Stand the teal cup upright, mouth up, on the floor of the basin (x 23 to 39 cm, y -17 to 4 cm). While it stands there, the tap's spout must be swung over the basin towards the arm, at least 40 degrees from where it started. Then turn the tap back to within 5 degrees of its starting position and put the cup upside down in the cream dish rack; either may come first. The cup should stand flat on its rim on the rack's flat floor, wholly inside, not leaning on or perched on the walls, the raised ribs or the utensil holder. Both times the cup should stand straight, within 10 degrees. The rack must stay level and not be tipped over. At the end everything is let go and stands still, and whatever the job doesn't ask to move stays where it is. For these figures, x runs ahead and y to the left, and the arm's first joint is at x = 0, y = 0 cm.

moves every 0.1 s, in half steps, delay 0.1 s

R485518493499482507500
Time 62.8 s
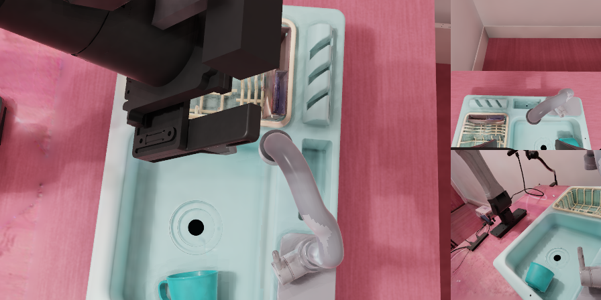C575 R504602284572569497494502400074

R472534487497462513500
R451560475495442522500
R435582472494426532500
R426598473492414538500
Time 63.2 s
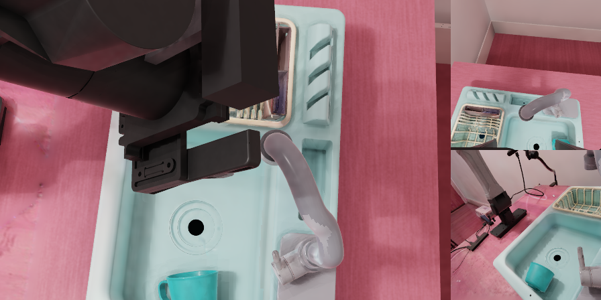C575 R501605279570571505507500400074

R425604474490406541500
R430614475486404543500
R432618472483402543500
R439616467480404540500
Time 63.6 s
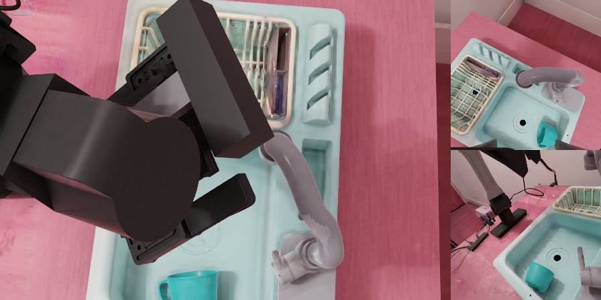C575 R492617271552583522544495410074

R445608463477406538500
R456606459472408534500
R464604452466408532500
R472604446463412529500
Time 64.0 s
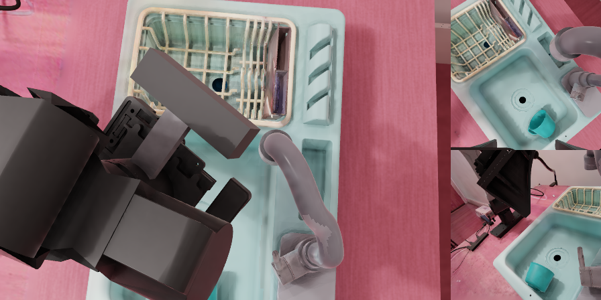C575 R486632265528592528578495438074

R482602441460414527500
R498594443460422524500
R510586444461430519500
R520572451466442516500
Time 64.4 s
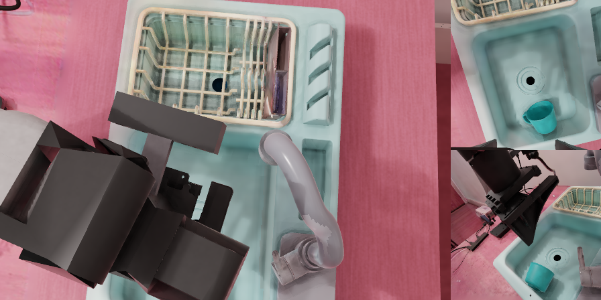C575 R483646258508598518596497473074

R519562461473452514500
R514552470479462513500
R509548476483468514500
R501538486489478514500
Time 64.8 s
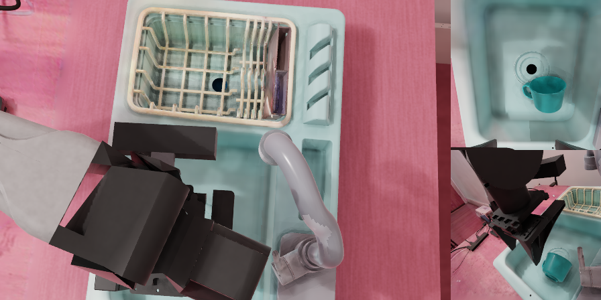C575 R486653252502600506600498495074

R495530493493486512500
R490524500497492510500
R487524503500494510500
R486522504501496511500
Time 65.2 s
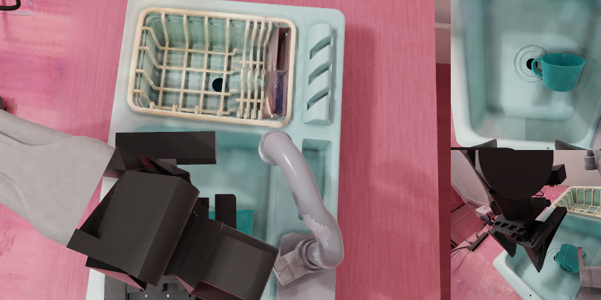C575 R487655250501600502600499500074

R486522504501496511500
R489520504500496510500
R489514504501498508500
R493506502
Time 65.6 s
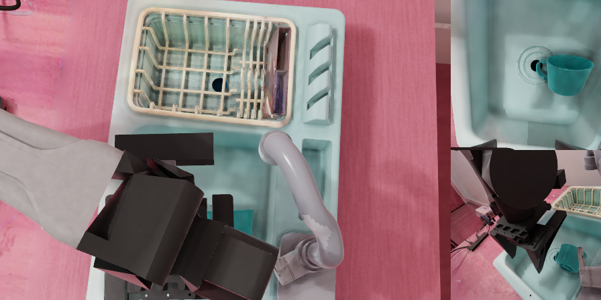C575 R486657250497600502600502502074

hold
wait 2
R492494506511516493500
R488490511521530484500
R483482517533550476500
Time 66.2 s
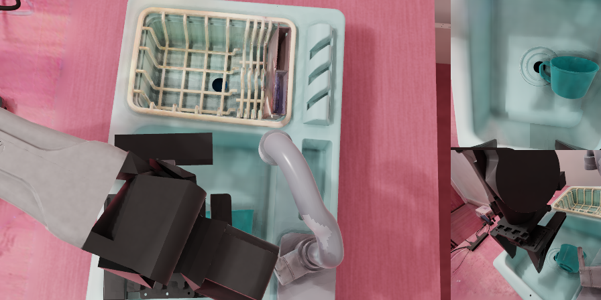C575 R485658251497600503600503501074

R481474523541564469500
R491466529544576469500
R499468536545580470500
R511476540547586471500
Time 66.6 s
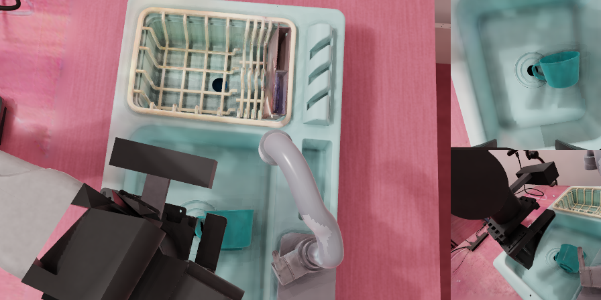C575 R482656252510598519596496471074

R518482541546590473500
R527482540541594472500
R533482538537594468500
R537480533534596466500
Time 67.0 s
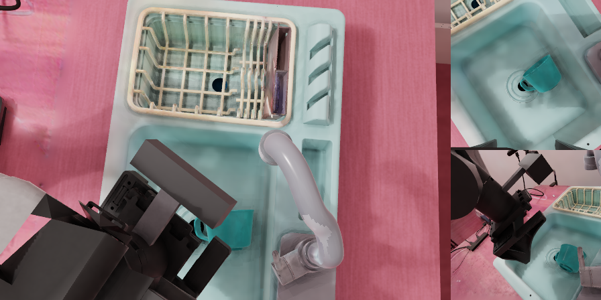C575 R482655258528591529575499434074

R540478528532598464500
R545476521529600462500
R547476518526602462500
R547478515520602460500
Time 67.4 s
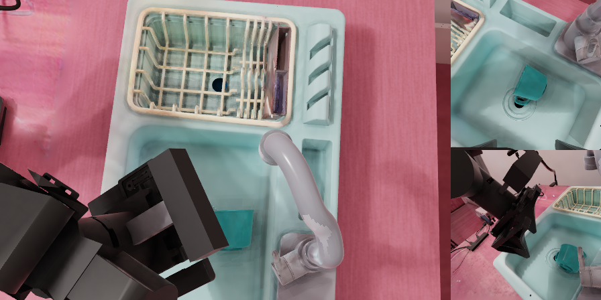C575 R483656263550584522537503407074

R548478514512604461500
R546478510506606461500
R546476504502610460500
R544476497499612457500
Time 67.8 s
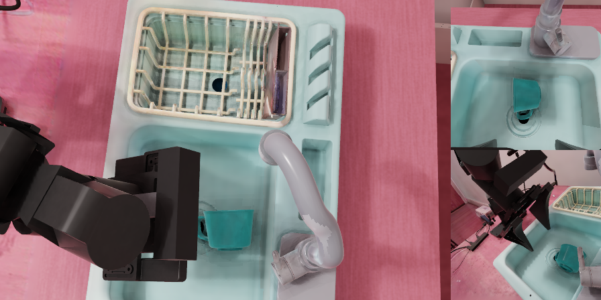C575 R486658269564577500493506400074

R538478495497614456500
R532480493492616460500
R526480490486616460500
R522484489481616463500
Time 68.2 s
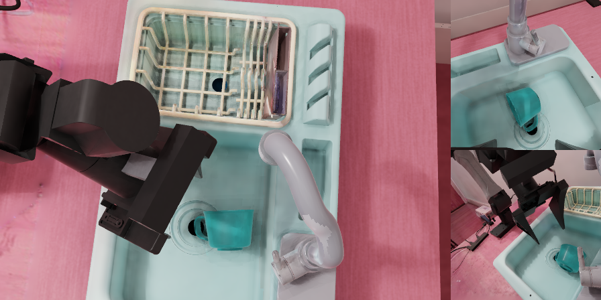C575 R491659274565568467451504413074

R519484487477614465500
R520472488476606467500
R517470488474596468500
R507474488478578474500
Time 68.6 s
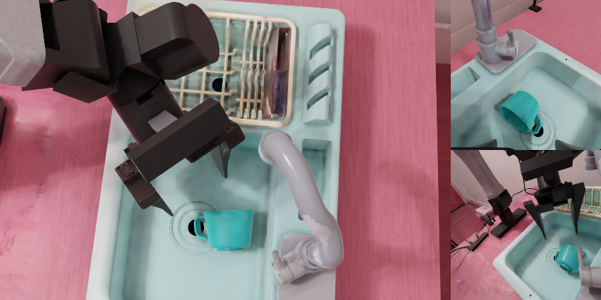C575 R495661277545559433417500445074

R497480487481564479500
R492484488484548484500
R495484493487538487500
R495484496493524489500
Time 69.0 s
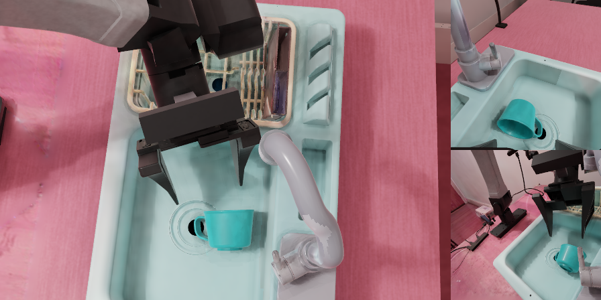C575 R497661276525549417404501472074

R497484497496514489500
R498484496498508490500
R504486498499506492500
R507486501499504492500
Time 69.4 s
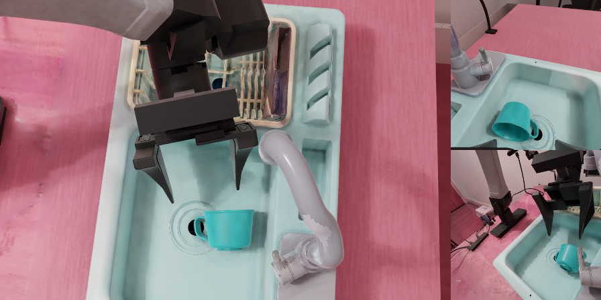C575 R496660276520547414402502479074

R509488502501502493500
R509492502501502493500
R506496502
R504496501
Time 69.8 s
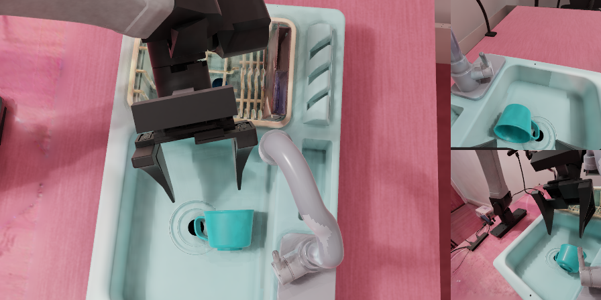C575 R497659276520546413402505480074

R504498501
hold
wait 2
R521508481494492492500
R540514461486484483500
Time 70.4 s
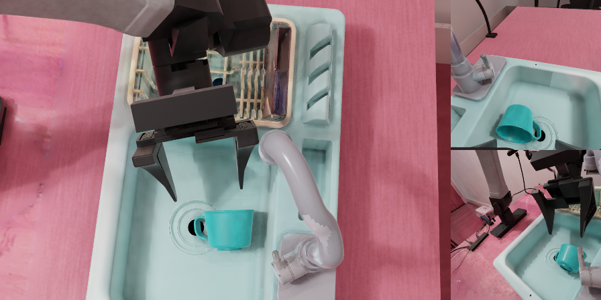C575 R497658276521546413402506480074

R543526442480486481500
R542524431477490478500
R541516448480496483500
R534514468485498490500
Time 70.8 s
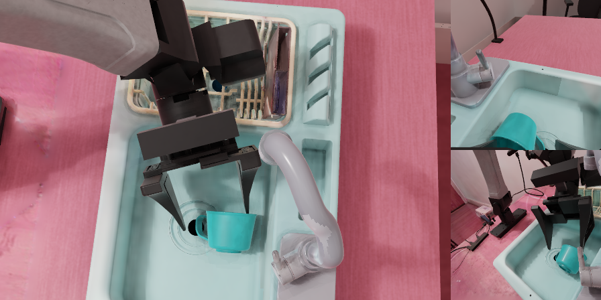C575 R499665268527537411404507474074

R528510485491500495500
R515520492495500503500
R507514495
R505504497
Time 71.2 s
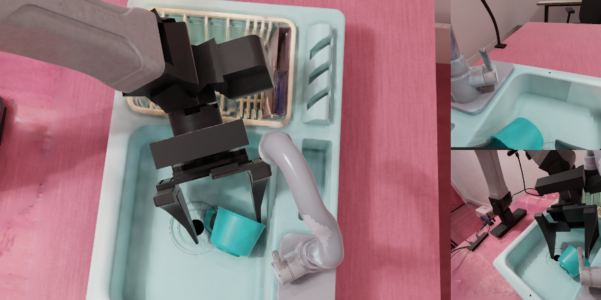C575 R503668265528532409404507473074

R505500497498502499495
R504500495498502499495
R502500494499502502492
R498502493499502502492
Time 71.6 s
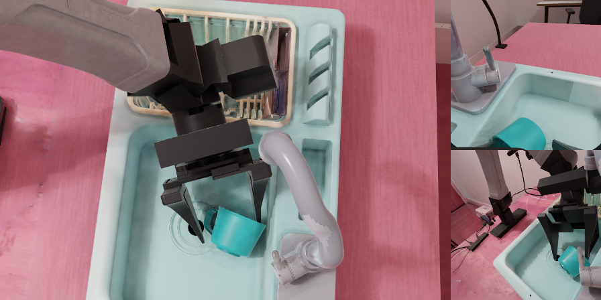C575 R504667265528531409404507473066

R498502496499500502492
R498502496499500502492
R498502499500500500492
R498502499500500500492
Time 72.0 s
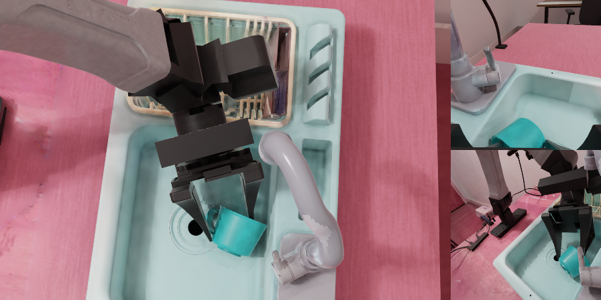C575 R504667265528531409404507473049

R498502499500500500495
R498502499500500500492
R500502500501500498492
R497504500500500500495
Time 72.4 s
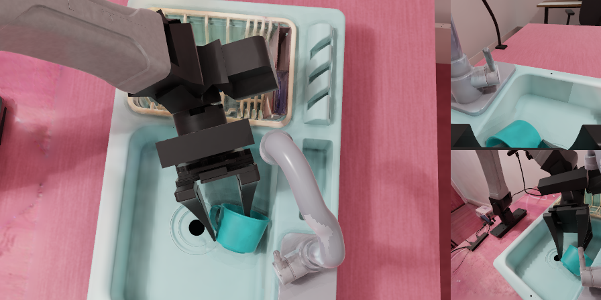C575 R504667265528531409404507473034

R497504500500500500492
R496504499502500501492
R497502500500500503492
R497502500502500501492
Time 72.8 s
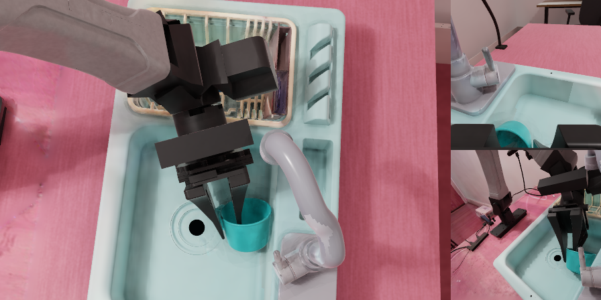C575 R504668265528531409404507473020

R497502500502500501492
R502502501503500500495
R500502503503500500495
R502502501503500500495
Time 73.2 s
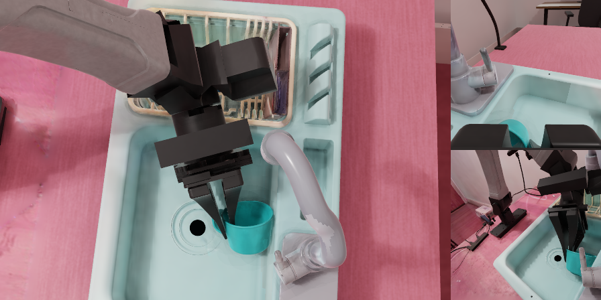C575 R503667265527530409404506473006

R503502503
R503502503
R503502503
R503502503503500500506
R503502503
R503502503
hold
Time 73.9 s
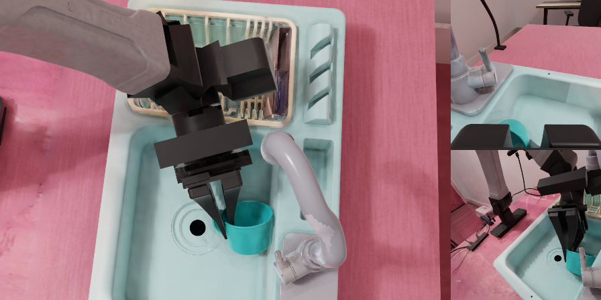C575 R503667265527530409404506473006

hold
hold
hold
hold
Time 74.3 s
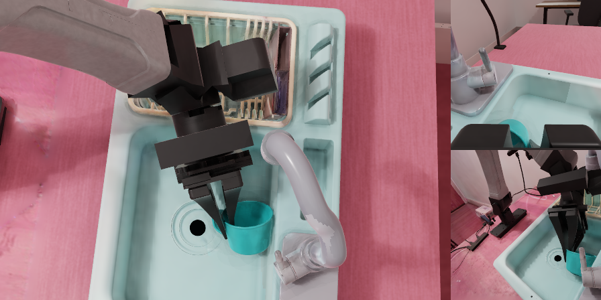C575 R503667265527531409404506473006

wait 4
R492490504503490500500
R481480505507482501500
R476476501517466504500
R474474494524452512500
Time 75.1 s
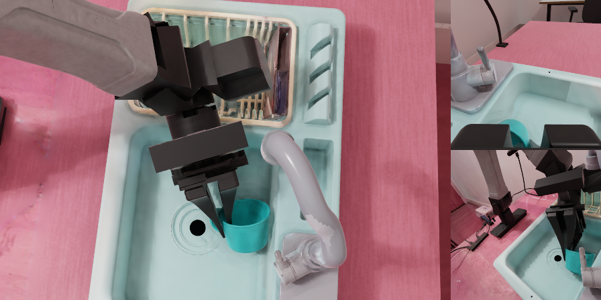C575 R502667265531535412405507469006

R483472486528442516500
R492470485532434518500
R493476486534424525500
R485484490534416531500
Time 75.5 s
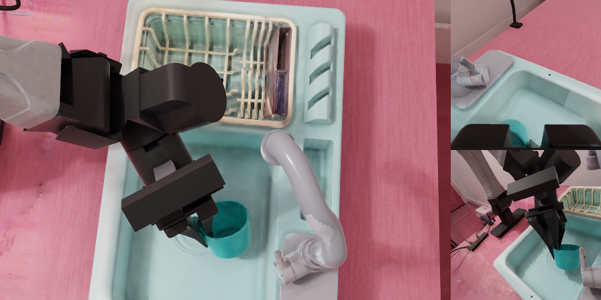C575 R498664262548553430414510449006

R478498492532412540500
R473506498531408547500
R476506501530408548500
R474510500529410550500
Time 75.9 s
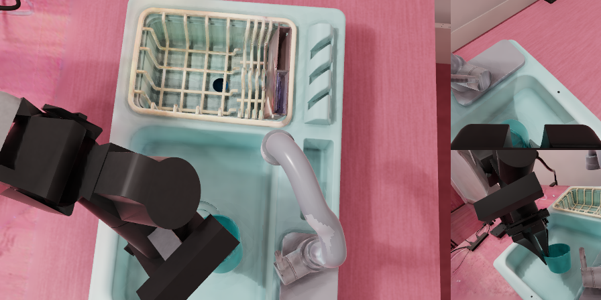C575 R497662256558571461435512425006

R467522502523418550500
R459526505519428549500
R458522507512442541500
R459514505508454535500
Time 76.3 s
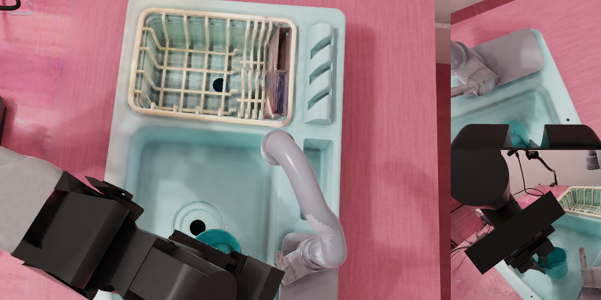C575 R498664253552585491463513408006

R463508501504468527500
R467506496501476521500
R470504493497486516500
R474502494495492512500
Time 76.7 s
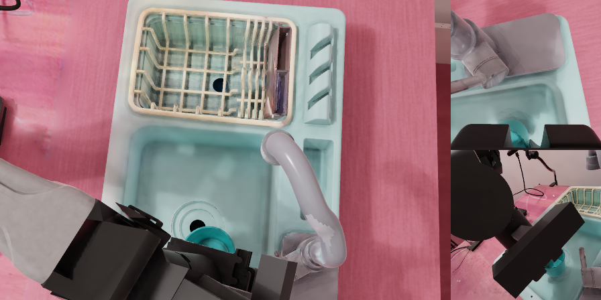C575 R496665254544590504477515404006

R477500494494496511500
R481498492494498508500
R482498490494498508500
R485498490492500506500
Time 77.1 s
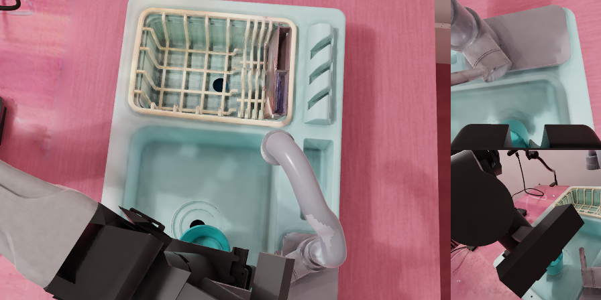C575 R495666255541591506480516403006

R489498491493500505500
R494496492495502503500
R498496493
R501494496
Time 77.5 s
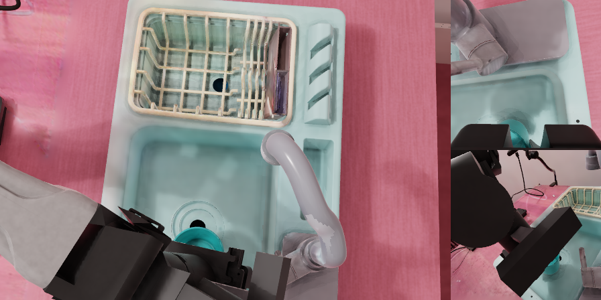C575 R493666254539592505480513403005

R501496498
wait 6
R503506500
R503512500
R503518500
R501524498
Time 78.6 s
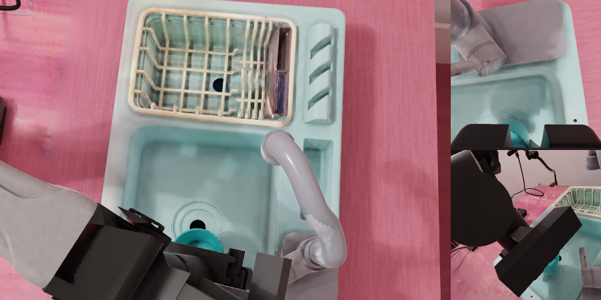C575 R493666254539592504480513403005

R499526502
R496528502
R496524502
R496522502
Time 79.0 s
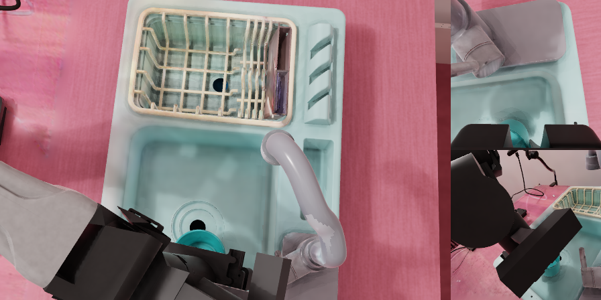C575 R494667253540592503480512403005

R496520502502500501522
R495522503500500503522
R495520503500500503514
R495520503
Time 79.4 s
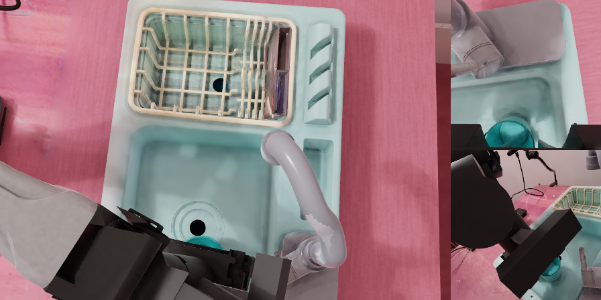C575 R494667253540592503480512403029

R496516505
R499512502
R500508500
R500508500
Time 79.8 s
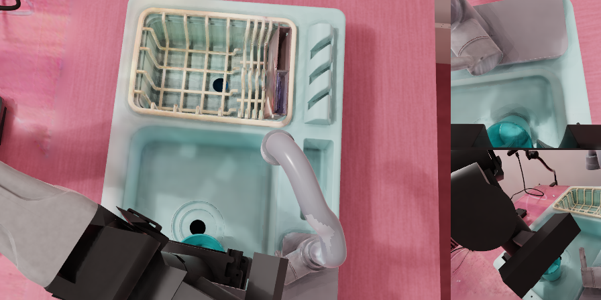C575 R493668254540592503480512403027

R499508502
R499504502
hold
hold
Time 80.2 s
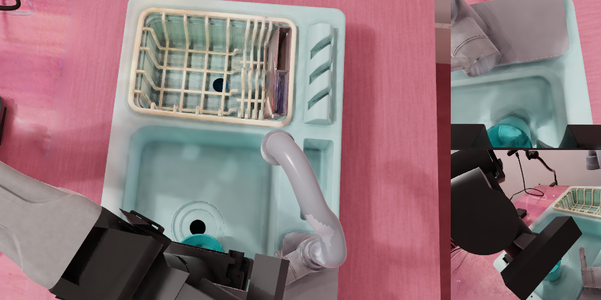C575 R493669254540592503480512403027

hold
R493478502
R489456504503500503500
R488428508501506498506
R494400511496512489506
R492378538487530471535
R489370564480548458531
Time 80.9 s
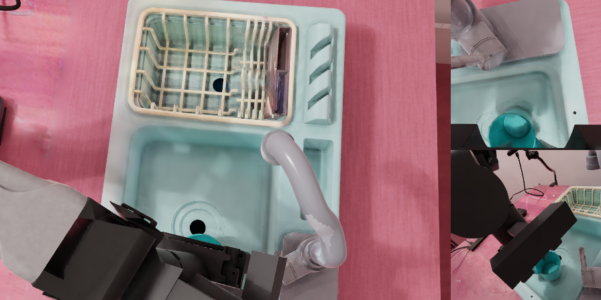C575 R492662255540592502476512404039

R494370589474560450529
R503378593472568446509
R528378575465576445506
R541378557462582445500
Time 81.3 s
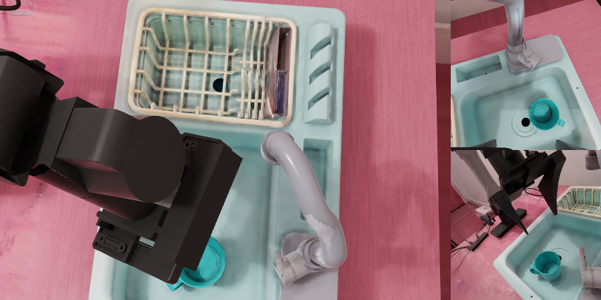C575 R491642271559578479460506408075

R561372543457584446500
R575356531451584444500
R581378505454574452500
R575406482459562461500
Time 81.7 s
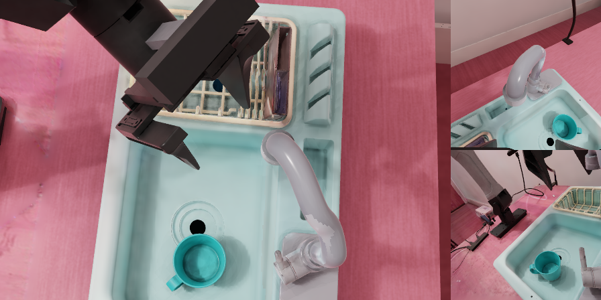C575 R504625286564556448437501423074

R548450449472544477500
R531476437483526486500
R519488443492514491495
R520494454495508493495
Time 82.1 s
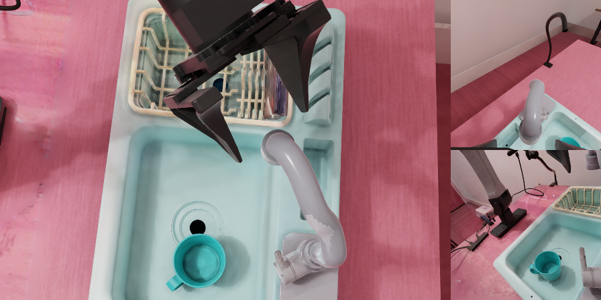C575 R513620281556541428422499438072

R514494477497502495492
R509494492498498496492
R506496499498498499492
R503494500498498499492
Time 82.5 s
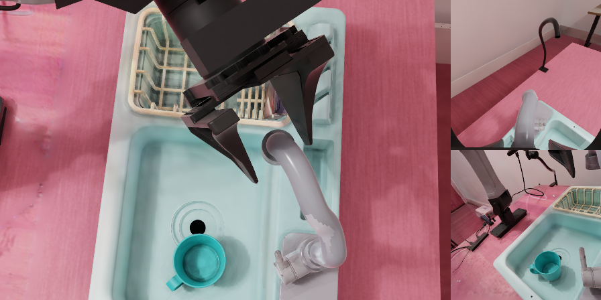C575 R515620276555539426420500440058

R502494501500498500495
R502494501500498500496
R500496500
R502494501
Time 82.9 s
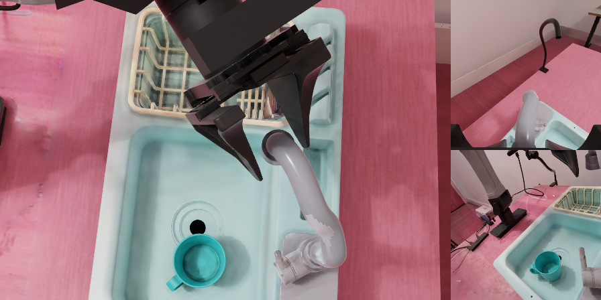C575 R515620276555539426420499440045

R502494501501498498505
R502496501
R502496501
R500496503
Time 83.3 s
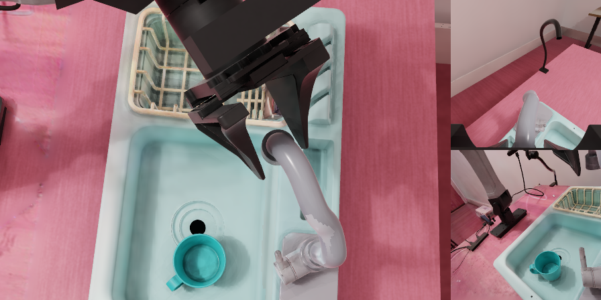C575 R515619276555538426420499440045

R500498503
hold
hold
hold
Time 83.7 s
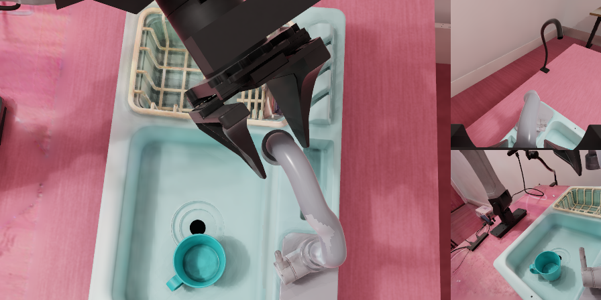C575 R515619276556539427421499439045

R497496500
R494496498501486498490
R491496495501470498490
R480498486500448500491
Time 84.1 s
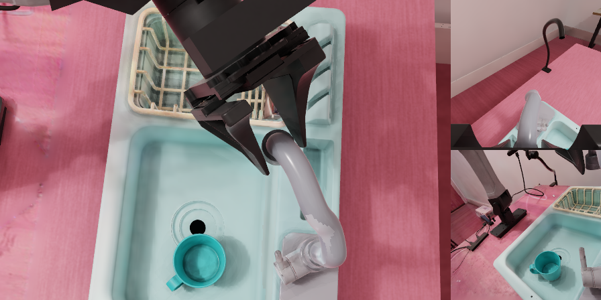C575 R515619276559539429423500436036

R477496478497430500500
R481494476496418499500
R485494477496410499500
R496496483496408499500
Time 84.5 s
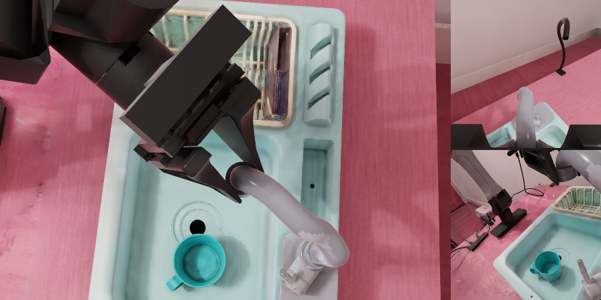C575 R507619269576540448443502418029

R499502489494408501500
R503508500496418502500
R504514508497428503500
R504514514499442502500
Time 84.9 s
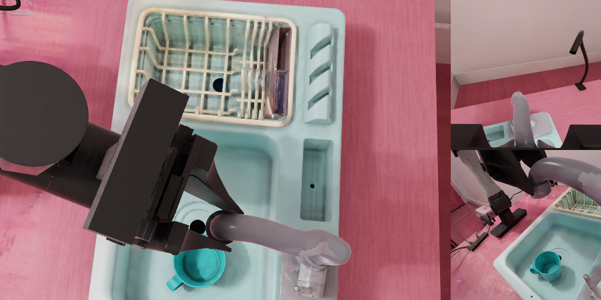C575 R503617261589538475472502404029

R505514509500452503500
R507516511500468503500
R508514509502480504500
R507508511500488503500
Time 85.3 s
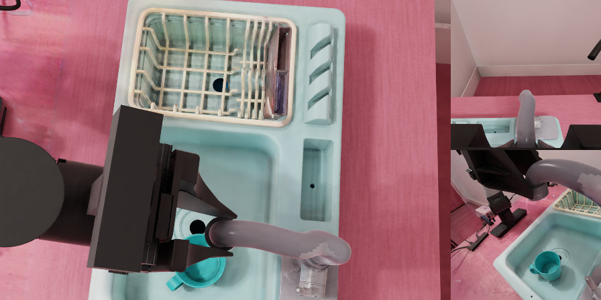C575 R503618261592537493492501400029

R506508505502492504500
R506508502
R506510499
R503506500
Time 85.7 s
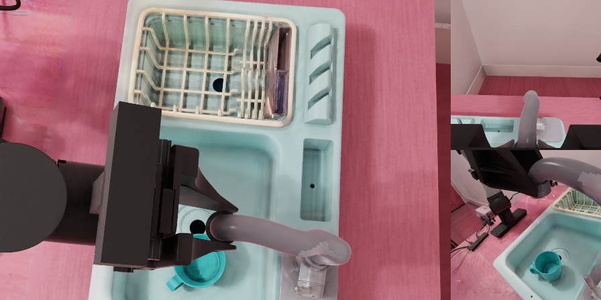C575 R503619262593537497496501400029

hold
hold
hold
R498506499
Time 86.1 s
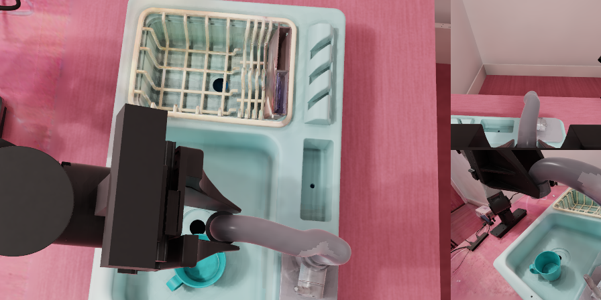C575 R504618262593538497497501400029

R498506499
R500504500
hold
hold
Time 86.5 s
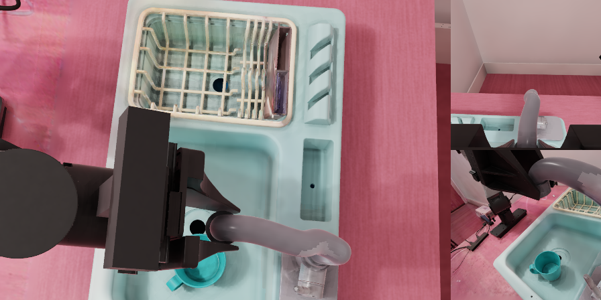C575 R504619262592539498497502400029

hold
R500500503498518499500
R502500507498534499500
R504498517498554499500
R503498521500568497500
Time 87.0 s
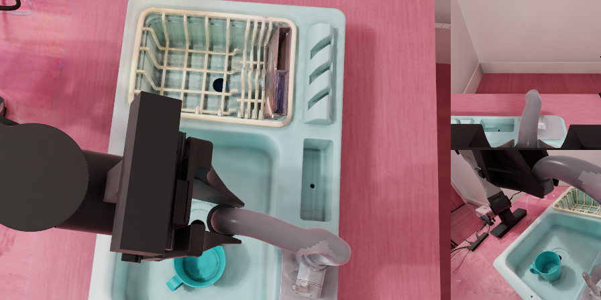C575 R505619265591540492491501400029

R506502515501580496500
R506504505501588496500
R510504498501592496500
R512500495499592494500
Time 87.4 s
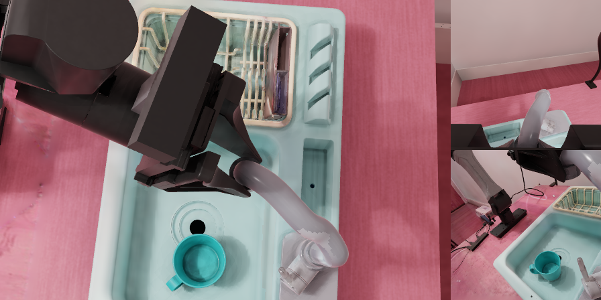C575 R509620274586541468465500406029

R511496493498588493500
R509494492498584493500
R506494489497572495500
R502496491497560495500
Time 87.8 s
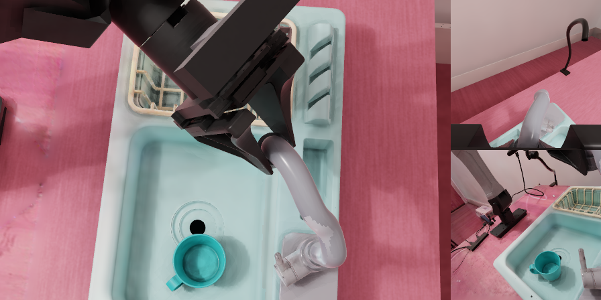C575 R515620277569541440435499424029

R493498489497544495500
R489500491495530496500
R486502491497520497500
R488500493497512497500
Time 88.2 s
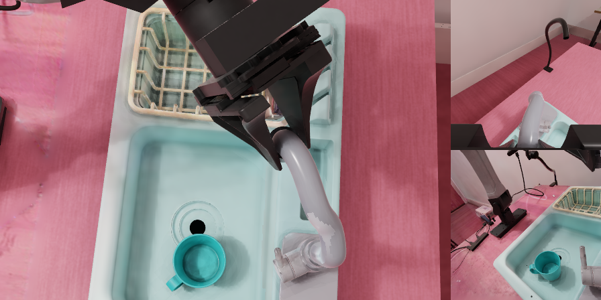C575 R517619277556540428421499438029

R493500496497508497500
R495498496497506497500
R497498497497504497500
hold
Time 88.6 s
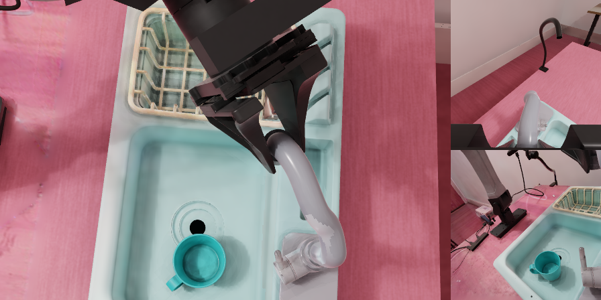C575 R516619276554540426419499441029

hold
hold
hold
hold
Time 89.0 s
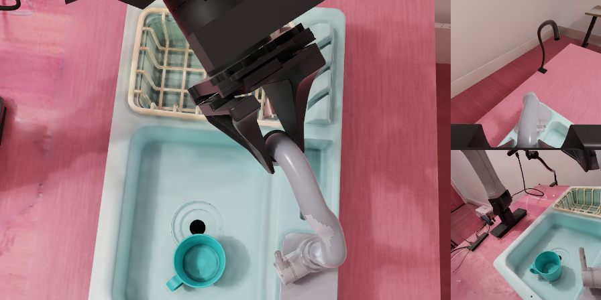C575 R516619276554538425419499442029

R502504501
R502504501
hold
R487498515500502500540
R473490530500502500540
R444502542503508500531
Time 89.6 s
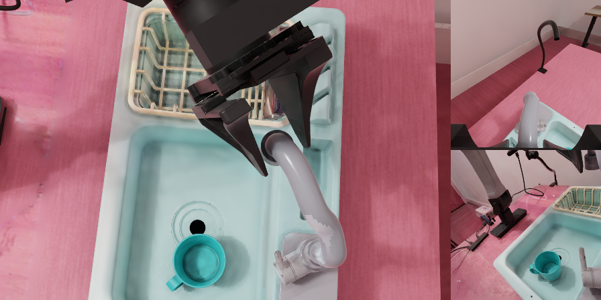C575 R515619277554538425419500442054

R423510543503516497509
R402552515504530495500
R389586483505542494500
R394624446505550497500
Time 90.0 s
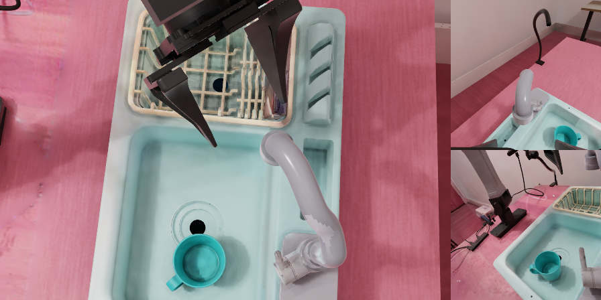C575 R506623285551539423416503446074

R404640428506554499500
R441628417507552498500
R474614416509550495500
R501588430511542493500
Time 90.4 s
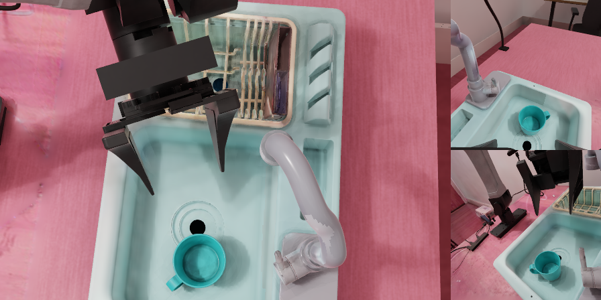C575 R491645274527540413405498469074

R518574447511532493500
R524556465511524493500
R523546472511520496500
R519526487509512495500
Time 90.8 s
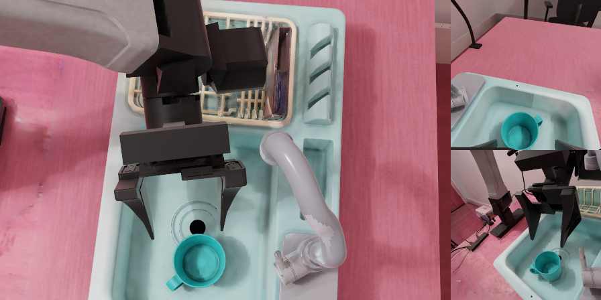C575 R492656263511541409401497486074

R517512496509508492500
R512502502508504494500
R509502502508504494500
R509502502508504494500
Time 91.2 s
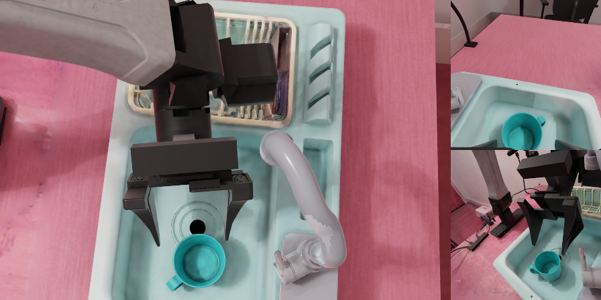C575 R493658262509542409401497489074

R507502504507504495500
R506500502507502495500
hold
hold
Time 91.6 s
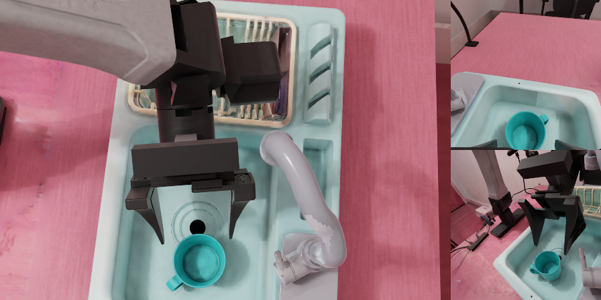C575 R494659262509544410400500490074

hold
hold
hold
R505512488486498499500
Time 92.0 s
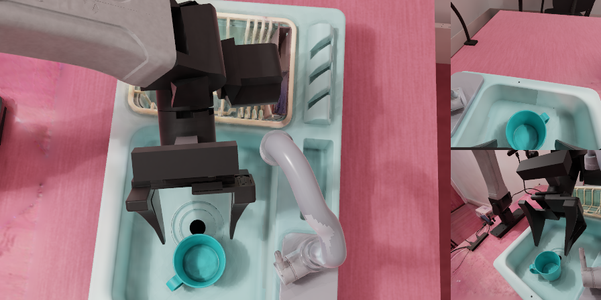C575 R494659262508545411400501491074

R511528478473496498500
R511542471463492498500
R510550469457488498500
R509536474464486496500
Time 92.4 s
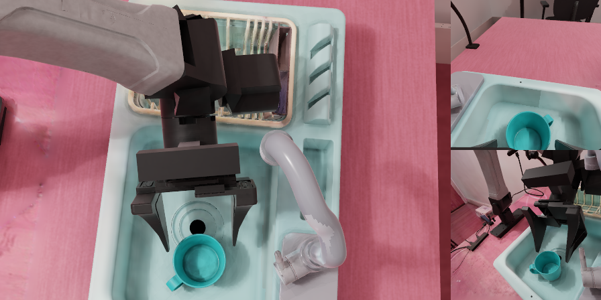C575 R494664260510537408401500489074

R514518477470484493500
R512504479478488492500
R509496479482490493500
R514482486486494491500
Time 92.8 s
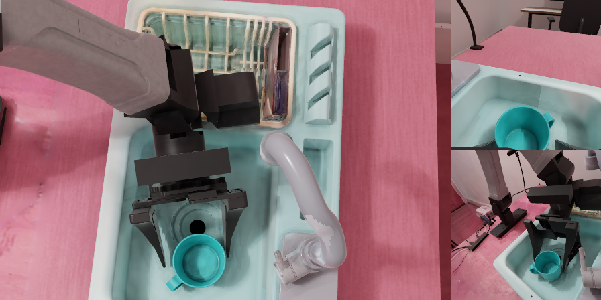C575 R493671258517527405402497482074

R515478489489498491500
R511478493489500494495
R502482494493500496495
R499484494491500498492
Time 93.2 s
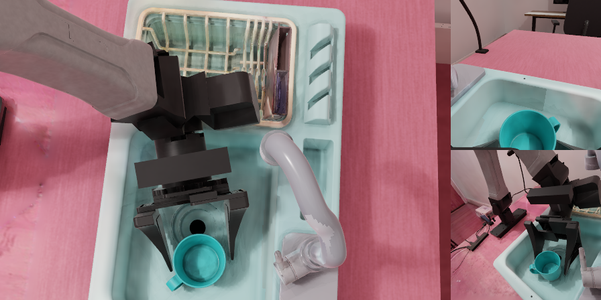C575 R495670257519525405402499480069

R499486494491500498492
R497488495493502499495
R495494496494502501492
R494496498497500500495
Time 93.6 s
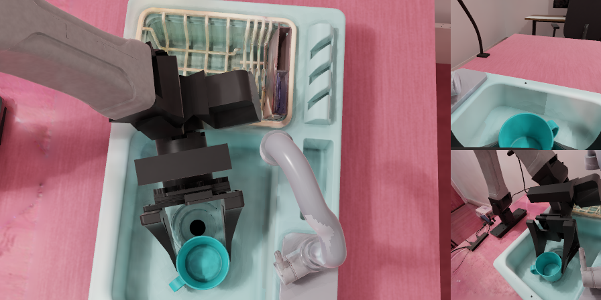C575 R495669256520522405402500480058

R496498499499500502492
R497500500500500500492
R500500500500500500495
R502500501502500501495
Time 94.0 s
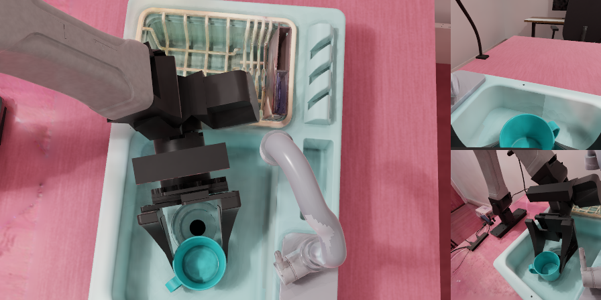C575 R495668256519521404402499480056

R500500500502500501506
hold
hold
hold
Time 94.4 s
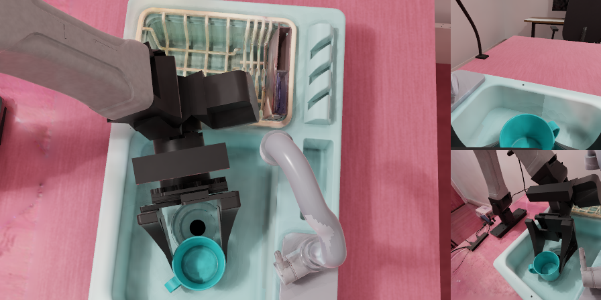C575 R495668256519521404402499480056

R503488500511498499500
R503474500520496498500
R502478501533494498500
R500494503543492502500
R493516505550488508500
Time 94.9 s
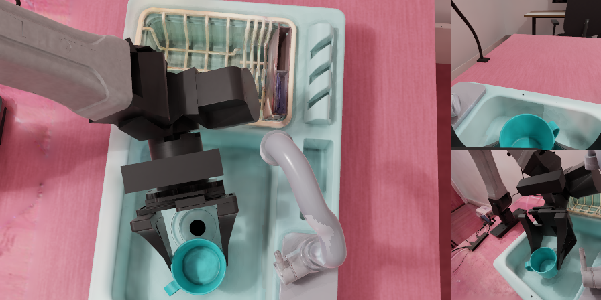C575 R495662255520528406402506480056

R490524510554484511500
R490526515556482510500
R488528518559480510500
R486530523559478513500
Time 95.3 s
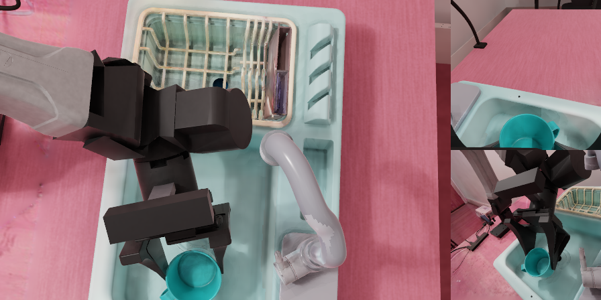C575 R493662252523549416403511480056

R488528524561478514500
R497522529561480517500
R506516531561482517500
R512514533561484517500
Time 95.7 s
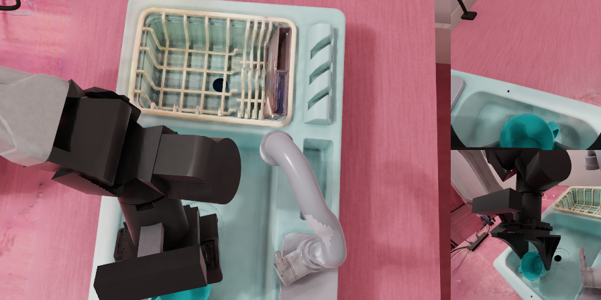C575 R491663251523570433403512479056

R508522535562486523500
R501530537562488528500
R499530538561490530500
R499526538561492527500
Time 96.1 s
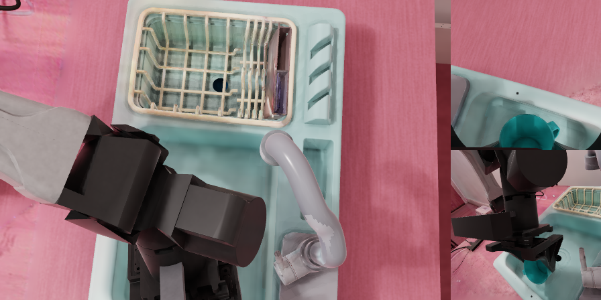C575 R494663252519586453403511480056

R498522537561494527500
R499520536559496526500
R500520534558496524500
R499524533550498521500
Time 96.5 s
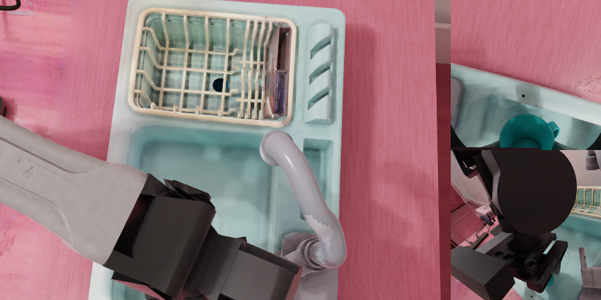C575 R497664252510597476402506483056

R499528530542498519500
R495530527530498514500
R499532523519498511500
R499526517513498506500
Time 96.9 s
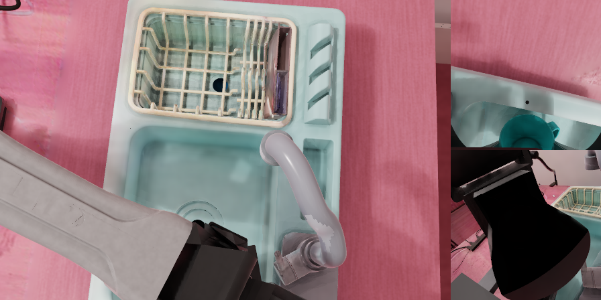C575 R497667254502600492401501485056

R503520513510498503500
R504518511509498502519
R502518510507498504519
R504518508507498504512
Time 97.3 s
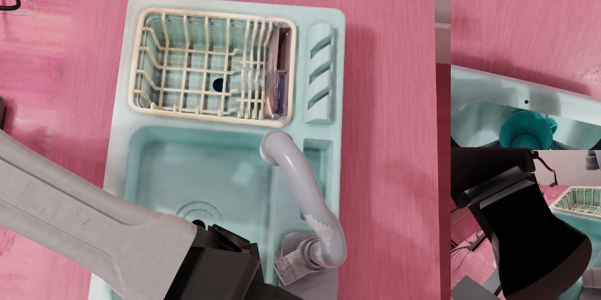C575 R497668255501600494401500485069

R504518508507498504500
R502514507506498502500
R503506505
hold
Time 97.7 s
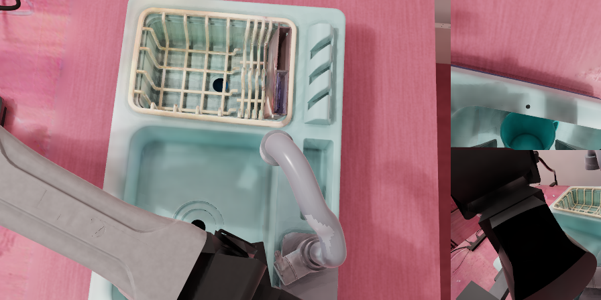C575 R497670256500600496401499484074

hold
R501496498486496489500
R501494498472494477500
R497490500460492470500
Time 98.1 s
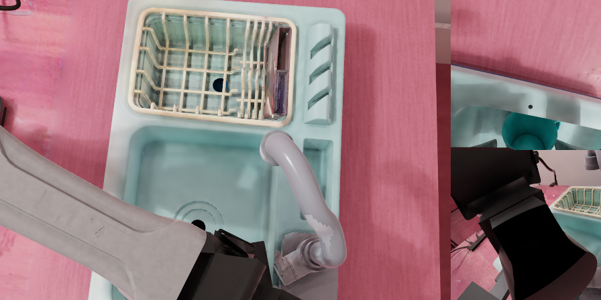C575 R496671256501600496401501484074

R503476503451490465500
R515474494444492461500
R519478490442494460500
R514482486440498463500
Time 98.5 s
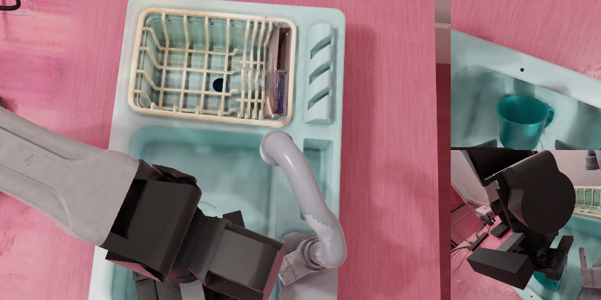C575 R493669260515596478404509475074

R513482485441502464500
R515480479439508467500
R516478474437512469500
R519478471436518473500
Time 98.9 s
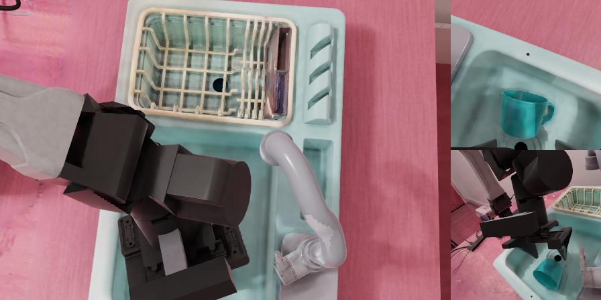C575 R493669262528585456407513467074

R518476468435522478500
R520474467434524482500
R517480464433528486500
R507492464435528490500
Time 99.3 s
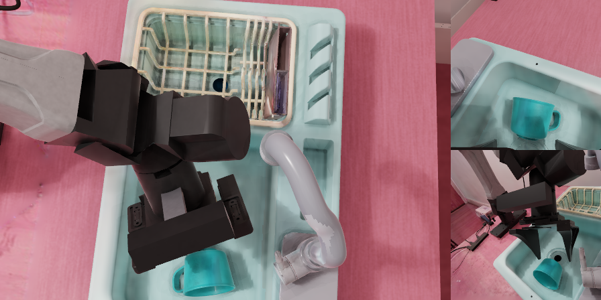C575 R496668261531567432406509467074

R504490464435528490500
R505482465439526486500
R507478470443522484500
R510476475452518483500
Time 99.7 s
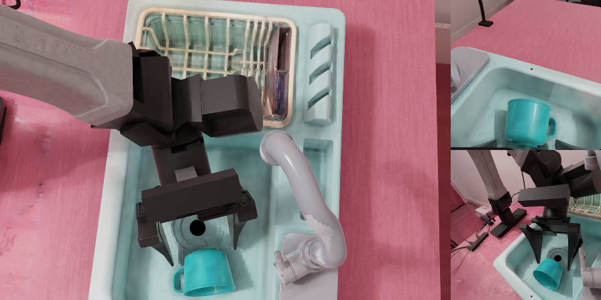C575 R495671259522546414403497474074

R511478481457514483500
R509478486470510486500
R503478490479508488500
R501478493488504490500
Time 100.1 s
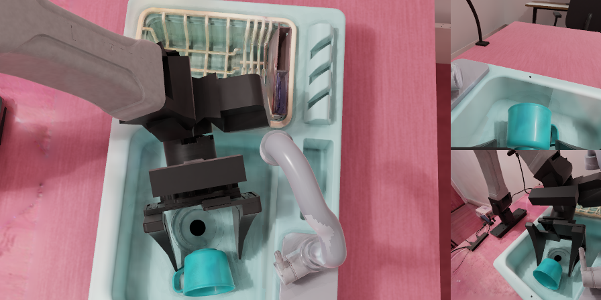C575 R497671257518531407402496480074

R499482494489504491500
R500486497492502494500
R498488499492502494500
R498490499493500496500
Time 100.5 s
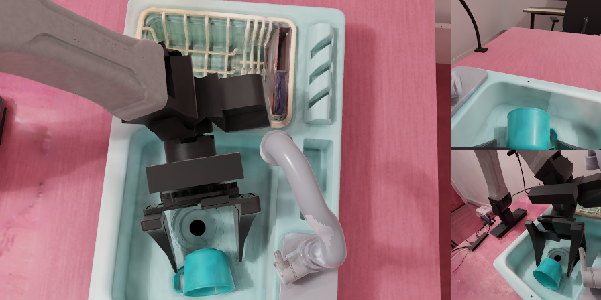C575 R497669256517528405402498482074

R500492500
hold
hold
hold
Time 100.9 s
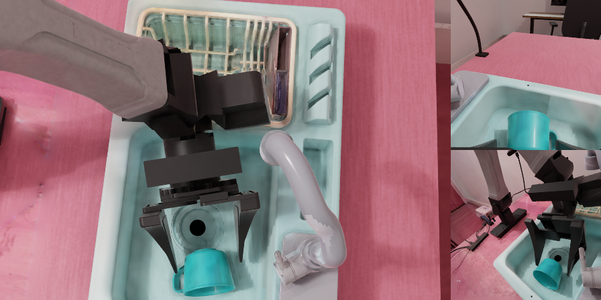C575 R497668256518525405402499482074

hold
R498502496503502500500
R496502492503506500500
R495502488503508500500
R497502485502508501500
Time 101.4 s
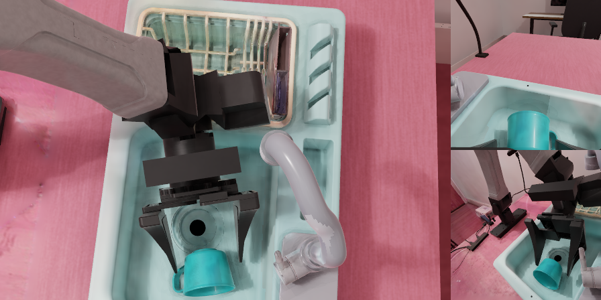C575 R497668256517524405402500482074

R497504487502508501500
R498504490500506503500
R498504493500504503495
R498502493500502503495
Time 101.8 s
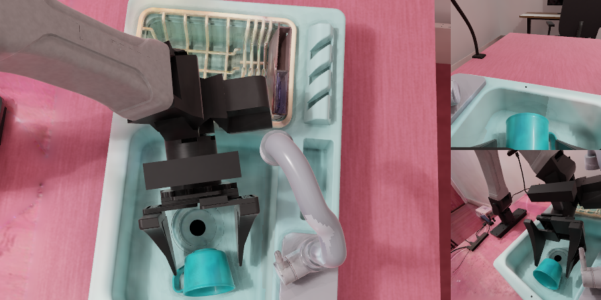C575 R497668255515524404401500484072

R499502494502502501492
R499502494502502501492
R499502494502502501492
R500502497502502501492
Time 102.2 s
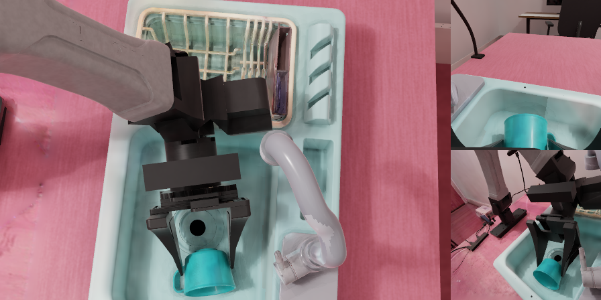C575 R496668254515524404401500485058

R503502500502500501492
R502502501502500501492
R499502502502500501495
R499502502502500501495
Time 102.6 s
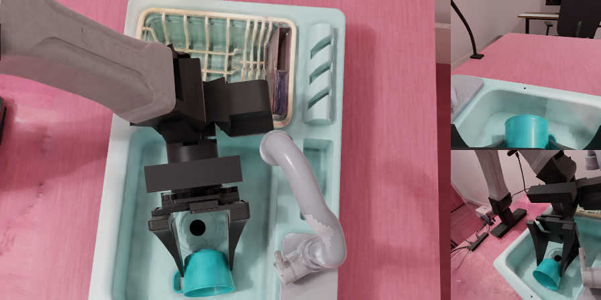C575 R497668254514525404401500486053

R495482503508498494506
R491464505513496487500
R478442521535496482500
R468426539552498481500
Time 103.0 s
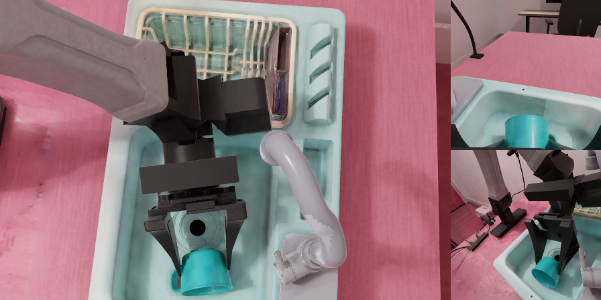C575 R496665254515528405401502485053

R464418569573500493500
R462420593586504509500
R461432616597504515500
R448446628600504520500
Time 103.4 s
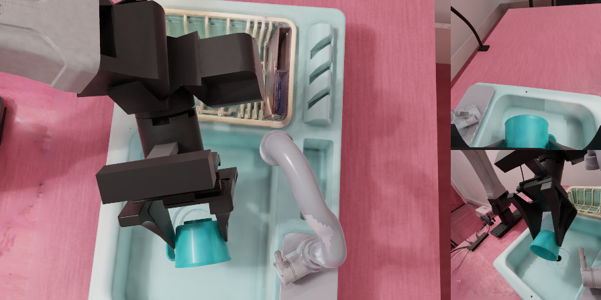C575 R496649263520555419402517488053

R439472639602502525500
R446484647603504523500
R464496657603506520500
R480504662603508520500
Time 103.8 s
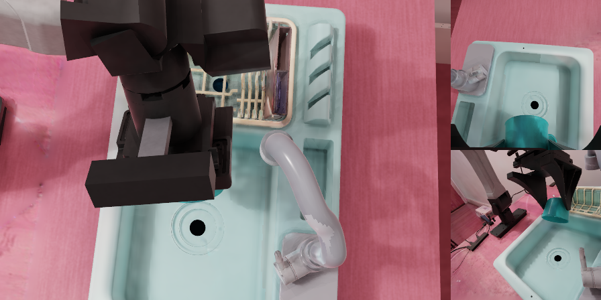C575 R493642280515587453401515496053

R494520661598508516500
R503530656594510513500
R506532634576510508500
R509538614563510505500
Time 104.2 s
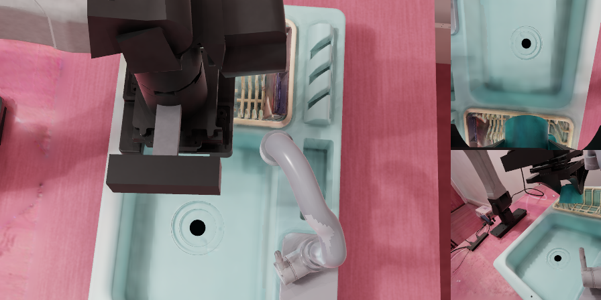C575 R492646301506600494400507505053

R509546586543506504500
R508548566526504503500
R508534543516502500500
R508518528510502498500
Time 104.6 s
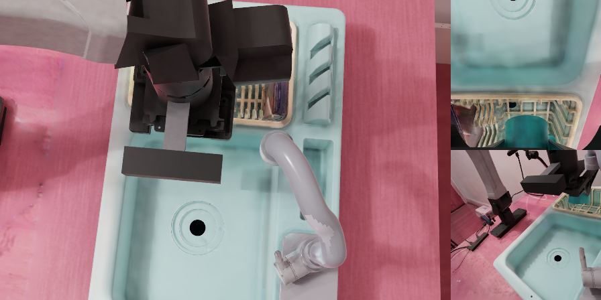C575 R492653311501599513400500509053

R507506516507502495500
R503504513
R501506511
R497506510
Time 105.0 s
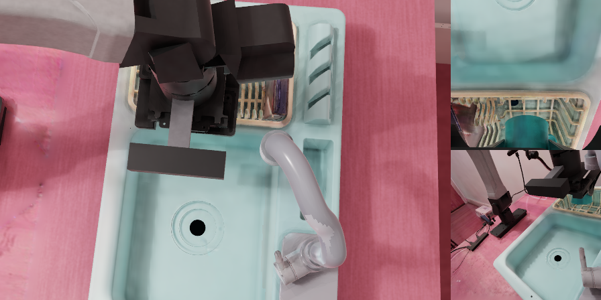C575 R494654313503599515401501510053

R497502510
R499500507
R502496504
R500496500
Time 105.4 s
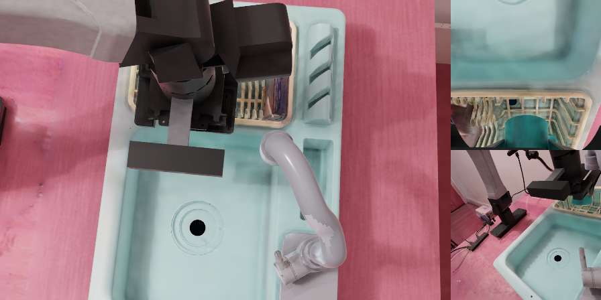C575 R493655314503599517401501510053

hold
R498496499
R498496499
R498496499
R498496499
hold
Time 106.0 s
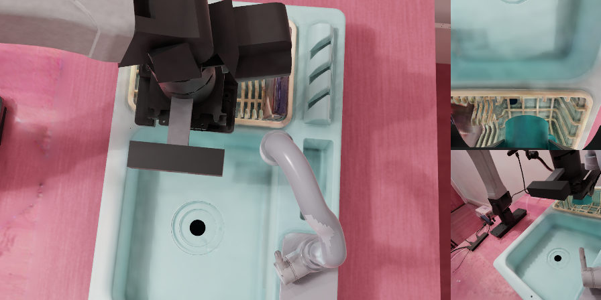C575 R493655314503599517401501510053

hold
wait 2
R501522498
R503542500
R504554501
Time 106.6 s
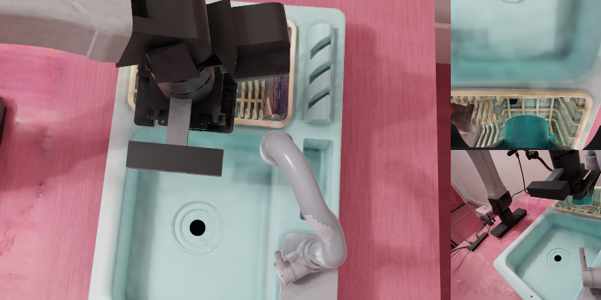C575 R493656314503599517401501510053

R510558500
R513550500
R513546500
R513538500
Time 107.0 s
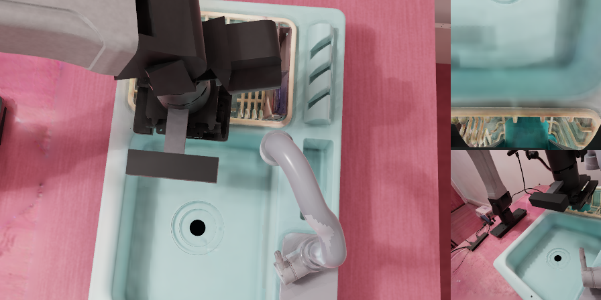C575 R492662314503599517401501510053

R510532500
R510526500
R506520499
R506518499
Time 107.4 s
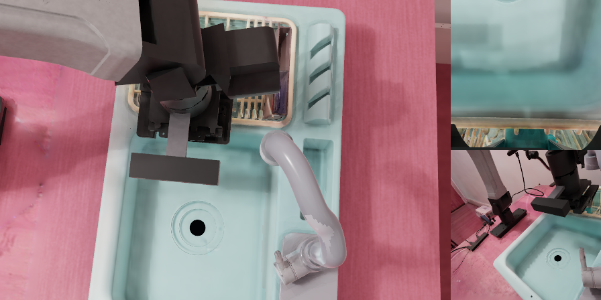C575 R493665314505598517401503510053

R503516500
R503516500
R501518498
R501514498
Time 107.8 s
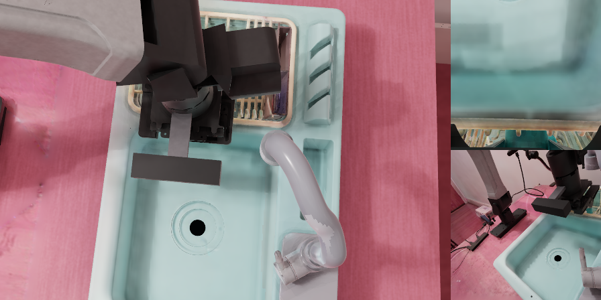C575 R493666314505598517401503510053

R501508498
R501508498
R501508498
R501508498
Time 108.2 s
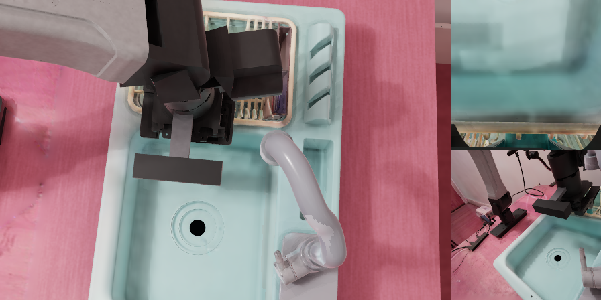C575 R493666315504598518401502510053

R500506497
R500506497
R500506497
R500506497
R500504497
R500504497
R500504497
R500504497
R500504497
R500504497
R500504497497500500517
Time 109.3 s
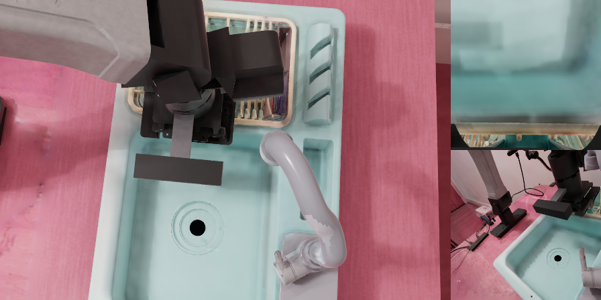C575 R493666315504598518401502510053

R500504497497500500517
R500502497497500500511
R500494500
R500490500
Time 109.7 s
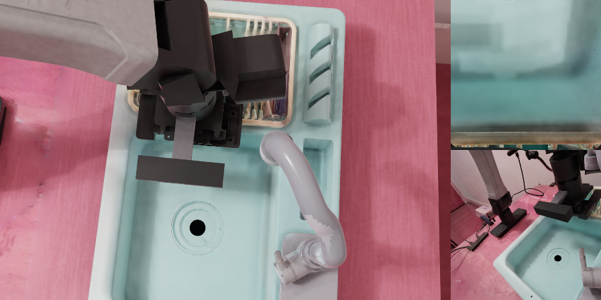C575 R493668314502599517401500510068

R499490502
R499490502
R497472500
R494452498500500500500
R497420497493500496500
R504394495485498490500
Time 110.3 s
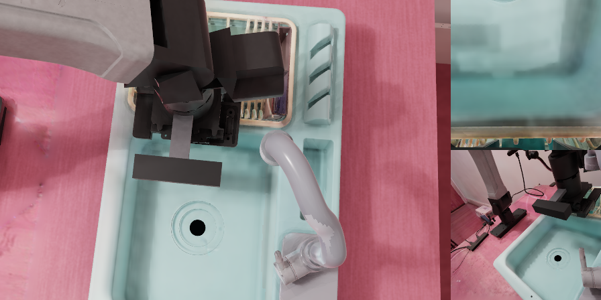C575 R492666314502599516401500510068

R504394495476496482500
R499408492467496480500
R490430490467498483500
R492444488467498486500
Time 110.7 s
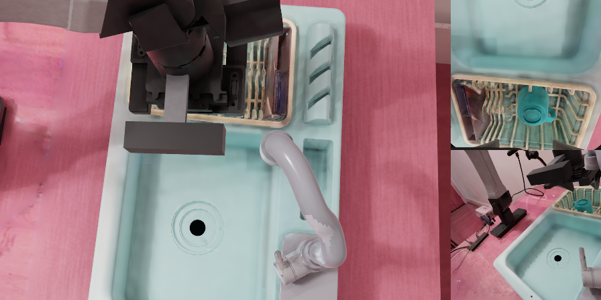C575 R495650316513599506401513505068

R494462485478502489500
R500474484487504494500
R500484484493504496500
R500488490
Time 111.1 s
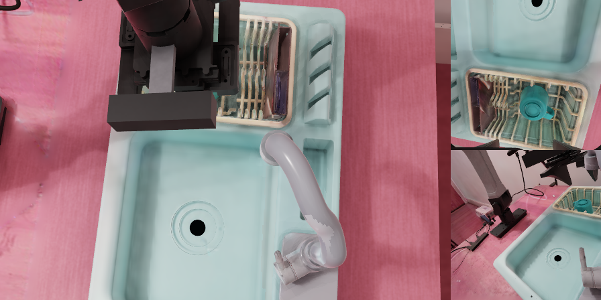C575 R494645315517598496402518502068

R502488494
R502486494
R503486497
R503488497
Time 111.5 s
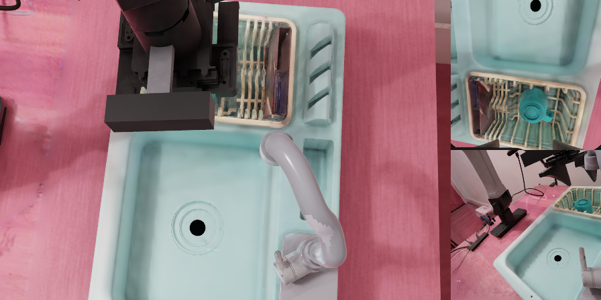C575 R493645314517598494402518502068

R501494498
hold
hold
hold
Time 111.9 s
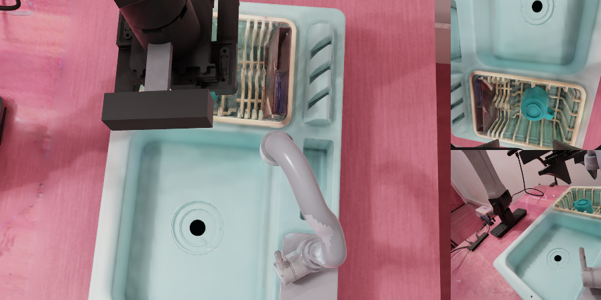C575 R494644314519598494402519502068

hold
hold
hold
hold
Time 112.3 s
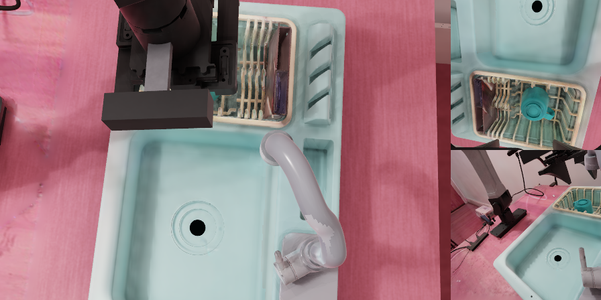C575 R494644314519598494402519502068

hold
hold
hold
hold
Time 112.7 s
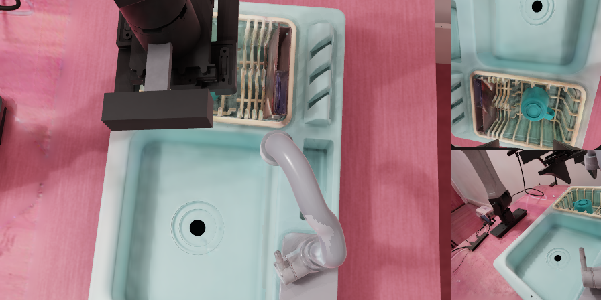C575 R494644314519598494402519502068

hold
hold
hold
hold
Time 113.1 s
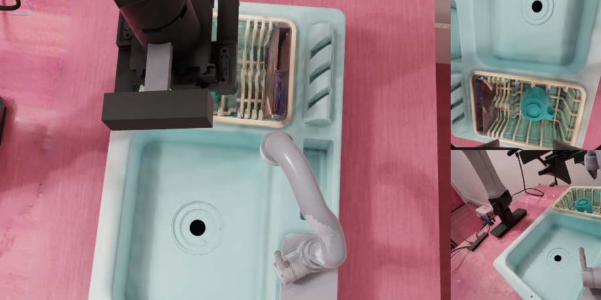C575 R494644314519598494402519502068

done
